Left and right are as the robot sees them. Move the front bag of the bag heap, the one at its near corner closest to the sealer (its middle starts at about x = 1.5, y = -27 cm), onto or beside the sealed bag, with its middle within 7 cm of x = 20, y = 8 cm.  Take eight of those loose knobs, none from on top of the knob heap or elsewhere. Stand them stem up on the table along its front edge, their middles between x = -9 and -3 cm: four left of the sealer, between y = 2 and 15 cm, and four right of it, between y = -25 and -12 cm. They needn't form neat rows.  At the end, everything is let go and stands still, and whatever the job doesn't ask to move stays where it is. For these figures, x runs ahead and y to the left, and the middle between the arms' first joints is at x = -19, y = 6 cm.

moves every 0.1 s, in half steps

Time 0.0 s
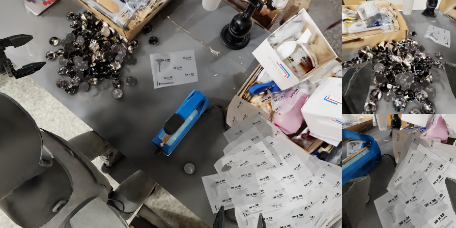C579 R539650227518525595598506480080e484645187 L417653324584527547551492414080e389659263

R500506503488506492500
R497512505475512482500
R495516507465516474500
R495516507464516473500
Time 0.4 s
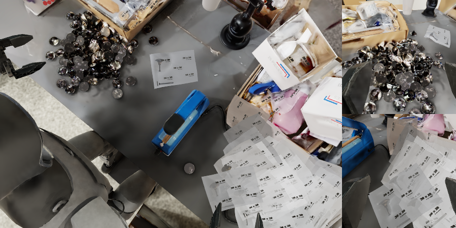C579 R539652228527536590596493474080e480645185 L417653324584527547551492414080e389659263

R495516507464516473500e463490484
R495520507464514473500e463490487
R492524509464514473500
R491526508465514472500
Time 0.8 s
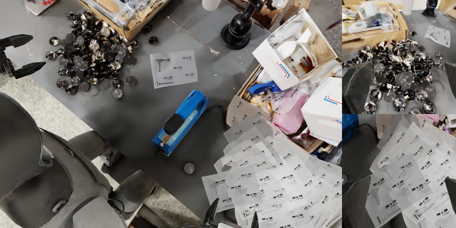C579 R538656229541548578591472469080e474644184 L417653324584527547551492414080e389659263

R488530505464514470500
R488534502464512470500
R486536499464510467500
R485536497467508465500
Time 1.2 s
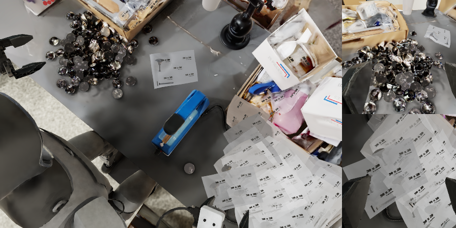C579 R536662228556554563582451470080e466644184 L417653324584527547551492414080e389659263

R481538496468504462500
R481538496469502461500
R478538492471498459500
R475538492474494459500
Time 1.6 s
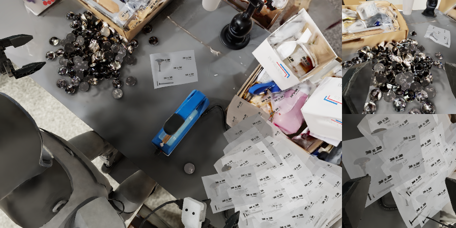C579 R533667227569550553569431476080e457645186 L417653324584527547551492414080e389659263

R473540486474492459500
R473540486474490459500
R478528492482490476500
R478526492485490479500
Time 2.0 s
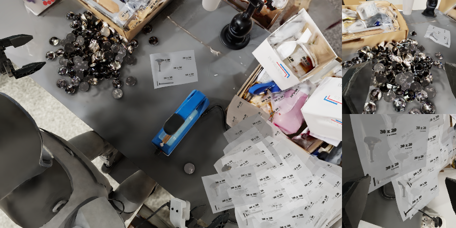C579 R530674223577541549551414491080e450644189 L417653324584527547551492414080e389659263

R481520490488492479500
R478524487488492479500
R482518491491494486500
R484516493494494490500
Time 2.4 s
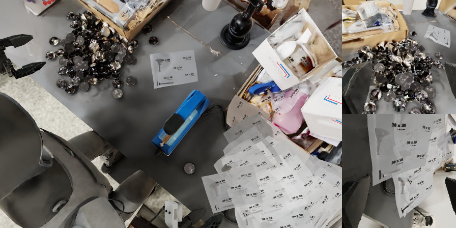C579 R528676221580535549540408499080e449643189 L417653324584527547551492414080e389659263

R485514492494496490500
R484516490492494491500
R485516489492494491500
R484514490492494491500
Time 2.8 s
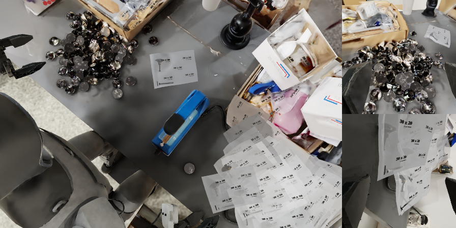C579 R526678220580531551533406504080e449643189 L417653324584527547551492414080e389659263

R487512490494496492500
R489508496496498495500
R490508498
R493504501
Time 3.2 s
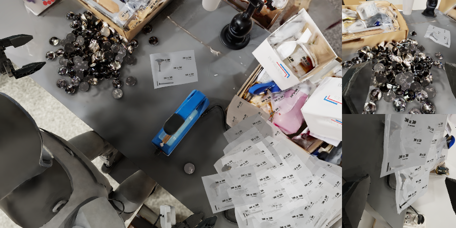C579 R526679219581529551530405507080e449643189 L417653324584527547551492414080e389659263

R494504500
R494504500
R494504500
R494502500
R497502500
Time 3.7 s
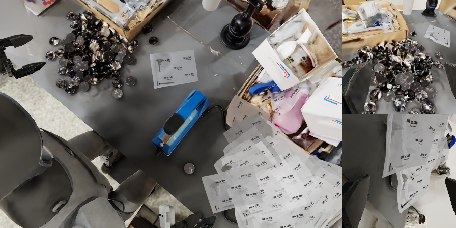C579 R525680219581530551531405507080e449643189 L417653324584527547551492414080e389659263

hold
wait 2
R511506509500498500500
R520512517500496500500
R532512523
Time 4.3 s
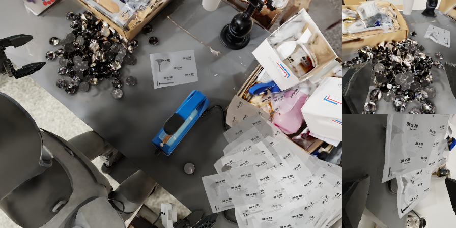C579 R527680221580529553530405507080e450645190 L417653324584527547551492414080e389659263

R537508521
R537506521
R537506519
R531506515
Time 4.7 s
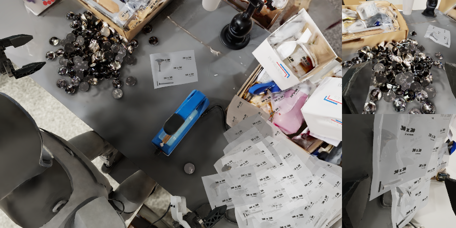C579 R533680226580528553529405507079e455648190 L417653324584527547551492414080e389659263

R526506512
R515500506503502497480
R508494501506500492481
R506486500510500487469
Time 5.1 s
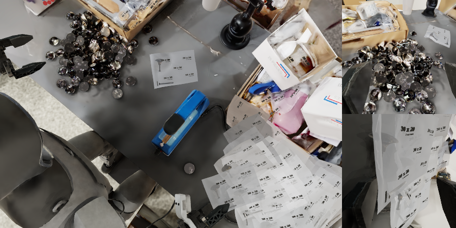C579 R535681226581526553528404505057e457650191 L417653324584527547551492414080e389659263

R504482505510498484478
R504480505510500484468
R503480503510500484478
R503480503510500484468
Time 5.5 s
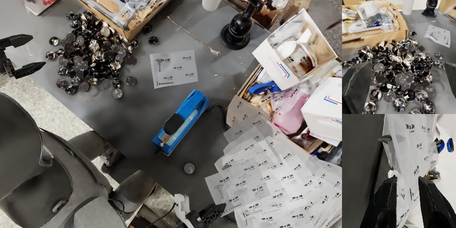C579 R535678226583517554520402500015e457650192 L417653324584527547551492414080e389659263

R504482502510498484478
R504482502511500482491
R504482502511500482495
R504458502508500488500
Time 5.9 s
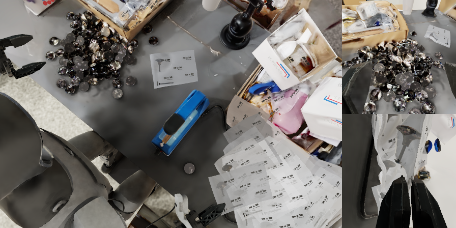C579 R535676226583506555511401495005e457651192 L417653324584527547551492414080e389659263

R504438502503500495500
R504444502
R507464502
R506488500
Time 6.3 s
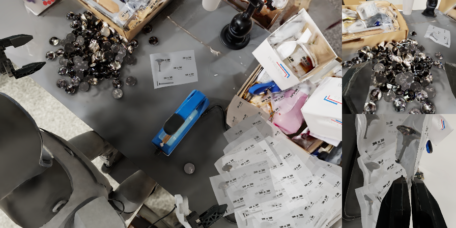C579 R535669227583505555510401494005e456649191 L417653324584527547551492414080e389659263

R504492499
R504492499
R504492499
R503494500
R502496499
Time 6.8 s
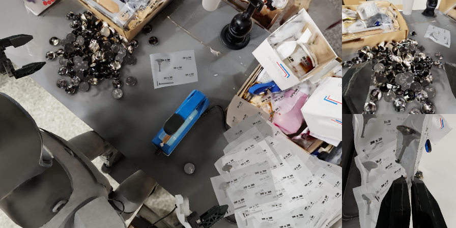C579 R536668226584505555510401494005e456649191 L417653324584527547551492414080e389659263

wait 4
R494478536500486503496
R489456570500472506496
R480432601499458508496
R475426610499454511496
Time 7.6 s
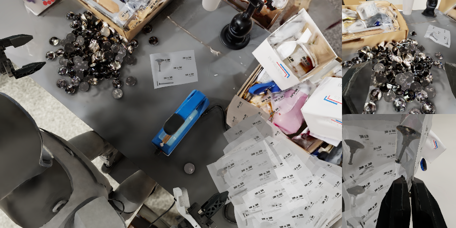C579 R534660238573507568513401497005e459648189 L417653324584527547551492414080e389659263

R472422615500454513496
R469422615499456514496
R467424612496456517496
R464426609493458516496
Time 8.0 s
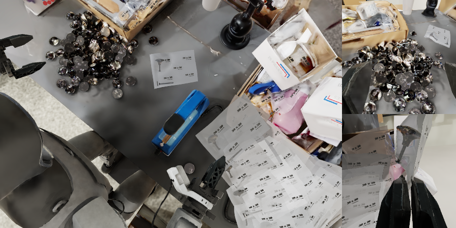C579 R530646258551513585519402503005e472649188 L417653324584527547551492414080e389659263

R465436598493464516496
R466446587491470518496
R470460573490474516496
R472466566490478513496
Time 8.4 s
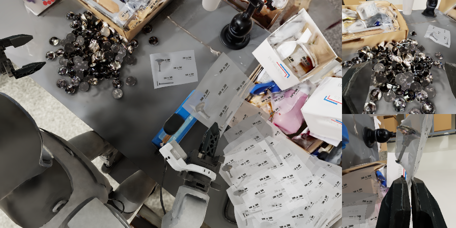C579 R524634274532518593524404510005e490650195 L417653324584527547551492414080e389659263

R472474563490480513496
R472474563489482512496e575492570
R471480564488484513496e570488577
R471482564489486512496
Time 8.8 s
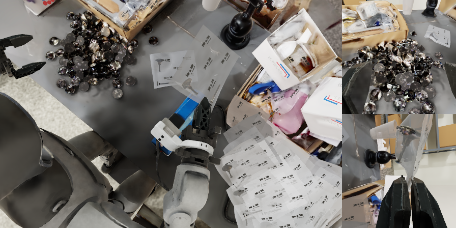C579 R517627286518523596529406517005e503648207 L417653324584527547551492414080e389659263

R468488564488488510496
R468492564486490509496
R468502564486494509496
R466508565488496508496
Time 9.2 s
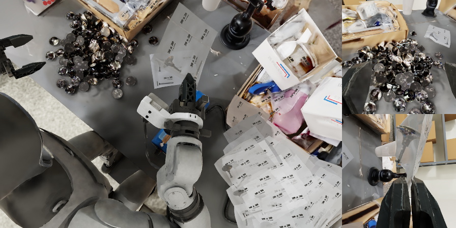C579 R509625297507529595531408525005e511643221 L417653324584527547551492414080e389659263

R464518562490500506496
R462524561493504504496
R463534555494508502496
R463540552497510500496e476516565
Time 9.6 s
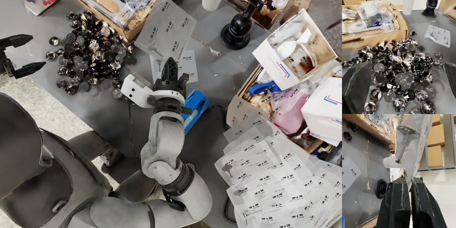C579 R499630307504534594535411531005e512642233 L417653324584527547551492414080e389659263

R466546547500512497496e467526554
R470550541502514496496
R476552533504516492496
R476556531504516492496
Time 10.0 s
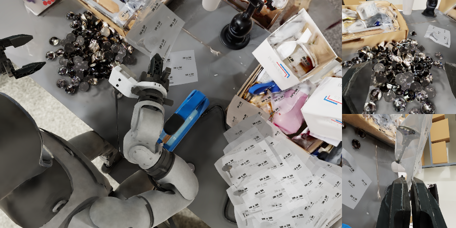C579 R492641314509536593538412530005e505648240 L417653324584527547551492414080e389659263

R481562524502516490496
R484564521502514490496
R489564515502514487496
R490564513502512487496
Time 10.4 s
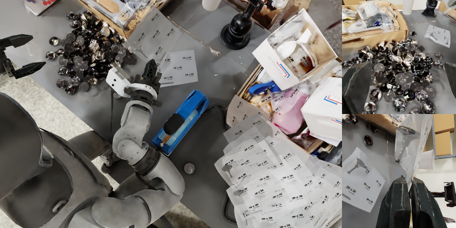C579 R489655316517538591539412529005e498654239 L417653324584527547551492414080e389659263

R495564510500512487496
R498566507498510488496
R504566505497510490496
R504562502495506491496
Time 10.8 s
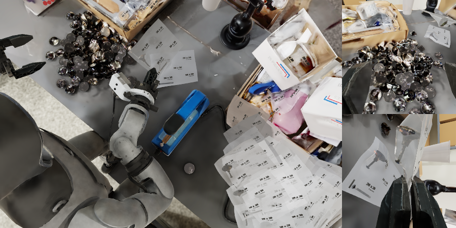C579 R490669316525541588538412530005e493659236 L417653324584527547551492414080e389659263

R503538503498504491496
R505528503498502494496
R504524505498502494496
R505526503
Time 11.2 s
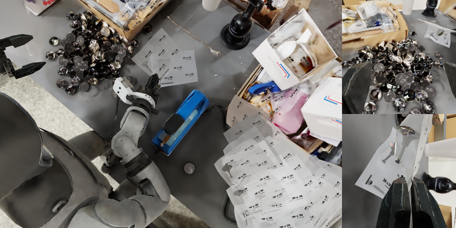C579 R491677314528544585537413533005e491660234 L417653324584527547551492414080e389659263

R508518504499502496496
R505510503
R502500506
R501500507
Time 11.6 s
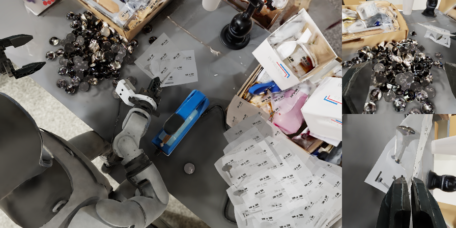C579 R492681314529546584538414534005e490660233 L417653324584527547551492414080e389659263

R501502507
R499504508
R498504510
R496506508
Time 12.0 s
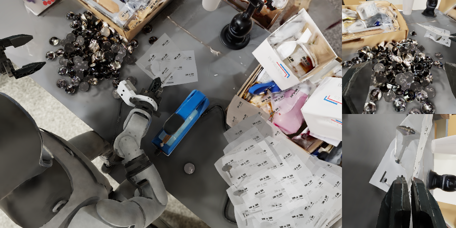C579 R492682314529544585537413532005e489661233 L417653324584527547551492414080e389659263

R497502505
R497500505
R495500504
R495500504
R495498504
R495498504
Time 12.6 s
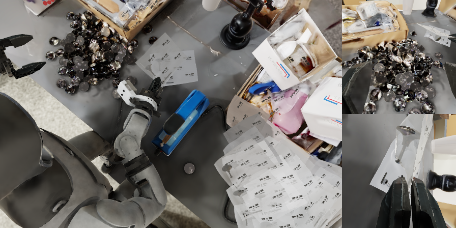C579 R492683314530544585537413532005e489661233 L417653324584527547551492414080e389659263

R495498504
R498496504
R497498503
hold
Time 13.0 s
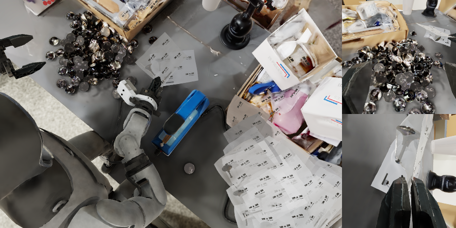C579 R492683315530544585536413532005e489661233 L417653324584527547551492414080e389659263

hold
R497498500499500498522
R497498500500500500522
R502496496502502499515
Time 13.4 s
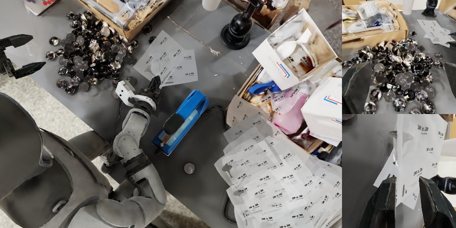C579 R491684314528546584536413535024e489661233 L417653324584527547551492414080e389659263

R505498493
R499492480
R493486467
R488476458
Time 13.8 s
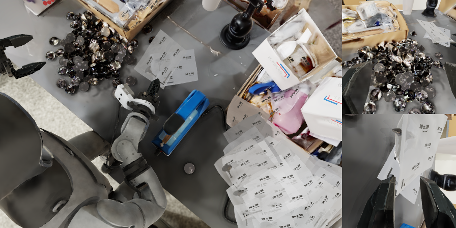C579 R490683311529545584536413534025e489661230 L417653324584527547551492414080e389659263

R485472455
R472472474514490504500
R459474492526482509500
R450478506534476516500
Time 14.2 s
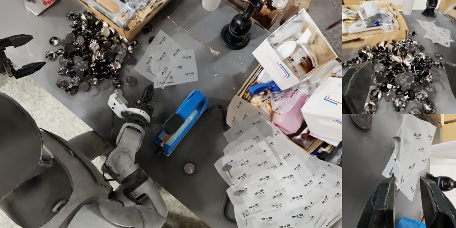C579 R485679307522538590536411529025e489662224 L417653324584527547551492414080e389659263

R451476507537476521500
R456476503536478527500
R460478500531480531500
R465482496528482536500
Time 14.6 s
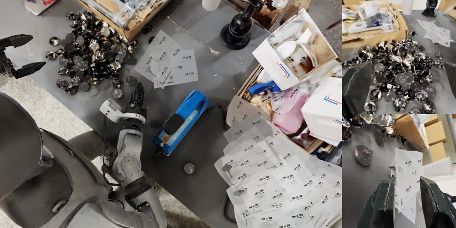C579 R477675307505521598546413517025e489661219 L417653324584527547551492414080e389659263

R468482493527484538500
R474484491522486542500
R475484489521486543500
R480486488515488545500
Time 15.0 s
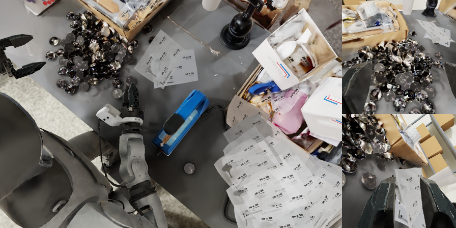C579 R472672306493508599563423511025e489661216 L417653324584527547551492414080e389659263

R481488487512488548500
R487490488506490547500
R490494488502490548500
R494498490495494549500
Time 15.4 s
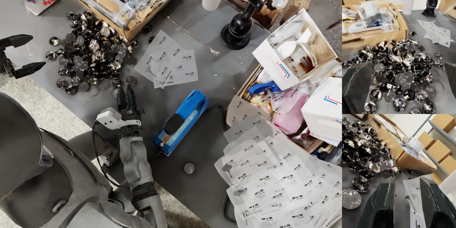C579 R469671305484501599580442513025e489660215 L417653324584527547551492414080e389659263

R495500491490494550500
R499504496482496547500
R499504498478498545500
R501508504471502540500e483506496
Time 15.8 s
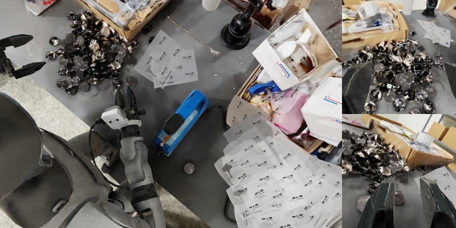C579 R468672304481507598592465520025e489661215 L417653324584527547551492414080e389659263

R501514507466504537500
R503516513462504530500
R503522513460504524500
R503522516459504516500
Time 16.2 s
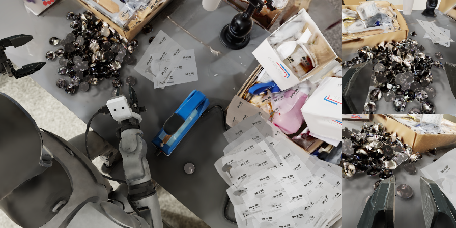C579 R468674307481522596596483523025e487662217 L417653324584527547551492414080e389659263

R502524514459506514500
R502524514459506511500
R500524513462504508500
R501520507470504505500
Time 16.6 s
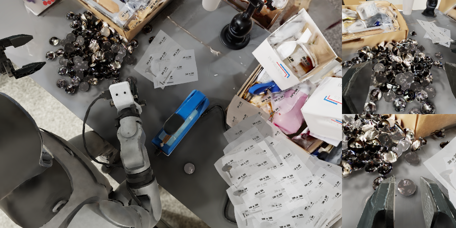C579 R469677311483543589597494522025e486663226 L417653324584527547551492414080e389659263

R501520504474502504500
R501518504477502504500
R499516508479502502500
R501518507477504501500
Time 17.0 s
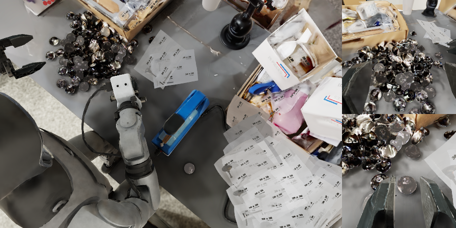C579 R469679313484553583598497521025e485662233 L417653324584527547551492414080e389659263

R500516506480502501500
R500512500487502503500
R499508496494500502500
R497502497
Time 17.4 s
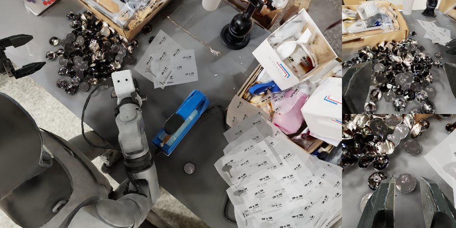C579 R470681313485559580598498520025e485662236 L417653324584527547551492414080e389659263

R496500498
R496500498
hold
hold
hold
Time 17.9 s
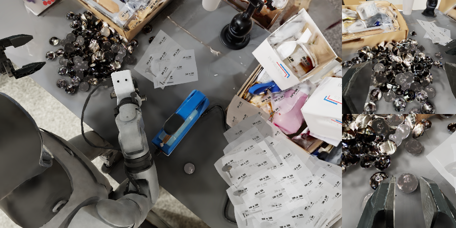C579 R469681313484559579598499520025e485662236 L417653324584527547551492414080e389659262

hold
L498528488496504511460
L496554477494508524460
L495574470492512531460
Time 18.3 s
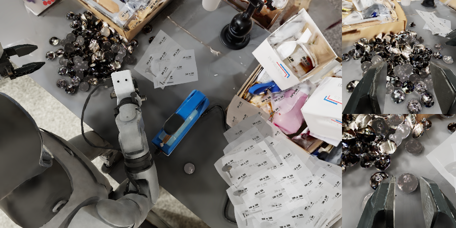C579 R469681313484559579598499520025e485662236 L417659322583535544549494413041e388658260

L497578469492514531476e481474459
L499552480496510519488e478474468
L500544482497510515500
L503538485499510511500
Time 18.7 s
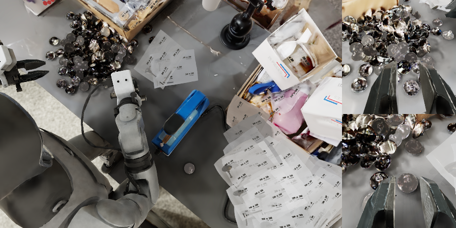C579 R469681313484559579598499520025e485662236 L416668318580546538544496410023e386655255

L496546480497508515500
L494532487499504511500
L495526488499504508500e488482489
L497524490499506508500e484480490
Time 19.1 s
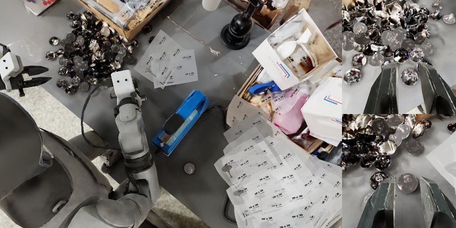C579 R469681313484559579598499520025e485662236 L415675315578553534541499409023e385654253

L498524488498506507500
L502518493
L498516494500502506500
L495516494
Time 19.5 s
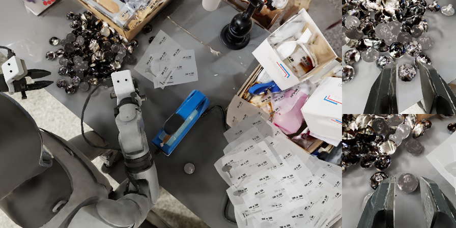C579 R469681313484559579598499520025e485662236 L416678314577555531538499408023e384652252

L495514494500502506500
L495512494e492490496
L495512494500502506500e490488498
L497510497
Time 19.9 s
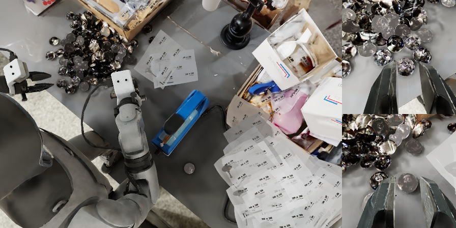C579 R469681313484559579598499520025e485662236 L415680313576558530537500407023e383651251

L500504500
hold
hold
hold
R502526514 L509526508
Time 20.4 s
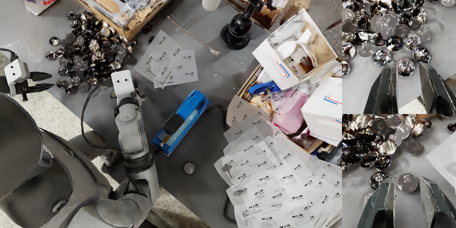C579 R469681313484559579598499520025e485662236 L415680313576558530537500407023e383651251

R501546526 L520548514
R499544524 L519546510
R500530516 L508534504
R495518510 L502524499
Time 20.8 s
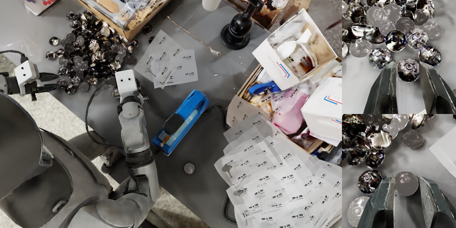C579 R470688316485559579598500519025e485662236 L418687315576558530537500407023e385654254

R495512507 L502518499
R497508503 L502512499
R496504501501500502475 L502506499501500502477
R496502501501500502475 L501502502501500502477
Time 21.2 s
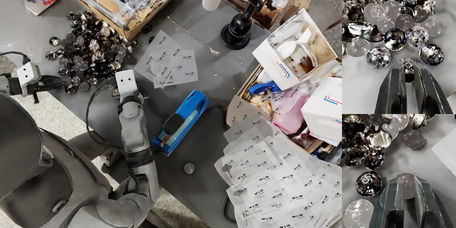C579 R469689317484558580598500519011e485662236 L418689315576557530536501407010e386654254

R497504500500500500487 L499504498498500501489
R499506498497500500492 L499504498498500501492
R499470498497500500492 L499468498498500501492
R499434498497500500492 L499432498498498501492
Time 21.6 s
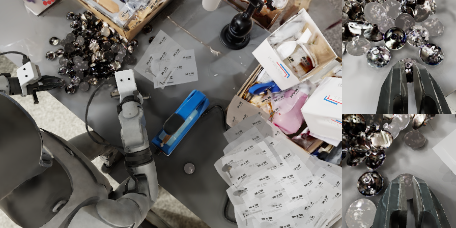C579 R469687316485560579598499519009e484662237 L418687314575559530537500407009e385654254

R500436500 L500434500
R498458504 L505458503
R501488502 L504486502
R498490504 L501492502
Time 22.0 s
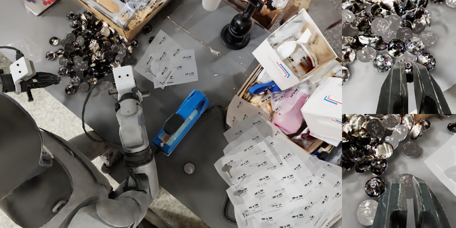C579 R470682316485560578598500519009e485661239 L418681314575559530537500407009e384652253

R497490505 L501492502
R497490505 L501492502
R498490504 L501494502
R498492504
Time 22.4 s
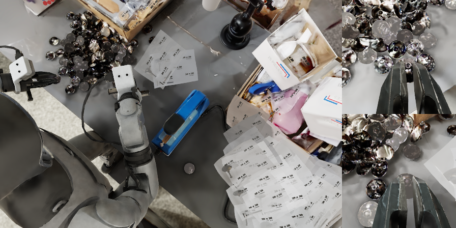C579 R469681316485559579598500519009e485661239 L418681315575558531537501407009e383652253

R500496503
hold
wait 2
R491490477504492505492 L515500487500510500492
R480480452509486511492 L532500476500518500492
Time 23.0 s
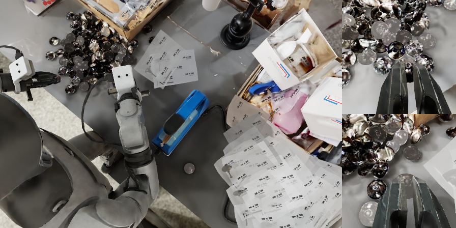C579 R469680315483558580598501521009e485661237 L419680314576558529535501406009e383652253

R472470432511480517492 L546500464500524500492
R466468429513478518492 L546504461500526500492
R468466428513480518492 L547504460500526500492
R474468425510482518492 L547504460499526498492
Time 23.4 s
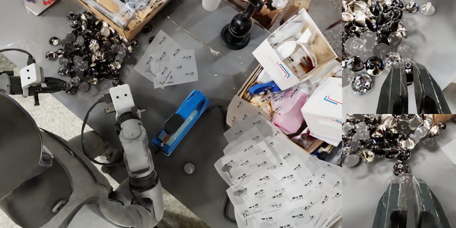C579 R465676302469551580595508532009e488662224 L427680308580558518521501402009e383652253

R478470424510484518492 L547504460497526500492
R484474425509484516492 L547504460498526501492
R488476424509486516492 L549504461500526500492
R493478424507488515492 L549504461500524500492
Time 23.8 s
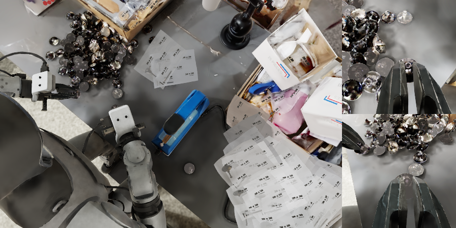C579 R462673289457544579590516540009e489659209 L434680302581558506506501400009e384652254

R501482423507492515492 L549504461499524498492
R506484424508492512492 L549504459497526500492
R516488426506496508492 L549506461497526500492
R524490430507498505492 L549506459498526501492
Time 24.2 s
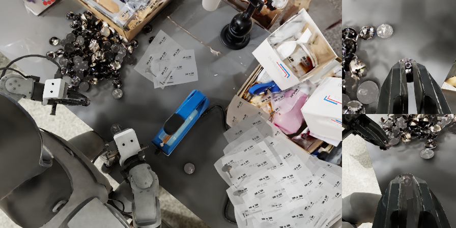C579 R464671275452540578587522543009e488649193 L442681296581558494491501400009e384654256

R535498433 L549506459498524501492
R544504437503502497492 L549504459500524500492
R550512439499504493492 L549506459499524498492
R555516441498504491492 L548506457497526500492
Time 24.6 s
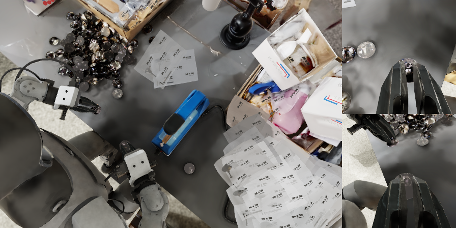C579 R471672264453539579588520543009e485639184 L450681290580558482478501403009e385656260

R560520444497506490492 L548506457497526500492
R564524446495506488492 L548506457498526501492
R565526447494508487492 L546506456497524500492
R567528449491508486492 L548506454497526500492
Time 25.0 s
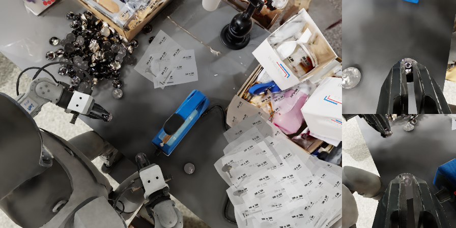C579 R481675256459543581591514539009e484634181 L457682284576558471464501407009e388659266

R568530450490508485492 L546508453497526500492
R569532452490506485492 L545510454498526501492
R572534452489506483492 L543512455497526503492
R569534455487506482492 L542510457498524501492
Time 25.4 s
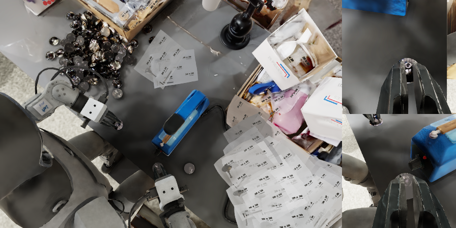C579 R493680250466548581593507535009e484633180 L465683279572558461451501413009e393662271

R550526466488504486492 L528510465497518503492
R541524468488504489492 L524508469498516501492
R538522470488502489492 L525506474498514501492
R539522469488502489492 L525504474500514500492
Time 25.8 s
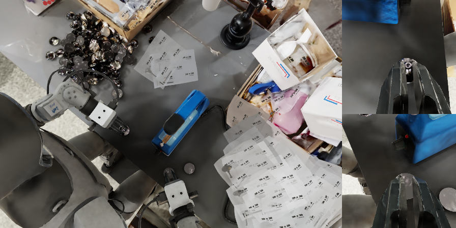C579 R499683247471553580594502534009e485634181 L469684275568558455444500417009e397664274

R534520472488502489492 L522504476498512501492
R526516475491502492492 L517502480500510500492
R517518480492502494492 L511508485499506498492
R510518484493502498492 L507512489
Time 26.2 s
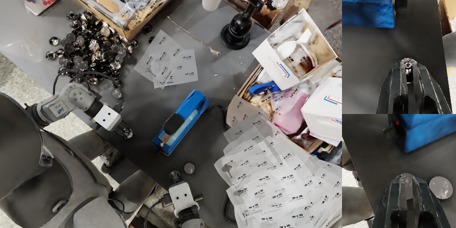C579 R503685245473556579594498533009e486635182 L471686273565558452441499419009e399665275

R506520485494502500492 L506512492
R503520485493500501492 L506508492
R503520485493500501492 L506508492
R501520483493500501492 L506508492
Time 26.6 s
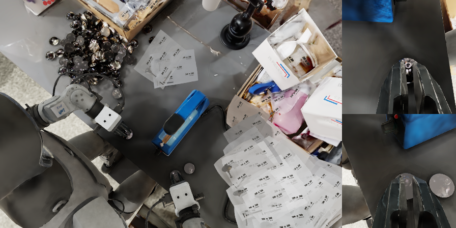C579 R503687245473556578594498534009e486636182 L471688273565559452441499419009e399665274

R503518485494502500492 L508504494
R503514485494502500492 L506502492
R503510485494502500492 L506500492
R503508485493502501492 L506500492
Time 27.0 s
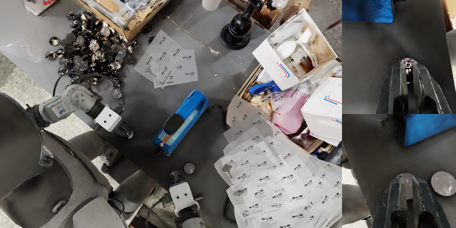C579 R503688245473556579594498533009e486637183 L471689273566558452441500420009e399665274

R501508486493502501492 L505502493
R501508486493502501492 L505502493
R501506489496500501515 L503502495500502500515
R501504492497500500515 L502502496501502502515
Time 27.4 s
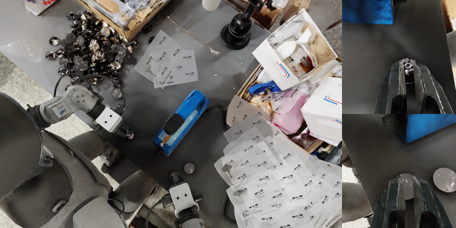C579 R503689244473557578594499533016e486637183 L472689272566557451440500420016e399665274

R503504495497500500511 L500502497501502502512
hold
hold
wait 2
R500488500 L500486500
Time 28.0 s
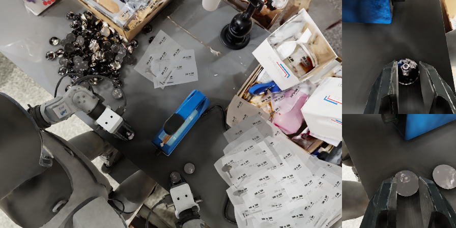C579 R503689243473558577594500533022e486636182 L472689272565558451440500420023e399665274

R500476500 L500474500
R479456515505498509500 L489474512499494498500
R459446529509498516500 L475484524499488498500
R444440539509496523500 L464490535500484500500
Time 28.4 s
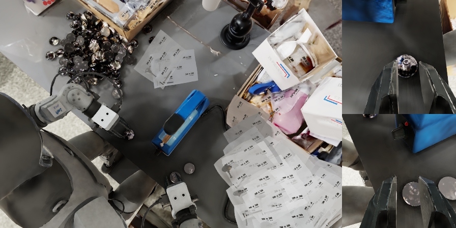C579 R499683245468556577594505535022e486632181 L469686274567559454443499418023e397664274

R459458529507498518500 L477488525500490497500
R458462531507498518500 L470486533502486496500
R450464534506498519500 L458486541500480497500
R437460543504496523500 L446486551500476497500
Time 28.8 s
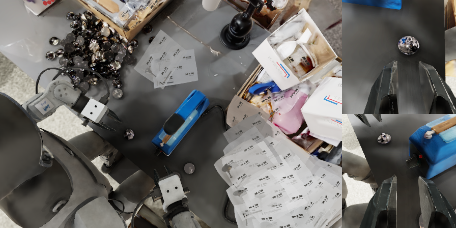C579 R492677251462550578592512537022e487630180 L462685280571559460452499412023e392661271

R429464547502496524500 L447484555502474496500
R426470549502496524500 L444484558502472496500
R426474552502498521500 L443484559503472497500
R427482554498498520500 L443484559503470497500
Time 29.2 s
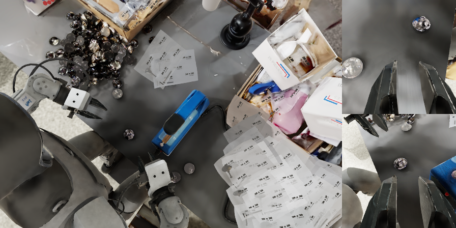C579 R481672259456545578590522538022e489632182 L452683288577558472466500406023e386657266

R427488556497498518500 L443488559502468499500
R429494558497500515500 L441490560500466497500e476476481
R427500556496500514500 L438492560502466499500e477476483
R430506557495502510500 L437492561502464499500
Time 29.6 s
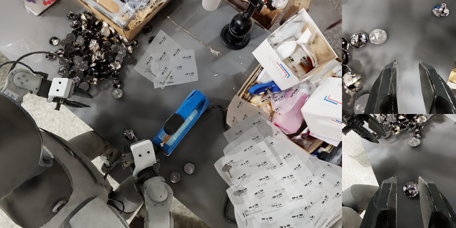C579 R472671271455543579589526537022e492642190 L443682297580558487484500401023e383654262

R434510558494500505500 L438492563502462499500
R438514560494502500500 L435492563502460499500
R444516561496502495500 L434494561500460500500
R450520561497502490500 L431496561500458500500
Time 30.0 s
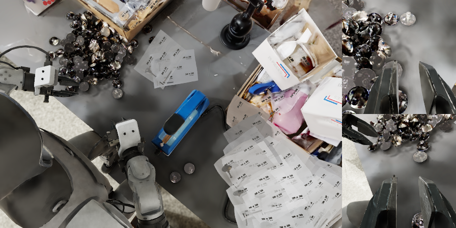C579 R464673283458544580591526533022e492654202 L433681307582557504505500400023e382653260

R461526565496502483500 L431496561501456502500
R471520540494500487500 L450498543501468502500
R479520537494500484500 L453498537501472502500
R485518539496500483500 L454498536498472501500
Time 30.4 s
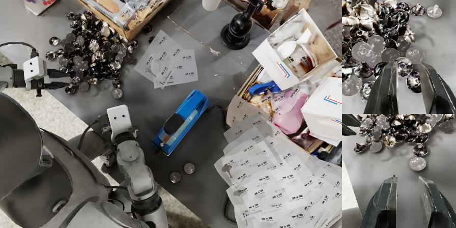C579 R461677292465550579594518530022e490660214 L426681314580557519523500403023e382653258

R482512547500500482500 L451498539498470501500
R486510527500500487500 L464498528500478500500
R490508522500498487500 L468498524501482502500
R492504522500498487500 L468498522501482502500
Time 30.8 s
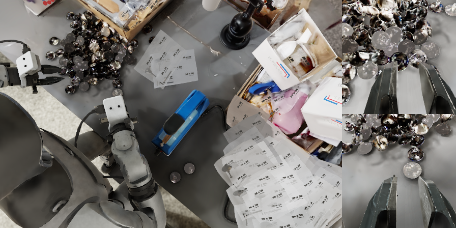C579 R461679296471554579595511528022e489661221 L422681318578557526532499405023e382653258

R491502526500496487500 L468496522501482502500
R490502522501496489500 L470496520501484502500
R490500519502496490500 L474496519501486502500
R490498516502498493500 L476498515500488500500
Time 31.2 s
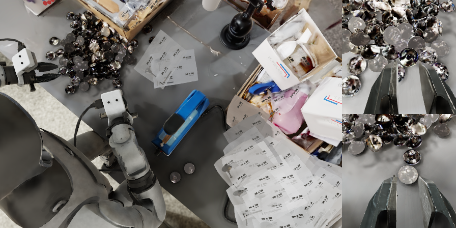C579 R461681300475558578596504528022e489662226 L419681320575557532539500408023e383653258

R490496516503498495500 L478498514500490500500
R489494515503496495500 L478498514501490502500
R490494516504496492500 L478496514501488502500
R487490516503496495500 L479496512501490502500
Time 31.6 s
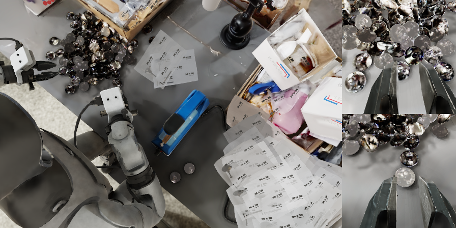C579 R461682302477559577596501528022e488662228 L417681322574557535543499410023e383653259

R488492510503496497500 L482496510501492502500
R488490508 L485496507
R488488508504496499500 L487496506
R490486506506496498500 L487496506
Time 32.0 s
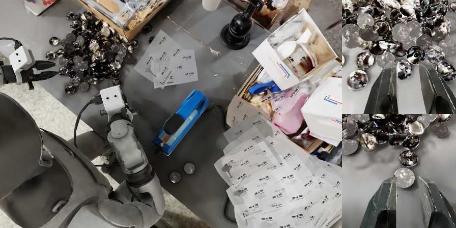C579 R461683302477560577596500528022e488662229 L417681322574557536544500410023e383653259

R487486506506496500500 L487496506
R490490503 L490498503
R493492504 L491498502
R495492504 L496500501
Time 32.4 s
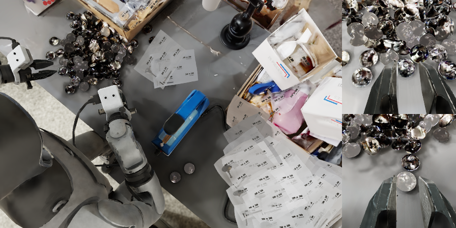C579 R460682303477559578596500529022e488662229 L416680323573557537545500411023e383653258

R498496501
hold
hold
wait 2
R498524513 L511524507
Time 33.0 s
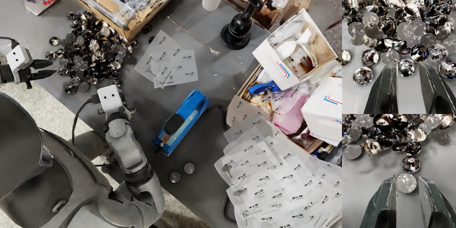C579 R460681303476558578596500529022e488662230 L416681323573557538546500411023e383653259

R495544525499500498500 L522546513
R497544524 L522544510
R498532513 L511534501
R500524503 L506526498
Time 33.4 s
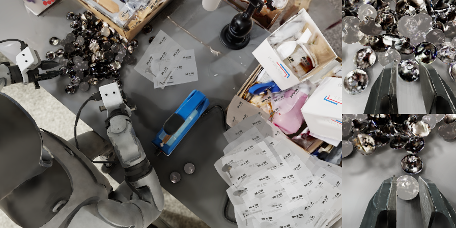C579 R459687307477558578596499529022e488662231 L418687325573558538546500411023e385655260

R501520502 L504520499
R502516499 L504512499
R502512499499500498478 L504506499498502501477
R500508497499500498478 L504504499498502501477
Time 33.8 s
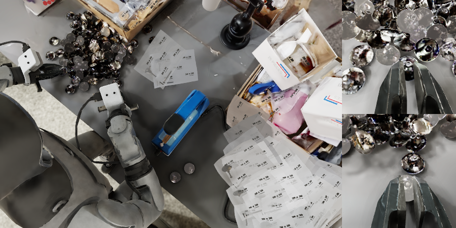C579 R459689307477558578596499529009e488662230 L418689325573558537546500411009e385656260

R503506497499500498490 L504502499498502501490
R503506497497502500492 L504502499500500500492
R503470497497502500492 L504466499500500500492
R502434496497502500492 L504430499500500500492
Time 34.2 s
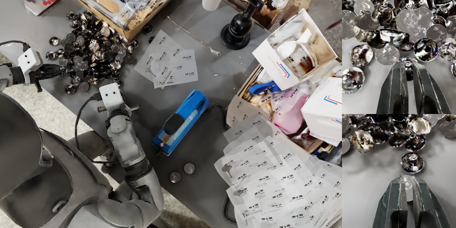C579 R460687307478559577596498529008e487662231 L418687324572559537546500411008e385655260

R499438498 L504434502
R498464501 L504462502
R503494500 L500490500
R498494501 L500494500
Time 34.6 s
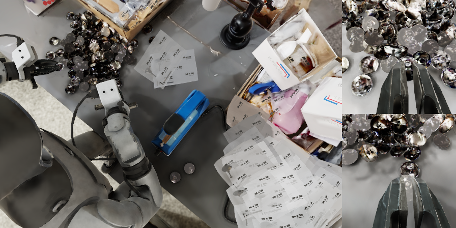C579 R460681306478560577596499529008e487662233 L418681325572558537546500411008e383654261

R498492501 L500494500
R498492501 L500496500
R498494501
hold
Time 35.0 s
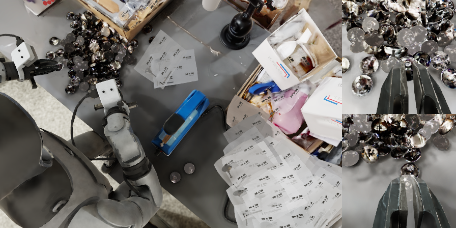C579 R459681306477559577596499529008e487662233 L418680325572558537546500411008e383654260

hold
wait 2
R499494474502494509492 L514498483500510500492
R499486446506486519492 L527498467500520500492
R499480425507484523492 L538500452500528500492
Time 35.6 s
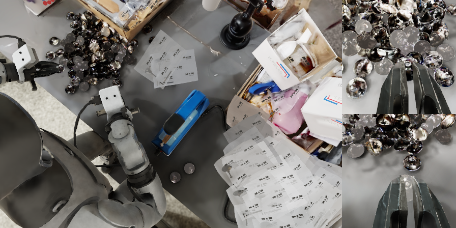C579 R460680300472557577595504532008e490661227 L420680321574558533540501408008e382653260

R495472423509486523492 L543502448499530498492
R498472426508490522492 L543504448500530500492
R503474426508492519492 L543504448500528500492
R512478427507494515492 L543504448500528500492
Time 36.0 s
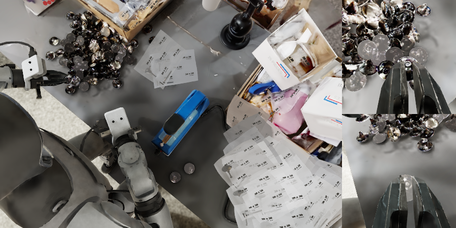C579 R461678287461551576591514538008e494656210 L427680313579558520524501403008e382652258

R517480428506496510492 L543504448499528498492
R527480433507498505492 L543504448499530498492
R532484436507500502492 L543504448499530498492
R541488437507502499492 L544504447500530500492
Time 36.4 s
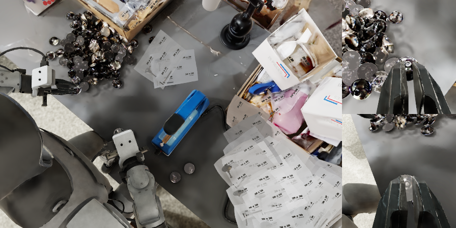C579 R465676273458549576590518539008e495645194 L434680305581558506507500400008e382652257

R546490440506502498492 L543504445500530500492
R554494443505502493492 L543506445500530500492
R558498445505502490492 L543506445499530498492
R561504445504502489492 L544506447499530498492
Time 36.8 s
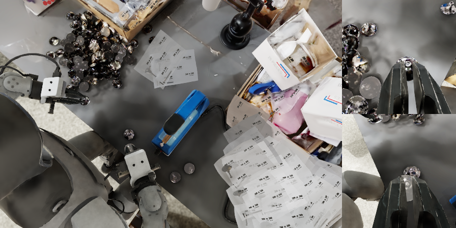C579 R473675263460549578591515538008e494632185 L440681297581558493491501400008e382652258

R563508447504502489492 L546504446499530498492
R565510447501502489492 L546504446499530498492
R566514444498502488492e499456490 L544506444497530500492
R567518443497502487492 L543508445497530500492
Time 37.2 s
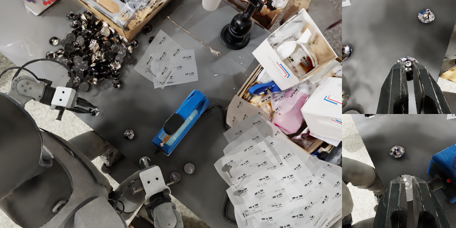C579 R484677254464550579593509537008e493624182 L447681289579558479473501404008e382653261

R567518443495502488492 L543508445497530500492
R570522443495504488492 L543508443497530500492
R569524442495504488492 L543508443497532500492
R570526441494504490492 L543508443497532500492
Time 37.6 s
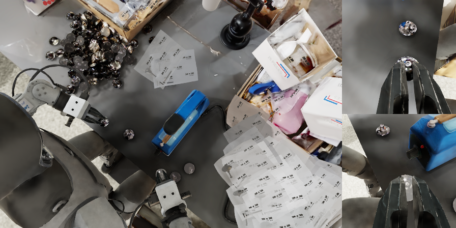C579 R494680246468553579593504535008e492623181 L454683281574558466457501410008e385656265

R564526443492504491492 L540508445497530500492
R548518457494504492492 L526508457497520503492
R541516462495504494492 L520508462497518503492
R537516463495502494492 L521506466497516503492
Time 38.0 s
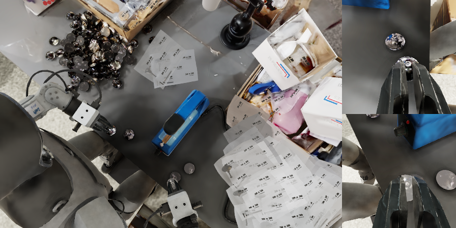C579 R502683240471555579594501535008e492625181 L459684275569558457447501415008e388659269

R540518464493502495492 L523504468497516500492
R531516466493502495492 L517506470497514500492
R524512469493504498492 L513504476497510500492
R515516477494504500492 L511508482499508498492
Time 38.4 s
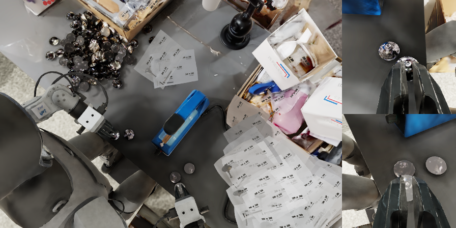C579 R506685237472556578594499534008e492628182 L461685272566559453441500419008e390660271

R510518484 L508512488
R506520485 L507514489
R503520482493500498492 L507510489
R503518482493500498492 L507510489
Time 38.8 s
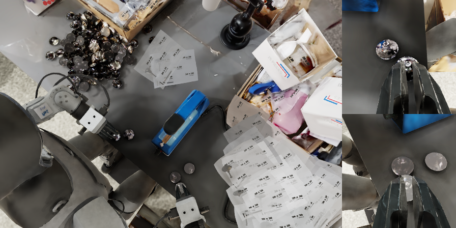C579 R507687237473555579594499533008e492630183 L461687272565559452441500420008e390660271

R504518483493500498492 L505510490
R504516483493500501492 L505506490
R503514482493500501492 L505504490
R503510482493500501492 L507500489
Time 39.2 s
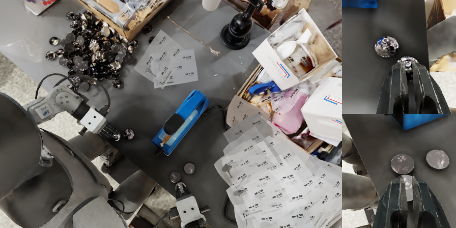C579 R507688237472555579594499534008e492631183 L461688272565559452441500420008e390660271

R504508483493502498492 L507500489
R504508483493502498492 L507500489
R506506485493502498492 L505500490
R504504486494500500515 L505500493499502498515
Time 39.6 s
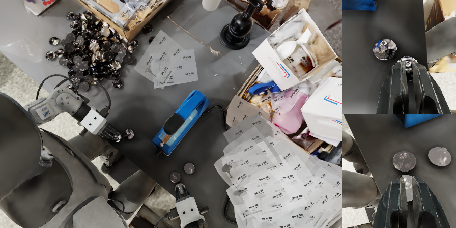C579 R506689236472556578594499534009e491631183 L462688271565558451440500420009e390660271

R502504490497500500515 L503500497500500500515
R502504493497502500512 L502500499500500500512
hold
hold
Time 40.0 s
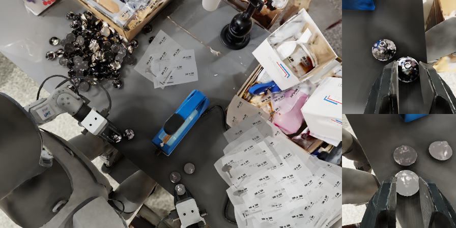C579 R507689235473557577594500533022e491631183 L462689271565558451440500420022e390660271

hold
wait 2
R501488502 L502488499
R501476502 L500476500
R483464517502500506500 L489468512500494500500
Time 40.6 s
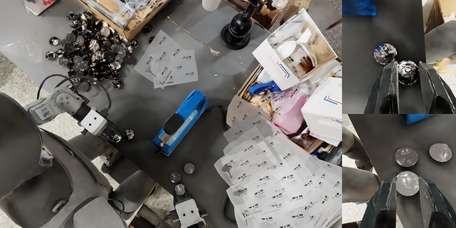C579 R506687235472558576594500534022e492628182 L462686271566558451440500420022e390660271

R466460537506500510500 L475468524500486503500
R450460553507500515500 L469474531500482503500
R446462554507502515500 L467476533501482502500
R443466553506502516500 L469482534501484502500
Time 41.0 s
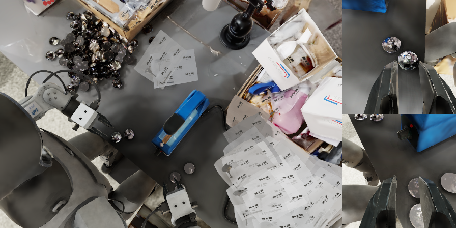C579 R498681242468554578594506535022e493623181 L457682275569558458448499415022e387658268

R443468553506502516500 L469484534501484502500
R442472555503502516500 L469486534500484500500
R436476551501502517500 L466488534502482499500
R433480551501500517500e500514503 L466490534502482499500
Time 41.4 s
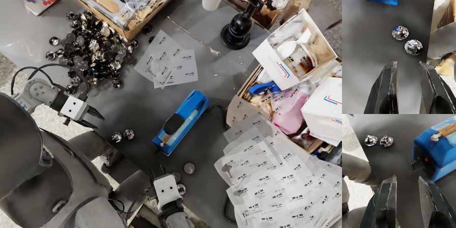C579 R489676251465551579593512534022e494622182 L452680280573558465457499410022e383655265

R435482553501500517500e500526503 L466492534503482500500e478476487
R436484554500502516500 L464496535501484502500e478476490
R432488553499500514500 L463498537501482502500
R430490554499502514500 L464500538500482500500
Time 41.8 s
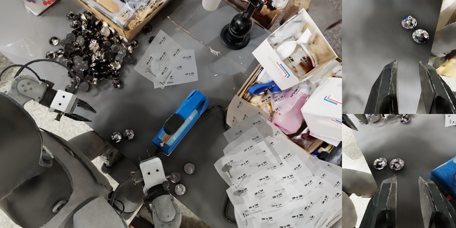C579 R480674261463547580593516533022e495628184 L447678285576559472466500406022e381652263

R432492553496500514500 L464502538500482500500
R433496554495500512500 L463504537500482500500
R433500554495500512500 L462504535500482500500
R434504556495500510500 L460504536501482502500e485480492
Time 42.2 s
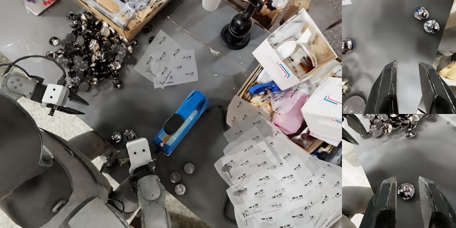C579 R472673273463546581593520531022e496640191 L441679291579558480475500403022e380650260

R439506555495498507500 L460504536501482502500e486480496
R443510556494498502500 L460504536501482502500
R447512558494498500500 L460504539500480500500
R454516560493498495500 L459506538500480500500
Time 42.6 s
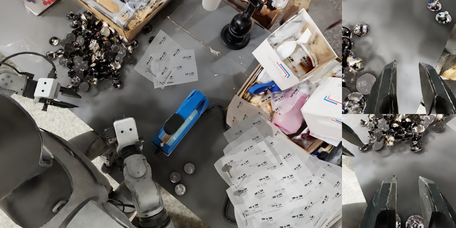C579 R465673285465546582594520529022e495653205 L436679296581558487484500401022e378648259

R460520561492500491500 L457506536498480501500
R465520564492500488500 L457506536500480503500
R470520567494500487500e485524594 L456504537500480503500
R479520562494500484500 L458504533501482502500
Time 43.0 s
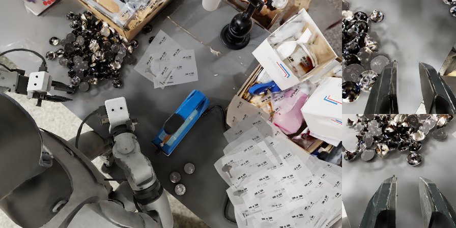C579 R461676297471551581596513526022e493660220 L430680302582558495494500400022e378648259

R480518554496500483500 L461502531500484500500
R481514545497498487500 L467500526501486502500e490486503
R485506529499498490500 L474500519500490503500e488484505
R489504525501498492500 L477498517501492502500
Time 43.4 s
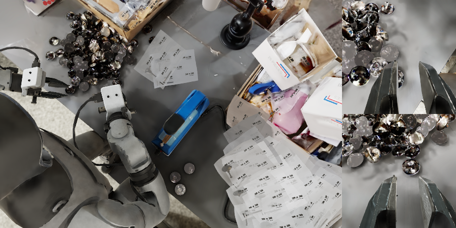C579 R460680304476556579597508524022e491661230 L427681304582557499500499400022e377647259

R487500524502498490500 L479500515501492502500
R486496527502496490500 L477500517501492502500
R487496524502496493500 L479498515501492502500
R488494520502496493500 L480498514501492502500
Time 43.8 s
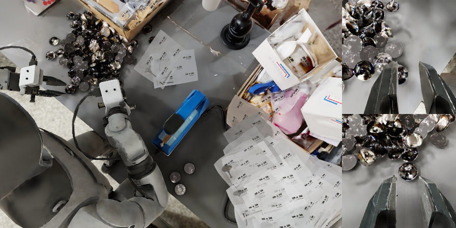C579 R460681307479558578597504523022e490660233 L425681306582557502503499400022e377647259

R487494519503498495500 L482498513501494502500
R486492517503496495500 L483500511500494503500
R486492517505496496500 L483498511500494503500
R486490517505496496500 L483498511501494502500
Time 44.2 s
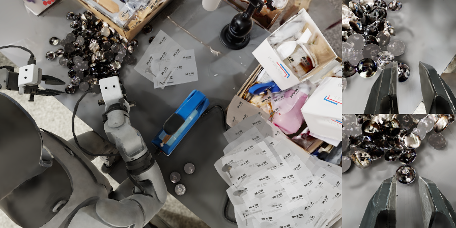C579 R460683309481560578597501523022e489660236 L424681307582557503504499400022e377646259

R485488516505496496500 L483498511501494502500
R485484513506496498500 L485498510e493490504
R486486509506496498500 L488498508e493490504
R485486507504494499500 L488498508
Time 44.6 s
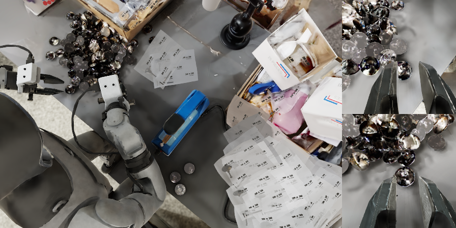C579 R460683310482560578598500522022e489660237 L424680307582557504505500400022e377646259

R485486507504494499500 L490500506
R484486506506494500500 L488500505
R487490503 L491500505
R490490503 L494498505
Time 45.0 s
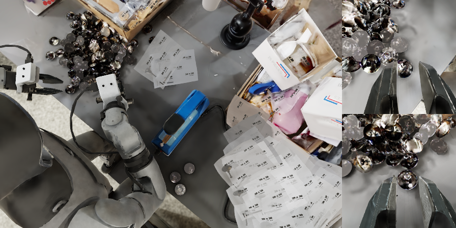C579 R459682311481559579597500524022e489660237 L423680308582557505506499400022e376645259

R497492503 L497498503
R498496501
R498498501
hold
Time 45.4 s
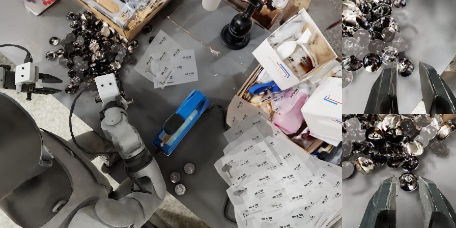C579 R459681311481558579597499524022e489660238 L422680308582557505506500400022e376645260

hold
R499514508 L507512502
R500528518499502498500 L514526504
R501538523 L518538506500502503500
R499542524 L518542503
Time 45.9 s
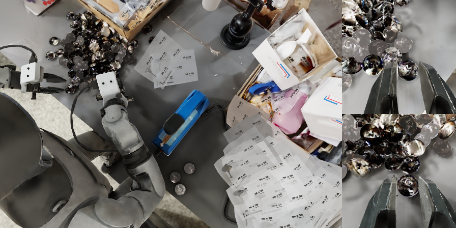C579 R459685314481558579597499524022e488660239 L424684309582557506507500400022e378647261

R502536514 L512536498
R501530507 L507532496
R501520502 L502522496
R502514499 L503516497
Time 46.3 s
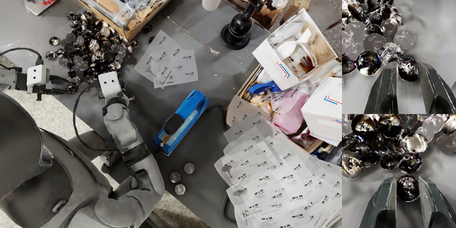C579 R459689315482558579597499524022e488660239 L425688310581558505507500400022e379649262

R502510499498502501477 L502510496500502500477
R502508499498502501477 L503506497500502500477
R502508496497502500489 L503504497500502500490
R502508496497500500492 L503504497500500500492
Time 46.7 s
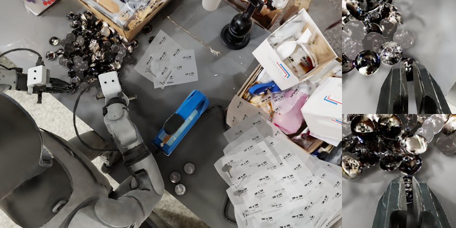C579 R459689316482557580597499523009e487660239 L425689309581558505506500400009e379649262

R502472496497500500492 L503468497500500500492
R500436494497500500492 L503432497498500501492
R500438497 L504434499
R497460503 L505460503
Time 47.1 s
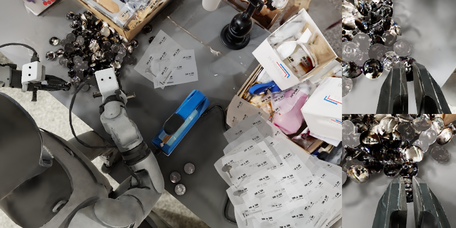C579 R459682315482559579597498524009e488659241 L425681309581559505506500400009e377646261

R501490502 L503488503
R501492504 L501494502
R498492504 L500496500
R498492504 L501494502
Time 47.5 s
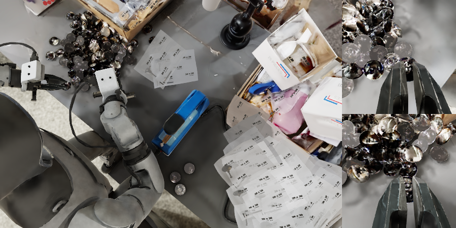C579 R459682315482559579597499524009e488659241 L425681309581559505507500400009e376646261

R500492503 L500496500
R500494503
hold
hold
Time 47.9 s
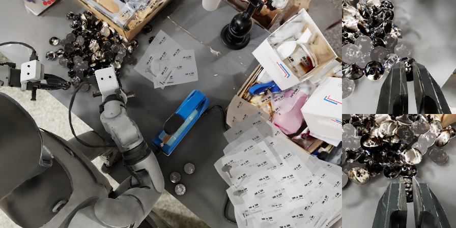C579 R459681315482558579597499524009e488659240 L426680309581558505506500400009e376646261

hold
R498494473502496506492 L511502491500506500492
R497488444505494512492 L520502483500512500492
R495480423506490516492 L527504477500516500492
R492476423507488515492 L529506475500516500492
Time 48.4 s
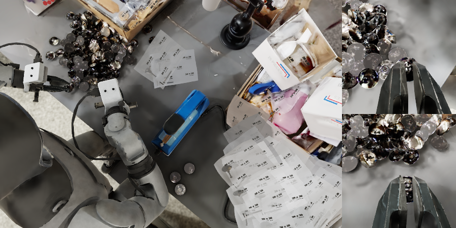C579 R460680306477556579597503526009e491660232 L429680307582558501501500400009e376646262

R496474424507490515492 L529506475500516500492
R501476423507492515492 L529506475500516500492
R503478424506492516492 L530506477501516502492
R508478425507492515492 L532506476501516502492
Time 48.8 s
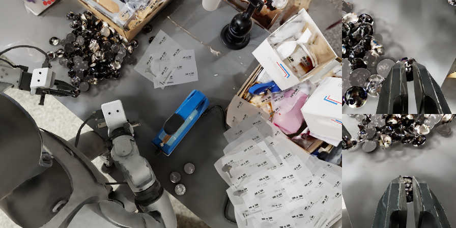C579 R461678292469552579595510531009e495657217 L433680303581558493491501400009e377647263

R513478426506494513492 L531506474498516501492
R519480426505494512492 L531506474498516501492
R526480431505496509492 L529506475498516501492
R531482434505498506492 L529508475500518500492
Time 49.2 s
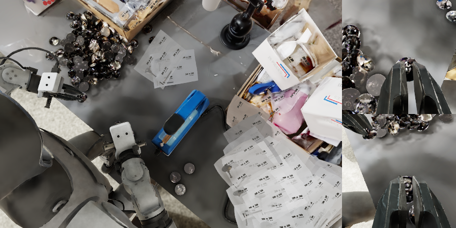C579 R464676278463550578593516533009e499648201 L438681299580558486482500402009e377648265

R536482438507498505492 L529508475500518500492
R543484440505498503492 L529508473500518500492
R549488443 L529506473500516500492
R556494445503502497492 L529506473498516501492
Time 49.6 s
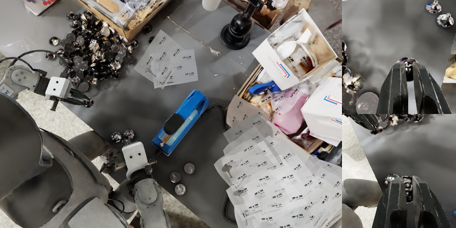C579 R472674267461549578592518534009e500633189 L443682295579557478473500404009e378649268

R560496447503502495492 L531506474500516503492
R564498449502502493492 L531508474500518503492
R566502452502500493492 L529508473500516500492
R569506452501502492492 L529508473500516500492
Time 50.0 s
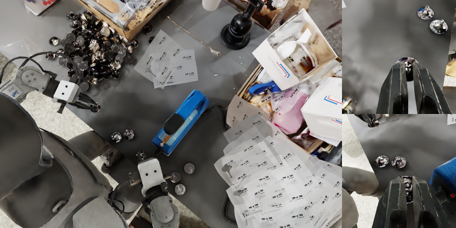C579 R482674258464549579593515534009e499621186 L448682292576558471464500407009e380651271

R571510453499502490492 L531508471500518500492
R571514451497502490492 L531508471498518501492
R572518452497502490492 L528508471498518501492
R574522451494502490492 L528508471500518503492
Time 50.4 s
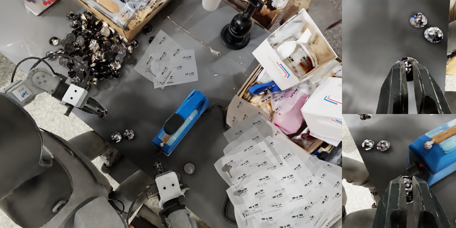C579 R493676251467551580594510533009e499618185 L453683288573558464456500410009e382653275

R575526449495502488492 L528508471501518502492
R574528448494502490492 L529508470501518502492
R574530448492502488492 L527508470500518500492
R569530449492500488492 L526506472498516501492
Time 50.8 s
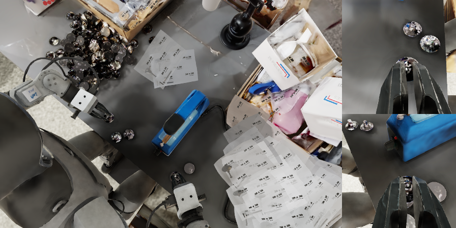C579 R505680245470553579594504533009e498621185 L457684284570558458448501415009e385655278

R550524460492500491492 L519506479498512501492
R541524462492502494492 L516508481498510501492
R536522462490500495492 L514508483500510500492
R538522465492502494492 L515506484500510500492
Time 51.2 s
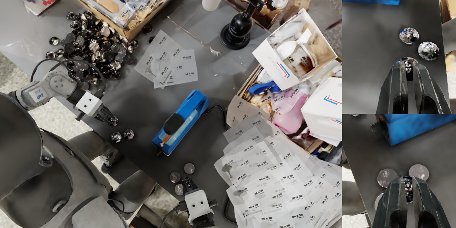C579 R512682241472554579594501533009e498625186 L460685282567558454443500418009e388657280

R533520467492502494492 L514504486500510500492
R525516471492502496492 L511504488500508500492
R515518474492500496492 L508510491
R509520479493500498492 L505514493
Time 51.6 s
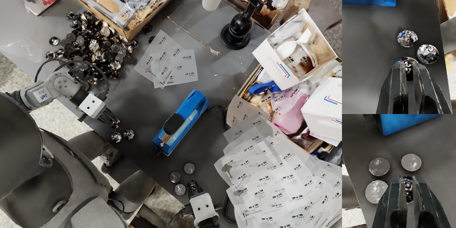C579 R515684239473555579594499533009e498628186 L461686281566558451441500419009e389658281

R506522482493500498492 L505514496
R506520482492502499492 L505514496
R504520481492502499492 L505512496
R504518481492502499492 L503512495
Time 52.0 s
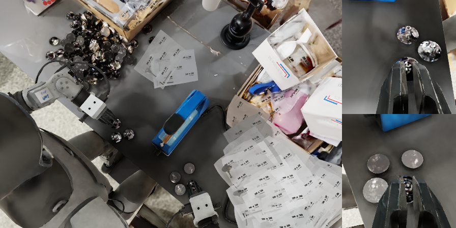C579 R515687239473555579594499533009e498631187 L461688281566558451441500420009e389658281

R506516482493502498492 L503510495
R506512482493500498492 L503508495
R504510483493500498492 L506504495
R506508482493500498492 L505504496
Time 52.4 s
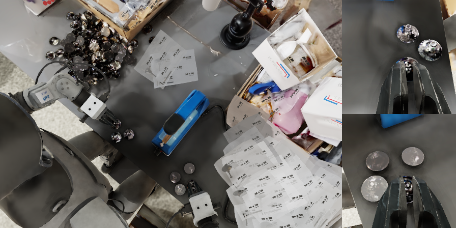C579 R515688239473555579594499533009e498632187 L461688281566557451440500420009e389658280

R506506482493502498492 L503504495
R507506484494502500492 L502504496
R504506483494502500515 L502504496501500502515
R504506486494502500515 L502504496501500502515
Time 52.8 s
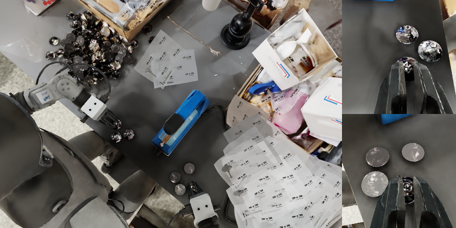C579 R515689238473556578594499533011e498632187 L461689280566557451440500420011e390658280

R504502492497500500511 L502504499500500503511
R503502495
R502502496
hold
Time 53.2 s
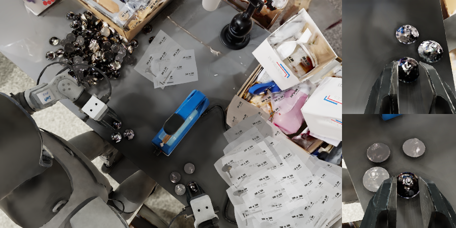C579 R515689237473558577594500533022e498631187 L462689280565558451440500420022e390658280

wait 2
R501486502 L500488500
R501474502 L500476500
R475468514500498506500 L485474513502496499500
R453468524499498511500 L474476528502490496500
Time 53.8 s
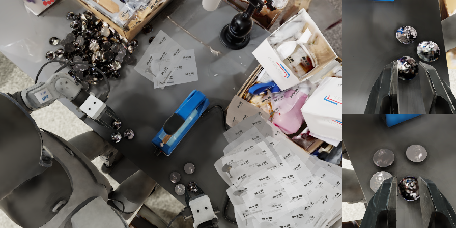C579 R513686237471558576594502534022e498627186 L460687281565559453442499419022e389657280

R433468536499496514500 L463480537499486496500
R431470540500496516500 L465478540500486494500
R430472544500496516500 L464480541500486494500
R430472544497496515500 L462484542502484496500
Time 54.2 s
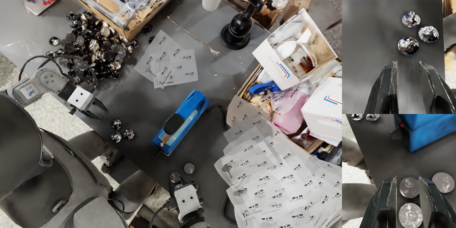C579 R501681243464557574593510536022e499619186 L453685287569559458449498414022e384654277

R430474544497496515500 L461484544502484496500
R428476545497496515500e507488505 L459484545503484495500
R429480547496496514500 L461486546503484495500
R429482547493496514500 L461486546502484496500
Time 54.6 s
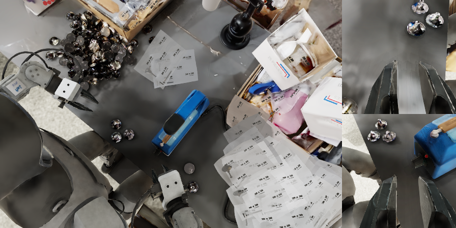C579 R490677251459555572591518538022e501617187 L446684294573558465457499410022e380651275

R431484548493496514500 L461486546502482496500
R427486544492496515500 L458486546503482497500
R427490544489496515500 L458488546503482497500
R427492544489496515500 L458488546503482497500
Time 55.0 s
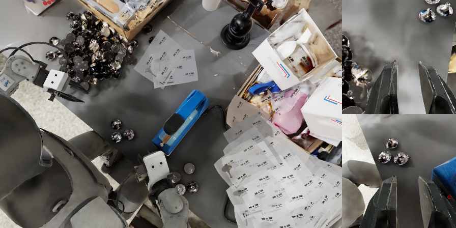C579 R480674261454555570589524539022e504622190 L439683300577558473467500406022e378649273

R427496544488496513500 L456488547502480496500
R427498541488496510500 L455488546500480497500e486480502
R426500539486494509500 L456490547502480499500e485478504
R429502540487494506500 L456488547503480497500
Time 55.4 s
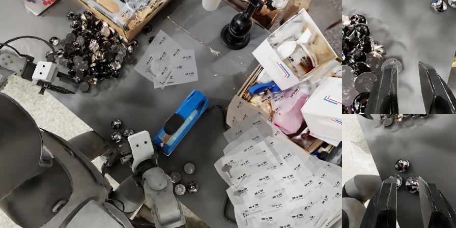C579 R470672272452555568588529539022e506635198 L432682307579558480476499403022e377646273

R430504541487494503500 L459488551505478496500
R431506540487494503500 L456488550503478497500
R434508543489496499500 L455490549502478499500
R441514545489496496500 L453490550503478497500
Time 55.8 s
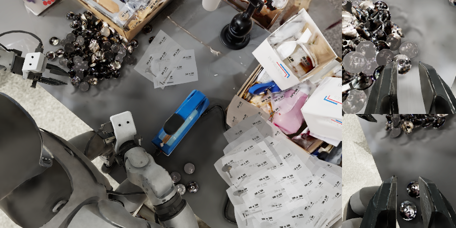C579 R460672282451557566587531538022e506648214 L425682314581558490489498401022e376646274

R442514546492496494500 L453490550504478499500e492482512
R445514549495496491500 L455490552504478499500e492480515
R446514554498496488500 L455490552504478499500
R447516555501496486500 L455492552503476497500
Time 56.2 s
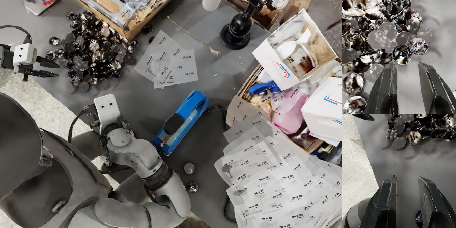C579 R451674291453561564588529538022e501654231 L418682321581558499500498400022e375644276

R447516555506496485500 L453490553504476499500
R450518558510496481500 L453488553504478499500
R468510540508496485500 L467488538504484499500
R470508536511496485500 L470488536504486499500
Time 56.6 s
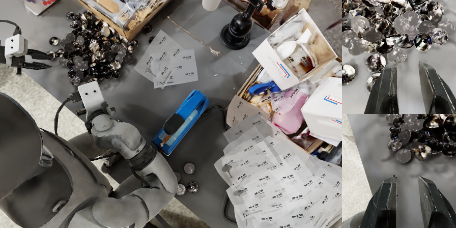C579 R443678299456563564589521540022e494656241 L412682327581558507511498401022e376644278

R467506536514496486500e468504530 L472488535504486499500e496484514
R461502541517494486500 L470488536504484499500e494484515
R475498529515496490500 L479490525506490498500
R480498522515494490500 L483494520503490497500
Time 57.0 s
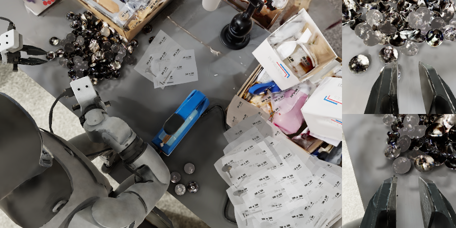C579 R440680304461563567590512542022e490656245 L409682331580558513517498401022e376642280

R476496521515494493500 L481492521504492499500
R473494523516494491500 L481490521504492499500
R474492519515494493500 L484490519504492499500
R477490517513494494500 L486488517504494499500
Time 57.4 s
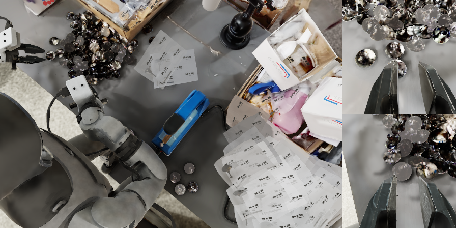C579 R438682307463562569590506544022e489656247 L407682333580559515520498402022e376642281

R479488515512494495500 L489488518504494499500
R479486515510496497500 L489488518504494499500e495484510
R480486514510496497500 L487488516504494499500e494484508
R479486512510496497500 L489488515504494499500
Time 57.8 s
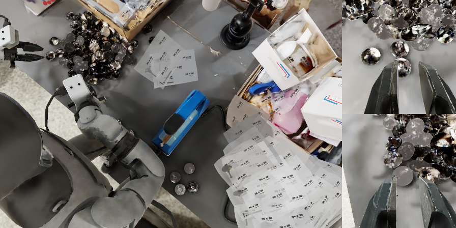C579 R436683308464561570590502544022e487656248 L406682334579559517522498402022e376641282

R482486513510494497500 L490490513504494499500
R482484510510494499500 L492488512504496499500
R485482507510496499500 L492490512
R485482504508496501500 L493490511
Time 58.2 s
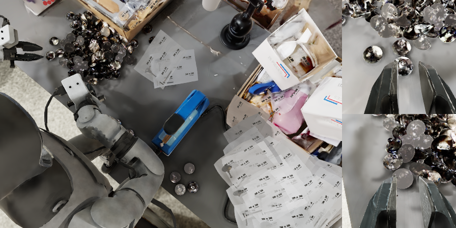C579 R436683309464561571589500545022e487656249 L405682335579559518524498403022e376641282

R485482504508496501500 L494490508
R485482504507496502500 L495488507
R490484503506498500500 L496488508
R494488502 L496490508
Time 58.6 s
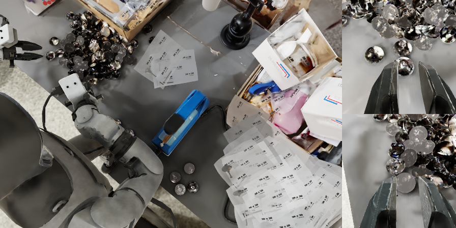C579 R434682310463559572589500546022e486656249 L405681335579558519524499403022e376641282

R496494501 L495492507
L497496505
hold
hold
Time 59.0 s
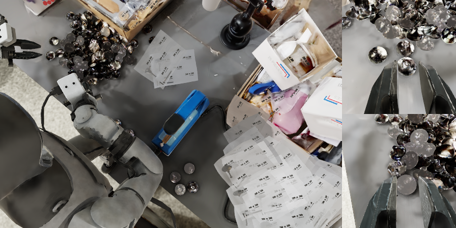C579 R434681310463558572589499546022e486656249 L404681336579558520524500403022e376641282

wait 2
R496524511 L515524503
R493546519 L528544505
R496542519 L524548501
R499532511 L509542492
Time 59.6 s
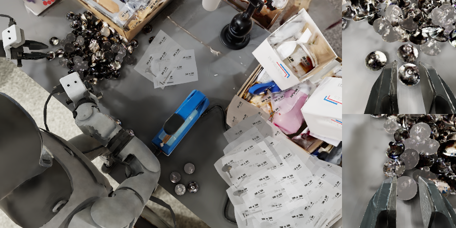C579 R434686312464559572589499546022e485656250 L408685338580557520525500403022e378644284

R500526503 L501532492
R499520498 L500526494
R500516497 L500520494
R503516495496498498478 L500514494498502501478
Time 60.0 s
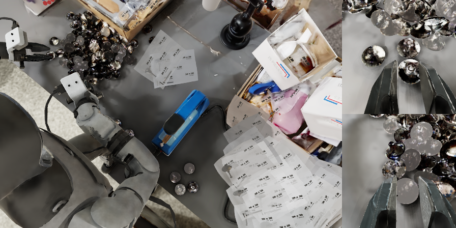C579 R433688313463557573589499546016e484656250 L408688338579557521525500403016e379645284

R503516495496498498478 L502510493498502501478
R503512495496500498490 L502508493498502501490
R505510496496500498493 L502506493498502501492
R506474495496500498493 L502470493498502501492
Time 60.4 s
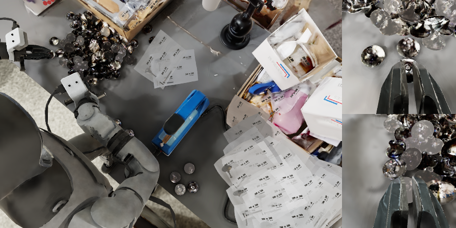C579 R433688313462558573588499547007e484656250 L408688337579558520524501403008e379645284

R503438495496500498493 L502434493498502501492
R500440497 L504436502
R496458501 L513456512503500495492
R496484501 L508484509
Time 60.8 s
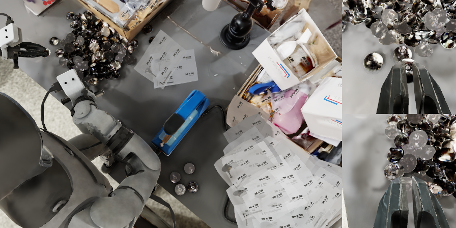C579 R434682312463560571588498547007e485655251 L408682336579559518523499403008e376641282

R495488504 L502492506
R498490504 L502492506
R497490505 L500492506
R497490503 L501494504
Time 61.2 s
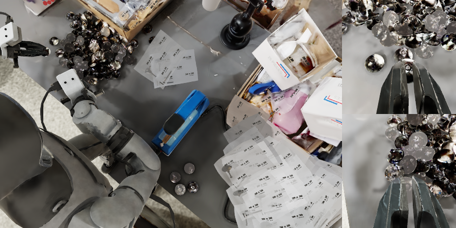C579 R434681312463560571588499547007e485655252 L408681336579558519524499403008e376640282

R497494503 L500496503
R498496501
hold
hold
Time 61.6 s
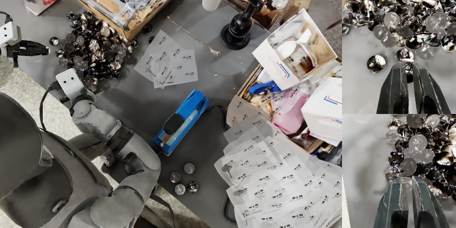C579 R433681313463559572588499547007e486655251 L408680337579558519524500403008e375640282

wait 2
R517500477500500503493 L510500487500506500492
R535500455 L521500472500512500492
R542496438501500507493 L530500461502516499492
R540494432501498507493 L530502459502516499492
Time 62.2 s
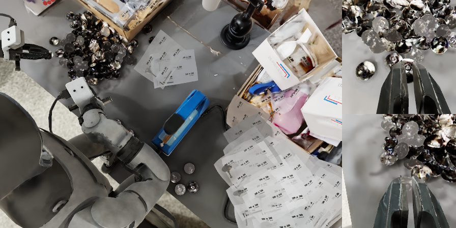C579 R440681306463558573589500545007e492656244 L411680333580558514517500402008e375640280

R540494432501498507493 L530502459502518499492
R538492434500498506493 L532504457501518502492
R538492434500498506493 L532506457500518500492
R537492432498496507493 L532506454500518500492
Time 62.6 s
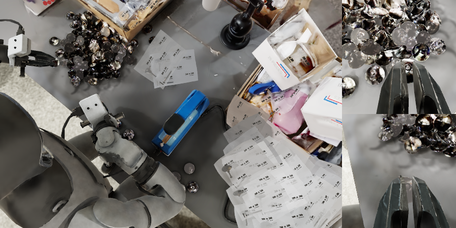C579 R449680294462558572589502545007e500654232 L417680326582557506507501400008e374639278

R539490435501498507493 L531506456500518500492
R541488437501498507493e534470416 L531506453498520501492
R543486440 L531506456498520501492
R546488443 L529508454498518501492
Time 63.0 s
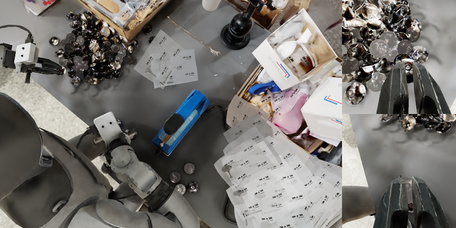C579 R457679283460557572589506545007e507648218 L422680319582557498496501400008e373639277

R547486444503500503493 L529508454498518501492
R546488443 L531508453498518501492
R546486443 L531508453498518501492
R547488444503500500493 L529510454498518501492
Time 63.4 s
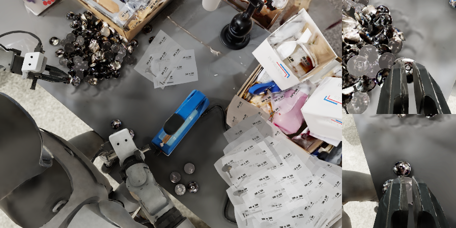C579 R467678273460557572589506544007e510635204 L427680313581558489486501401008e373639276

R548488446 L529510454498518501492e502510490
R548488446503502500493 L528510453498518501492e502512490
R554494443 L531508453498518501492
R554496443503504500493 L531508450498518501492
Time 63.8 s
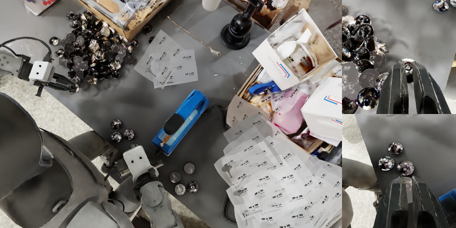C579 R476676263461556573590506543007e510621197 L432681306579558481476501403008e373640275

R558498445 L532508452497518500492
R560500444502504499493 L531508453497518500492
R562504440 L531510453498518501492
R562510437497504497493 L532510452498518501492
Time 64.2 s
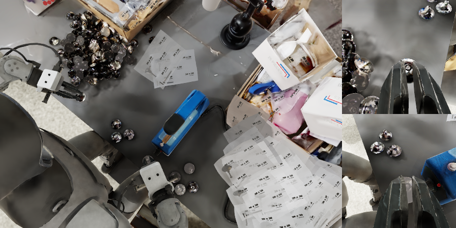C579 R485675255463554575591504542007e509612196 L437682299577558473467501406008e374640276

R562514434495504497493 L532510452498518501492
R564516433493506495493 L531510450497518500492
R565520432493508495493 L531510450497518500492
R567522430493508495493 L531508450498518501492
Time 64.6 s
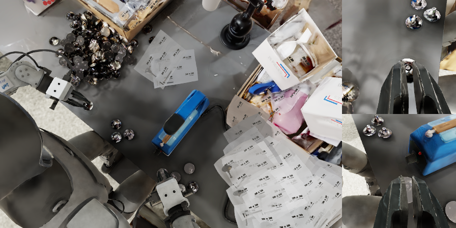C579 R495677247465554577592502540007e508611195 L443683293574558466458501409008e375642278

R567526430493508495493 L531508450498520501492
R567528427492508496493 L530510449498520501492
R567530427490508495493 L530510449496518501492
R565530429490508495493 L528510450496518501492
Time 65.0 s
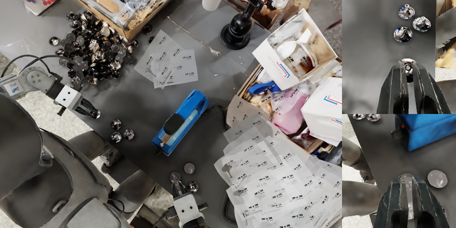C579 R505680239468553579593501537007e507616193 L448684287570559459449501414008e377644280

R549524443490506495493e486524483 L520508459496512501492
R543522448490506495493e486522483 L517508465497512500492
R542518457491504492493 L516506466497510500492
R546518461491504492493 L518504469499510498492
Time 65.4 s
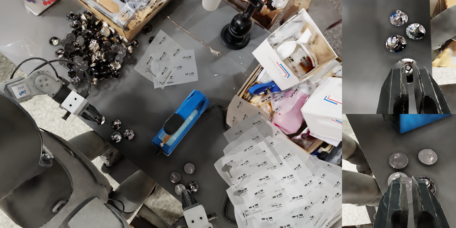C579 R510683233470553579594501535007e505622191 L450685283567559455444501417008e379646282

R536516462490504495493 L515504469497510500492
R528512465490504495493 L512502474497508500492
R519514470490504495493 L507508481
R515516477492502496493 L504512483
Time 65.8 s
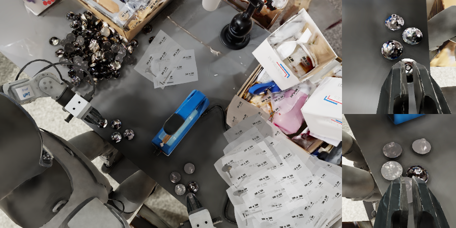C579 R513685231471554579594500534007e504625191 L452686281565559453442500419008e380647283

R510518481492502496493 L502514487
R510518478490502498493 L502514487
R509518477489502496493 L504512489
R506520476490502498493 L505512488
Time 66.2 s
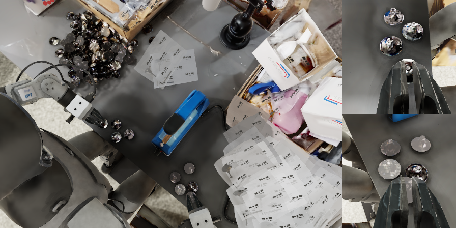C579 R514687231472553580594499533007e504628191 L452688281565559453442500419008e380648282

R506516476490502498493 L504508486
R506514476490502498493 L504506486
R509508477489500496493 L502506487
R508508478490500498493 L502506487
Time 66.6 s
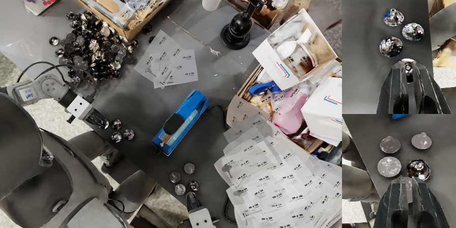C579 R514688231472553580594499533007e503629191 L452688281566558453441501419008e381649282

R508508478489500499493 L501506489
R508508478489502499493 L501506489
R507508481490502498516 L499506490498500501515
R503508485492502499516 L498506494498500501515
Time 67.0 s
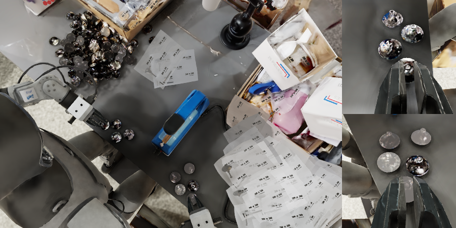C579 R515689230473556578594499533015e504629191 L453689280566558452441501419016e381649282

R500506487496500501512 L498504494498500501512
R497500497
hold
hold
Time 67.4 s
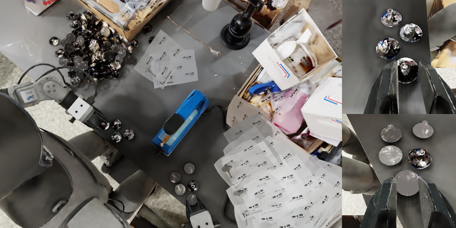C579 R515689228472557577594500533022e503628191 L453689279566558452441500419023e381649282

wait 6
R500488500 L500488500
R500476500 L500476500
R506436482 L486434512
R514404467 L477396525
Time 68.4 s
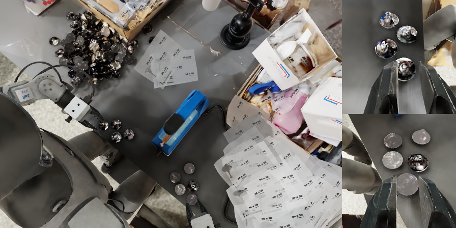C579 R515682226472558577594501534022e504623190 L450684280564560452441498419023e379647282

R513424478 L484414521
R510462499 L500450516502500493500
R502492506 L506480508500500494500
L504490505
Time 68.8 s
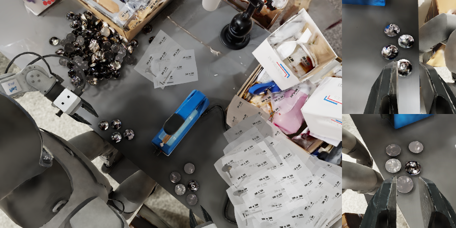C579 R516675224472556578594500533022e505617190 L449676281565559452441498419023e377642283

L504492505
L504492505
L503494503
L501496502
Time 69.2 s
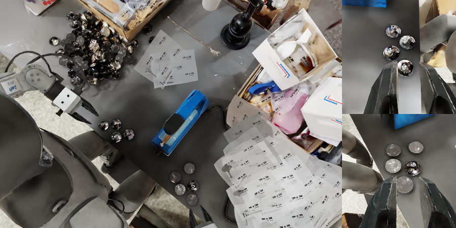C579 R516675224472556578594500533022e505617191 L449676282565558452441499419023e377642283

hold
hold
hold
hold
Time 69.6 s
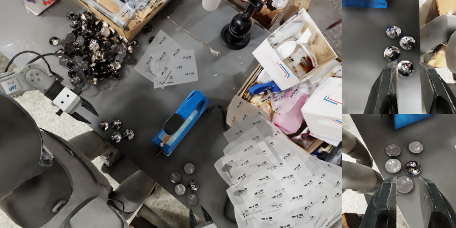C579 R516675224472556578594500533022e505617191 L449675282566558452441500419023e377642283

hold
hold
hold
hold
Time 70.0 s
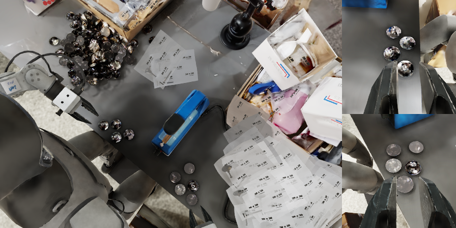C579 R516675224472556578594500534022e505617191 L449675282566558452441500419023e377642283

hold
hold
hold
hold
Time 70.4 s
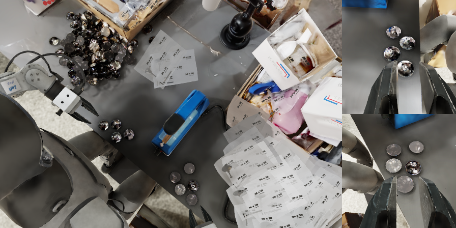C579 R516675224472556578594500534022e505617191 L449675282566558452441500419023e377642283

hold
hold
hold
hold
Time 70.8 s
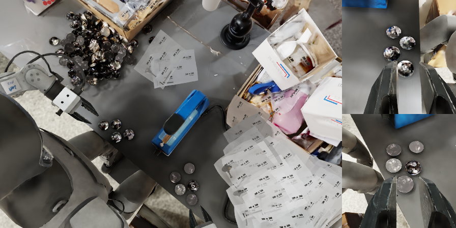C579 R516675224472556578594500534022e505617191 L449675282566558452441500419023e377642283

done
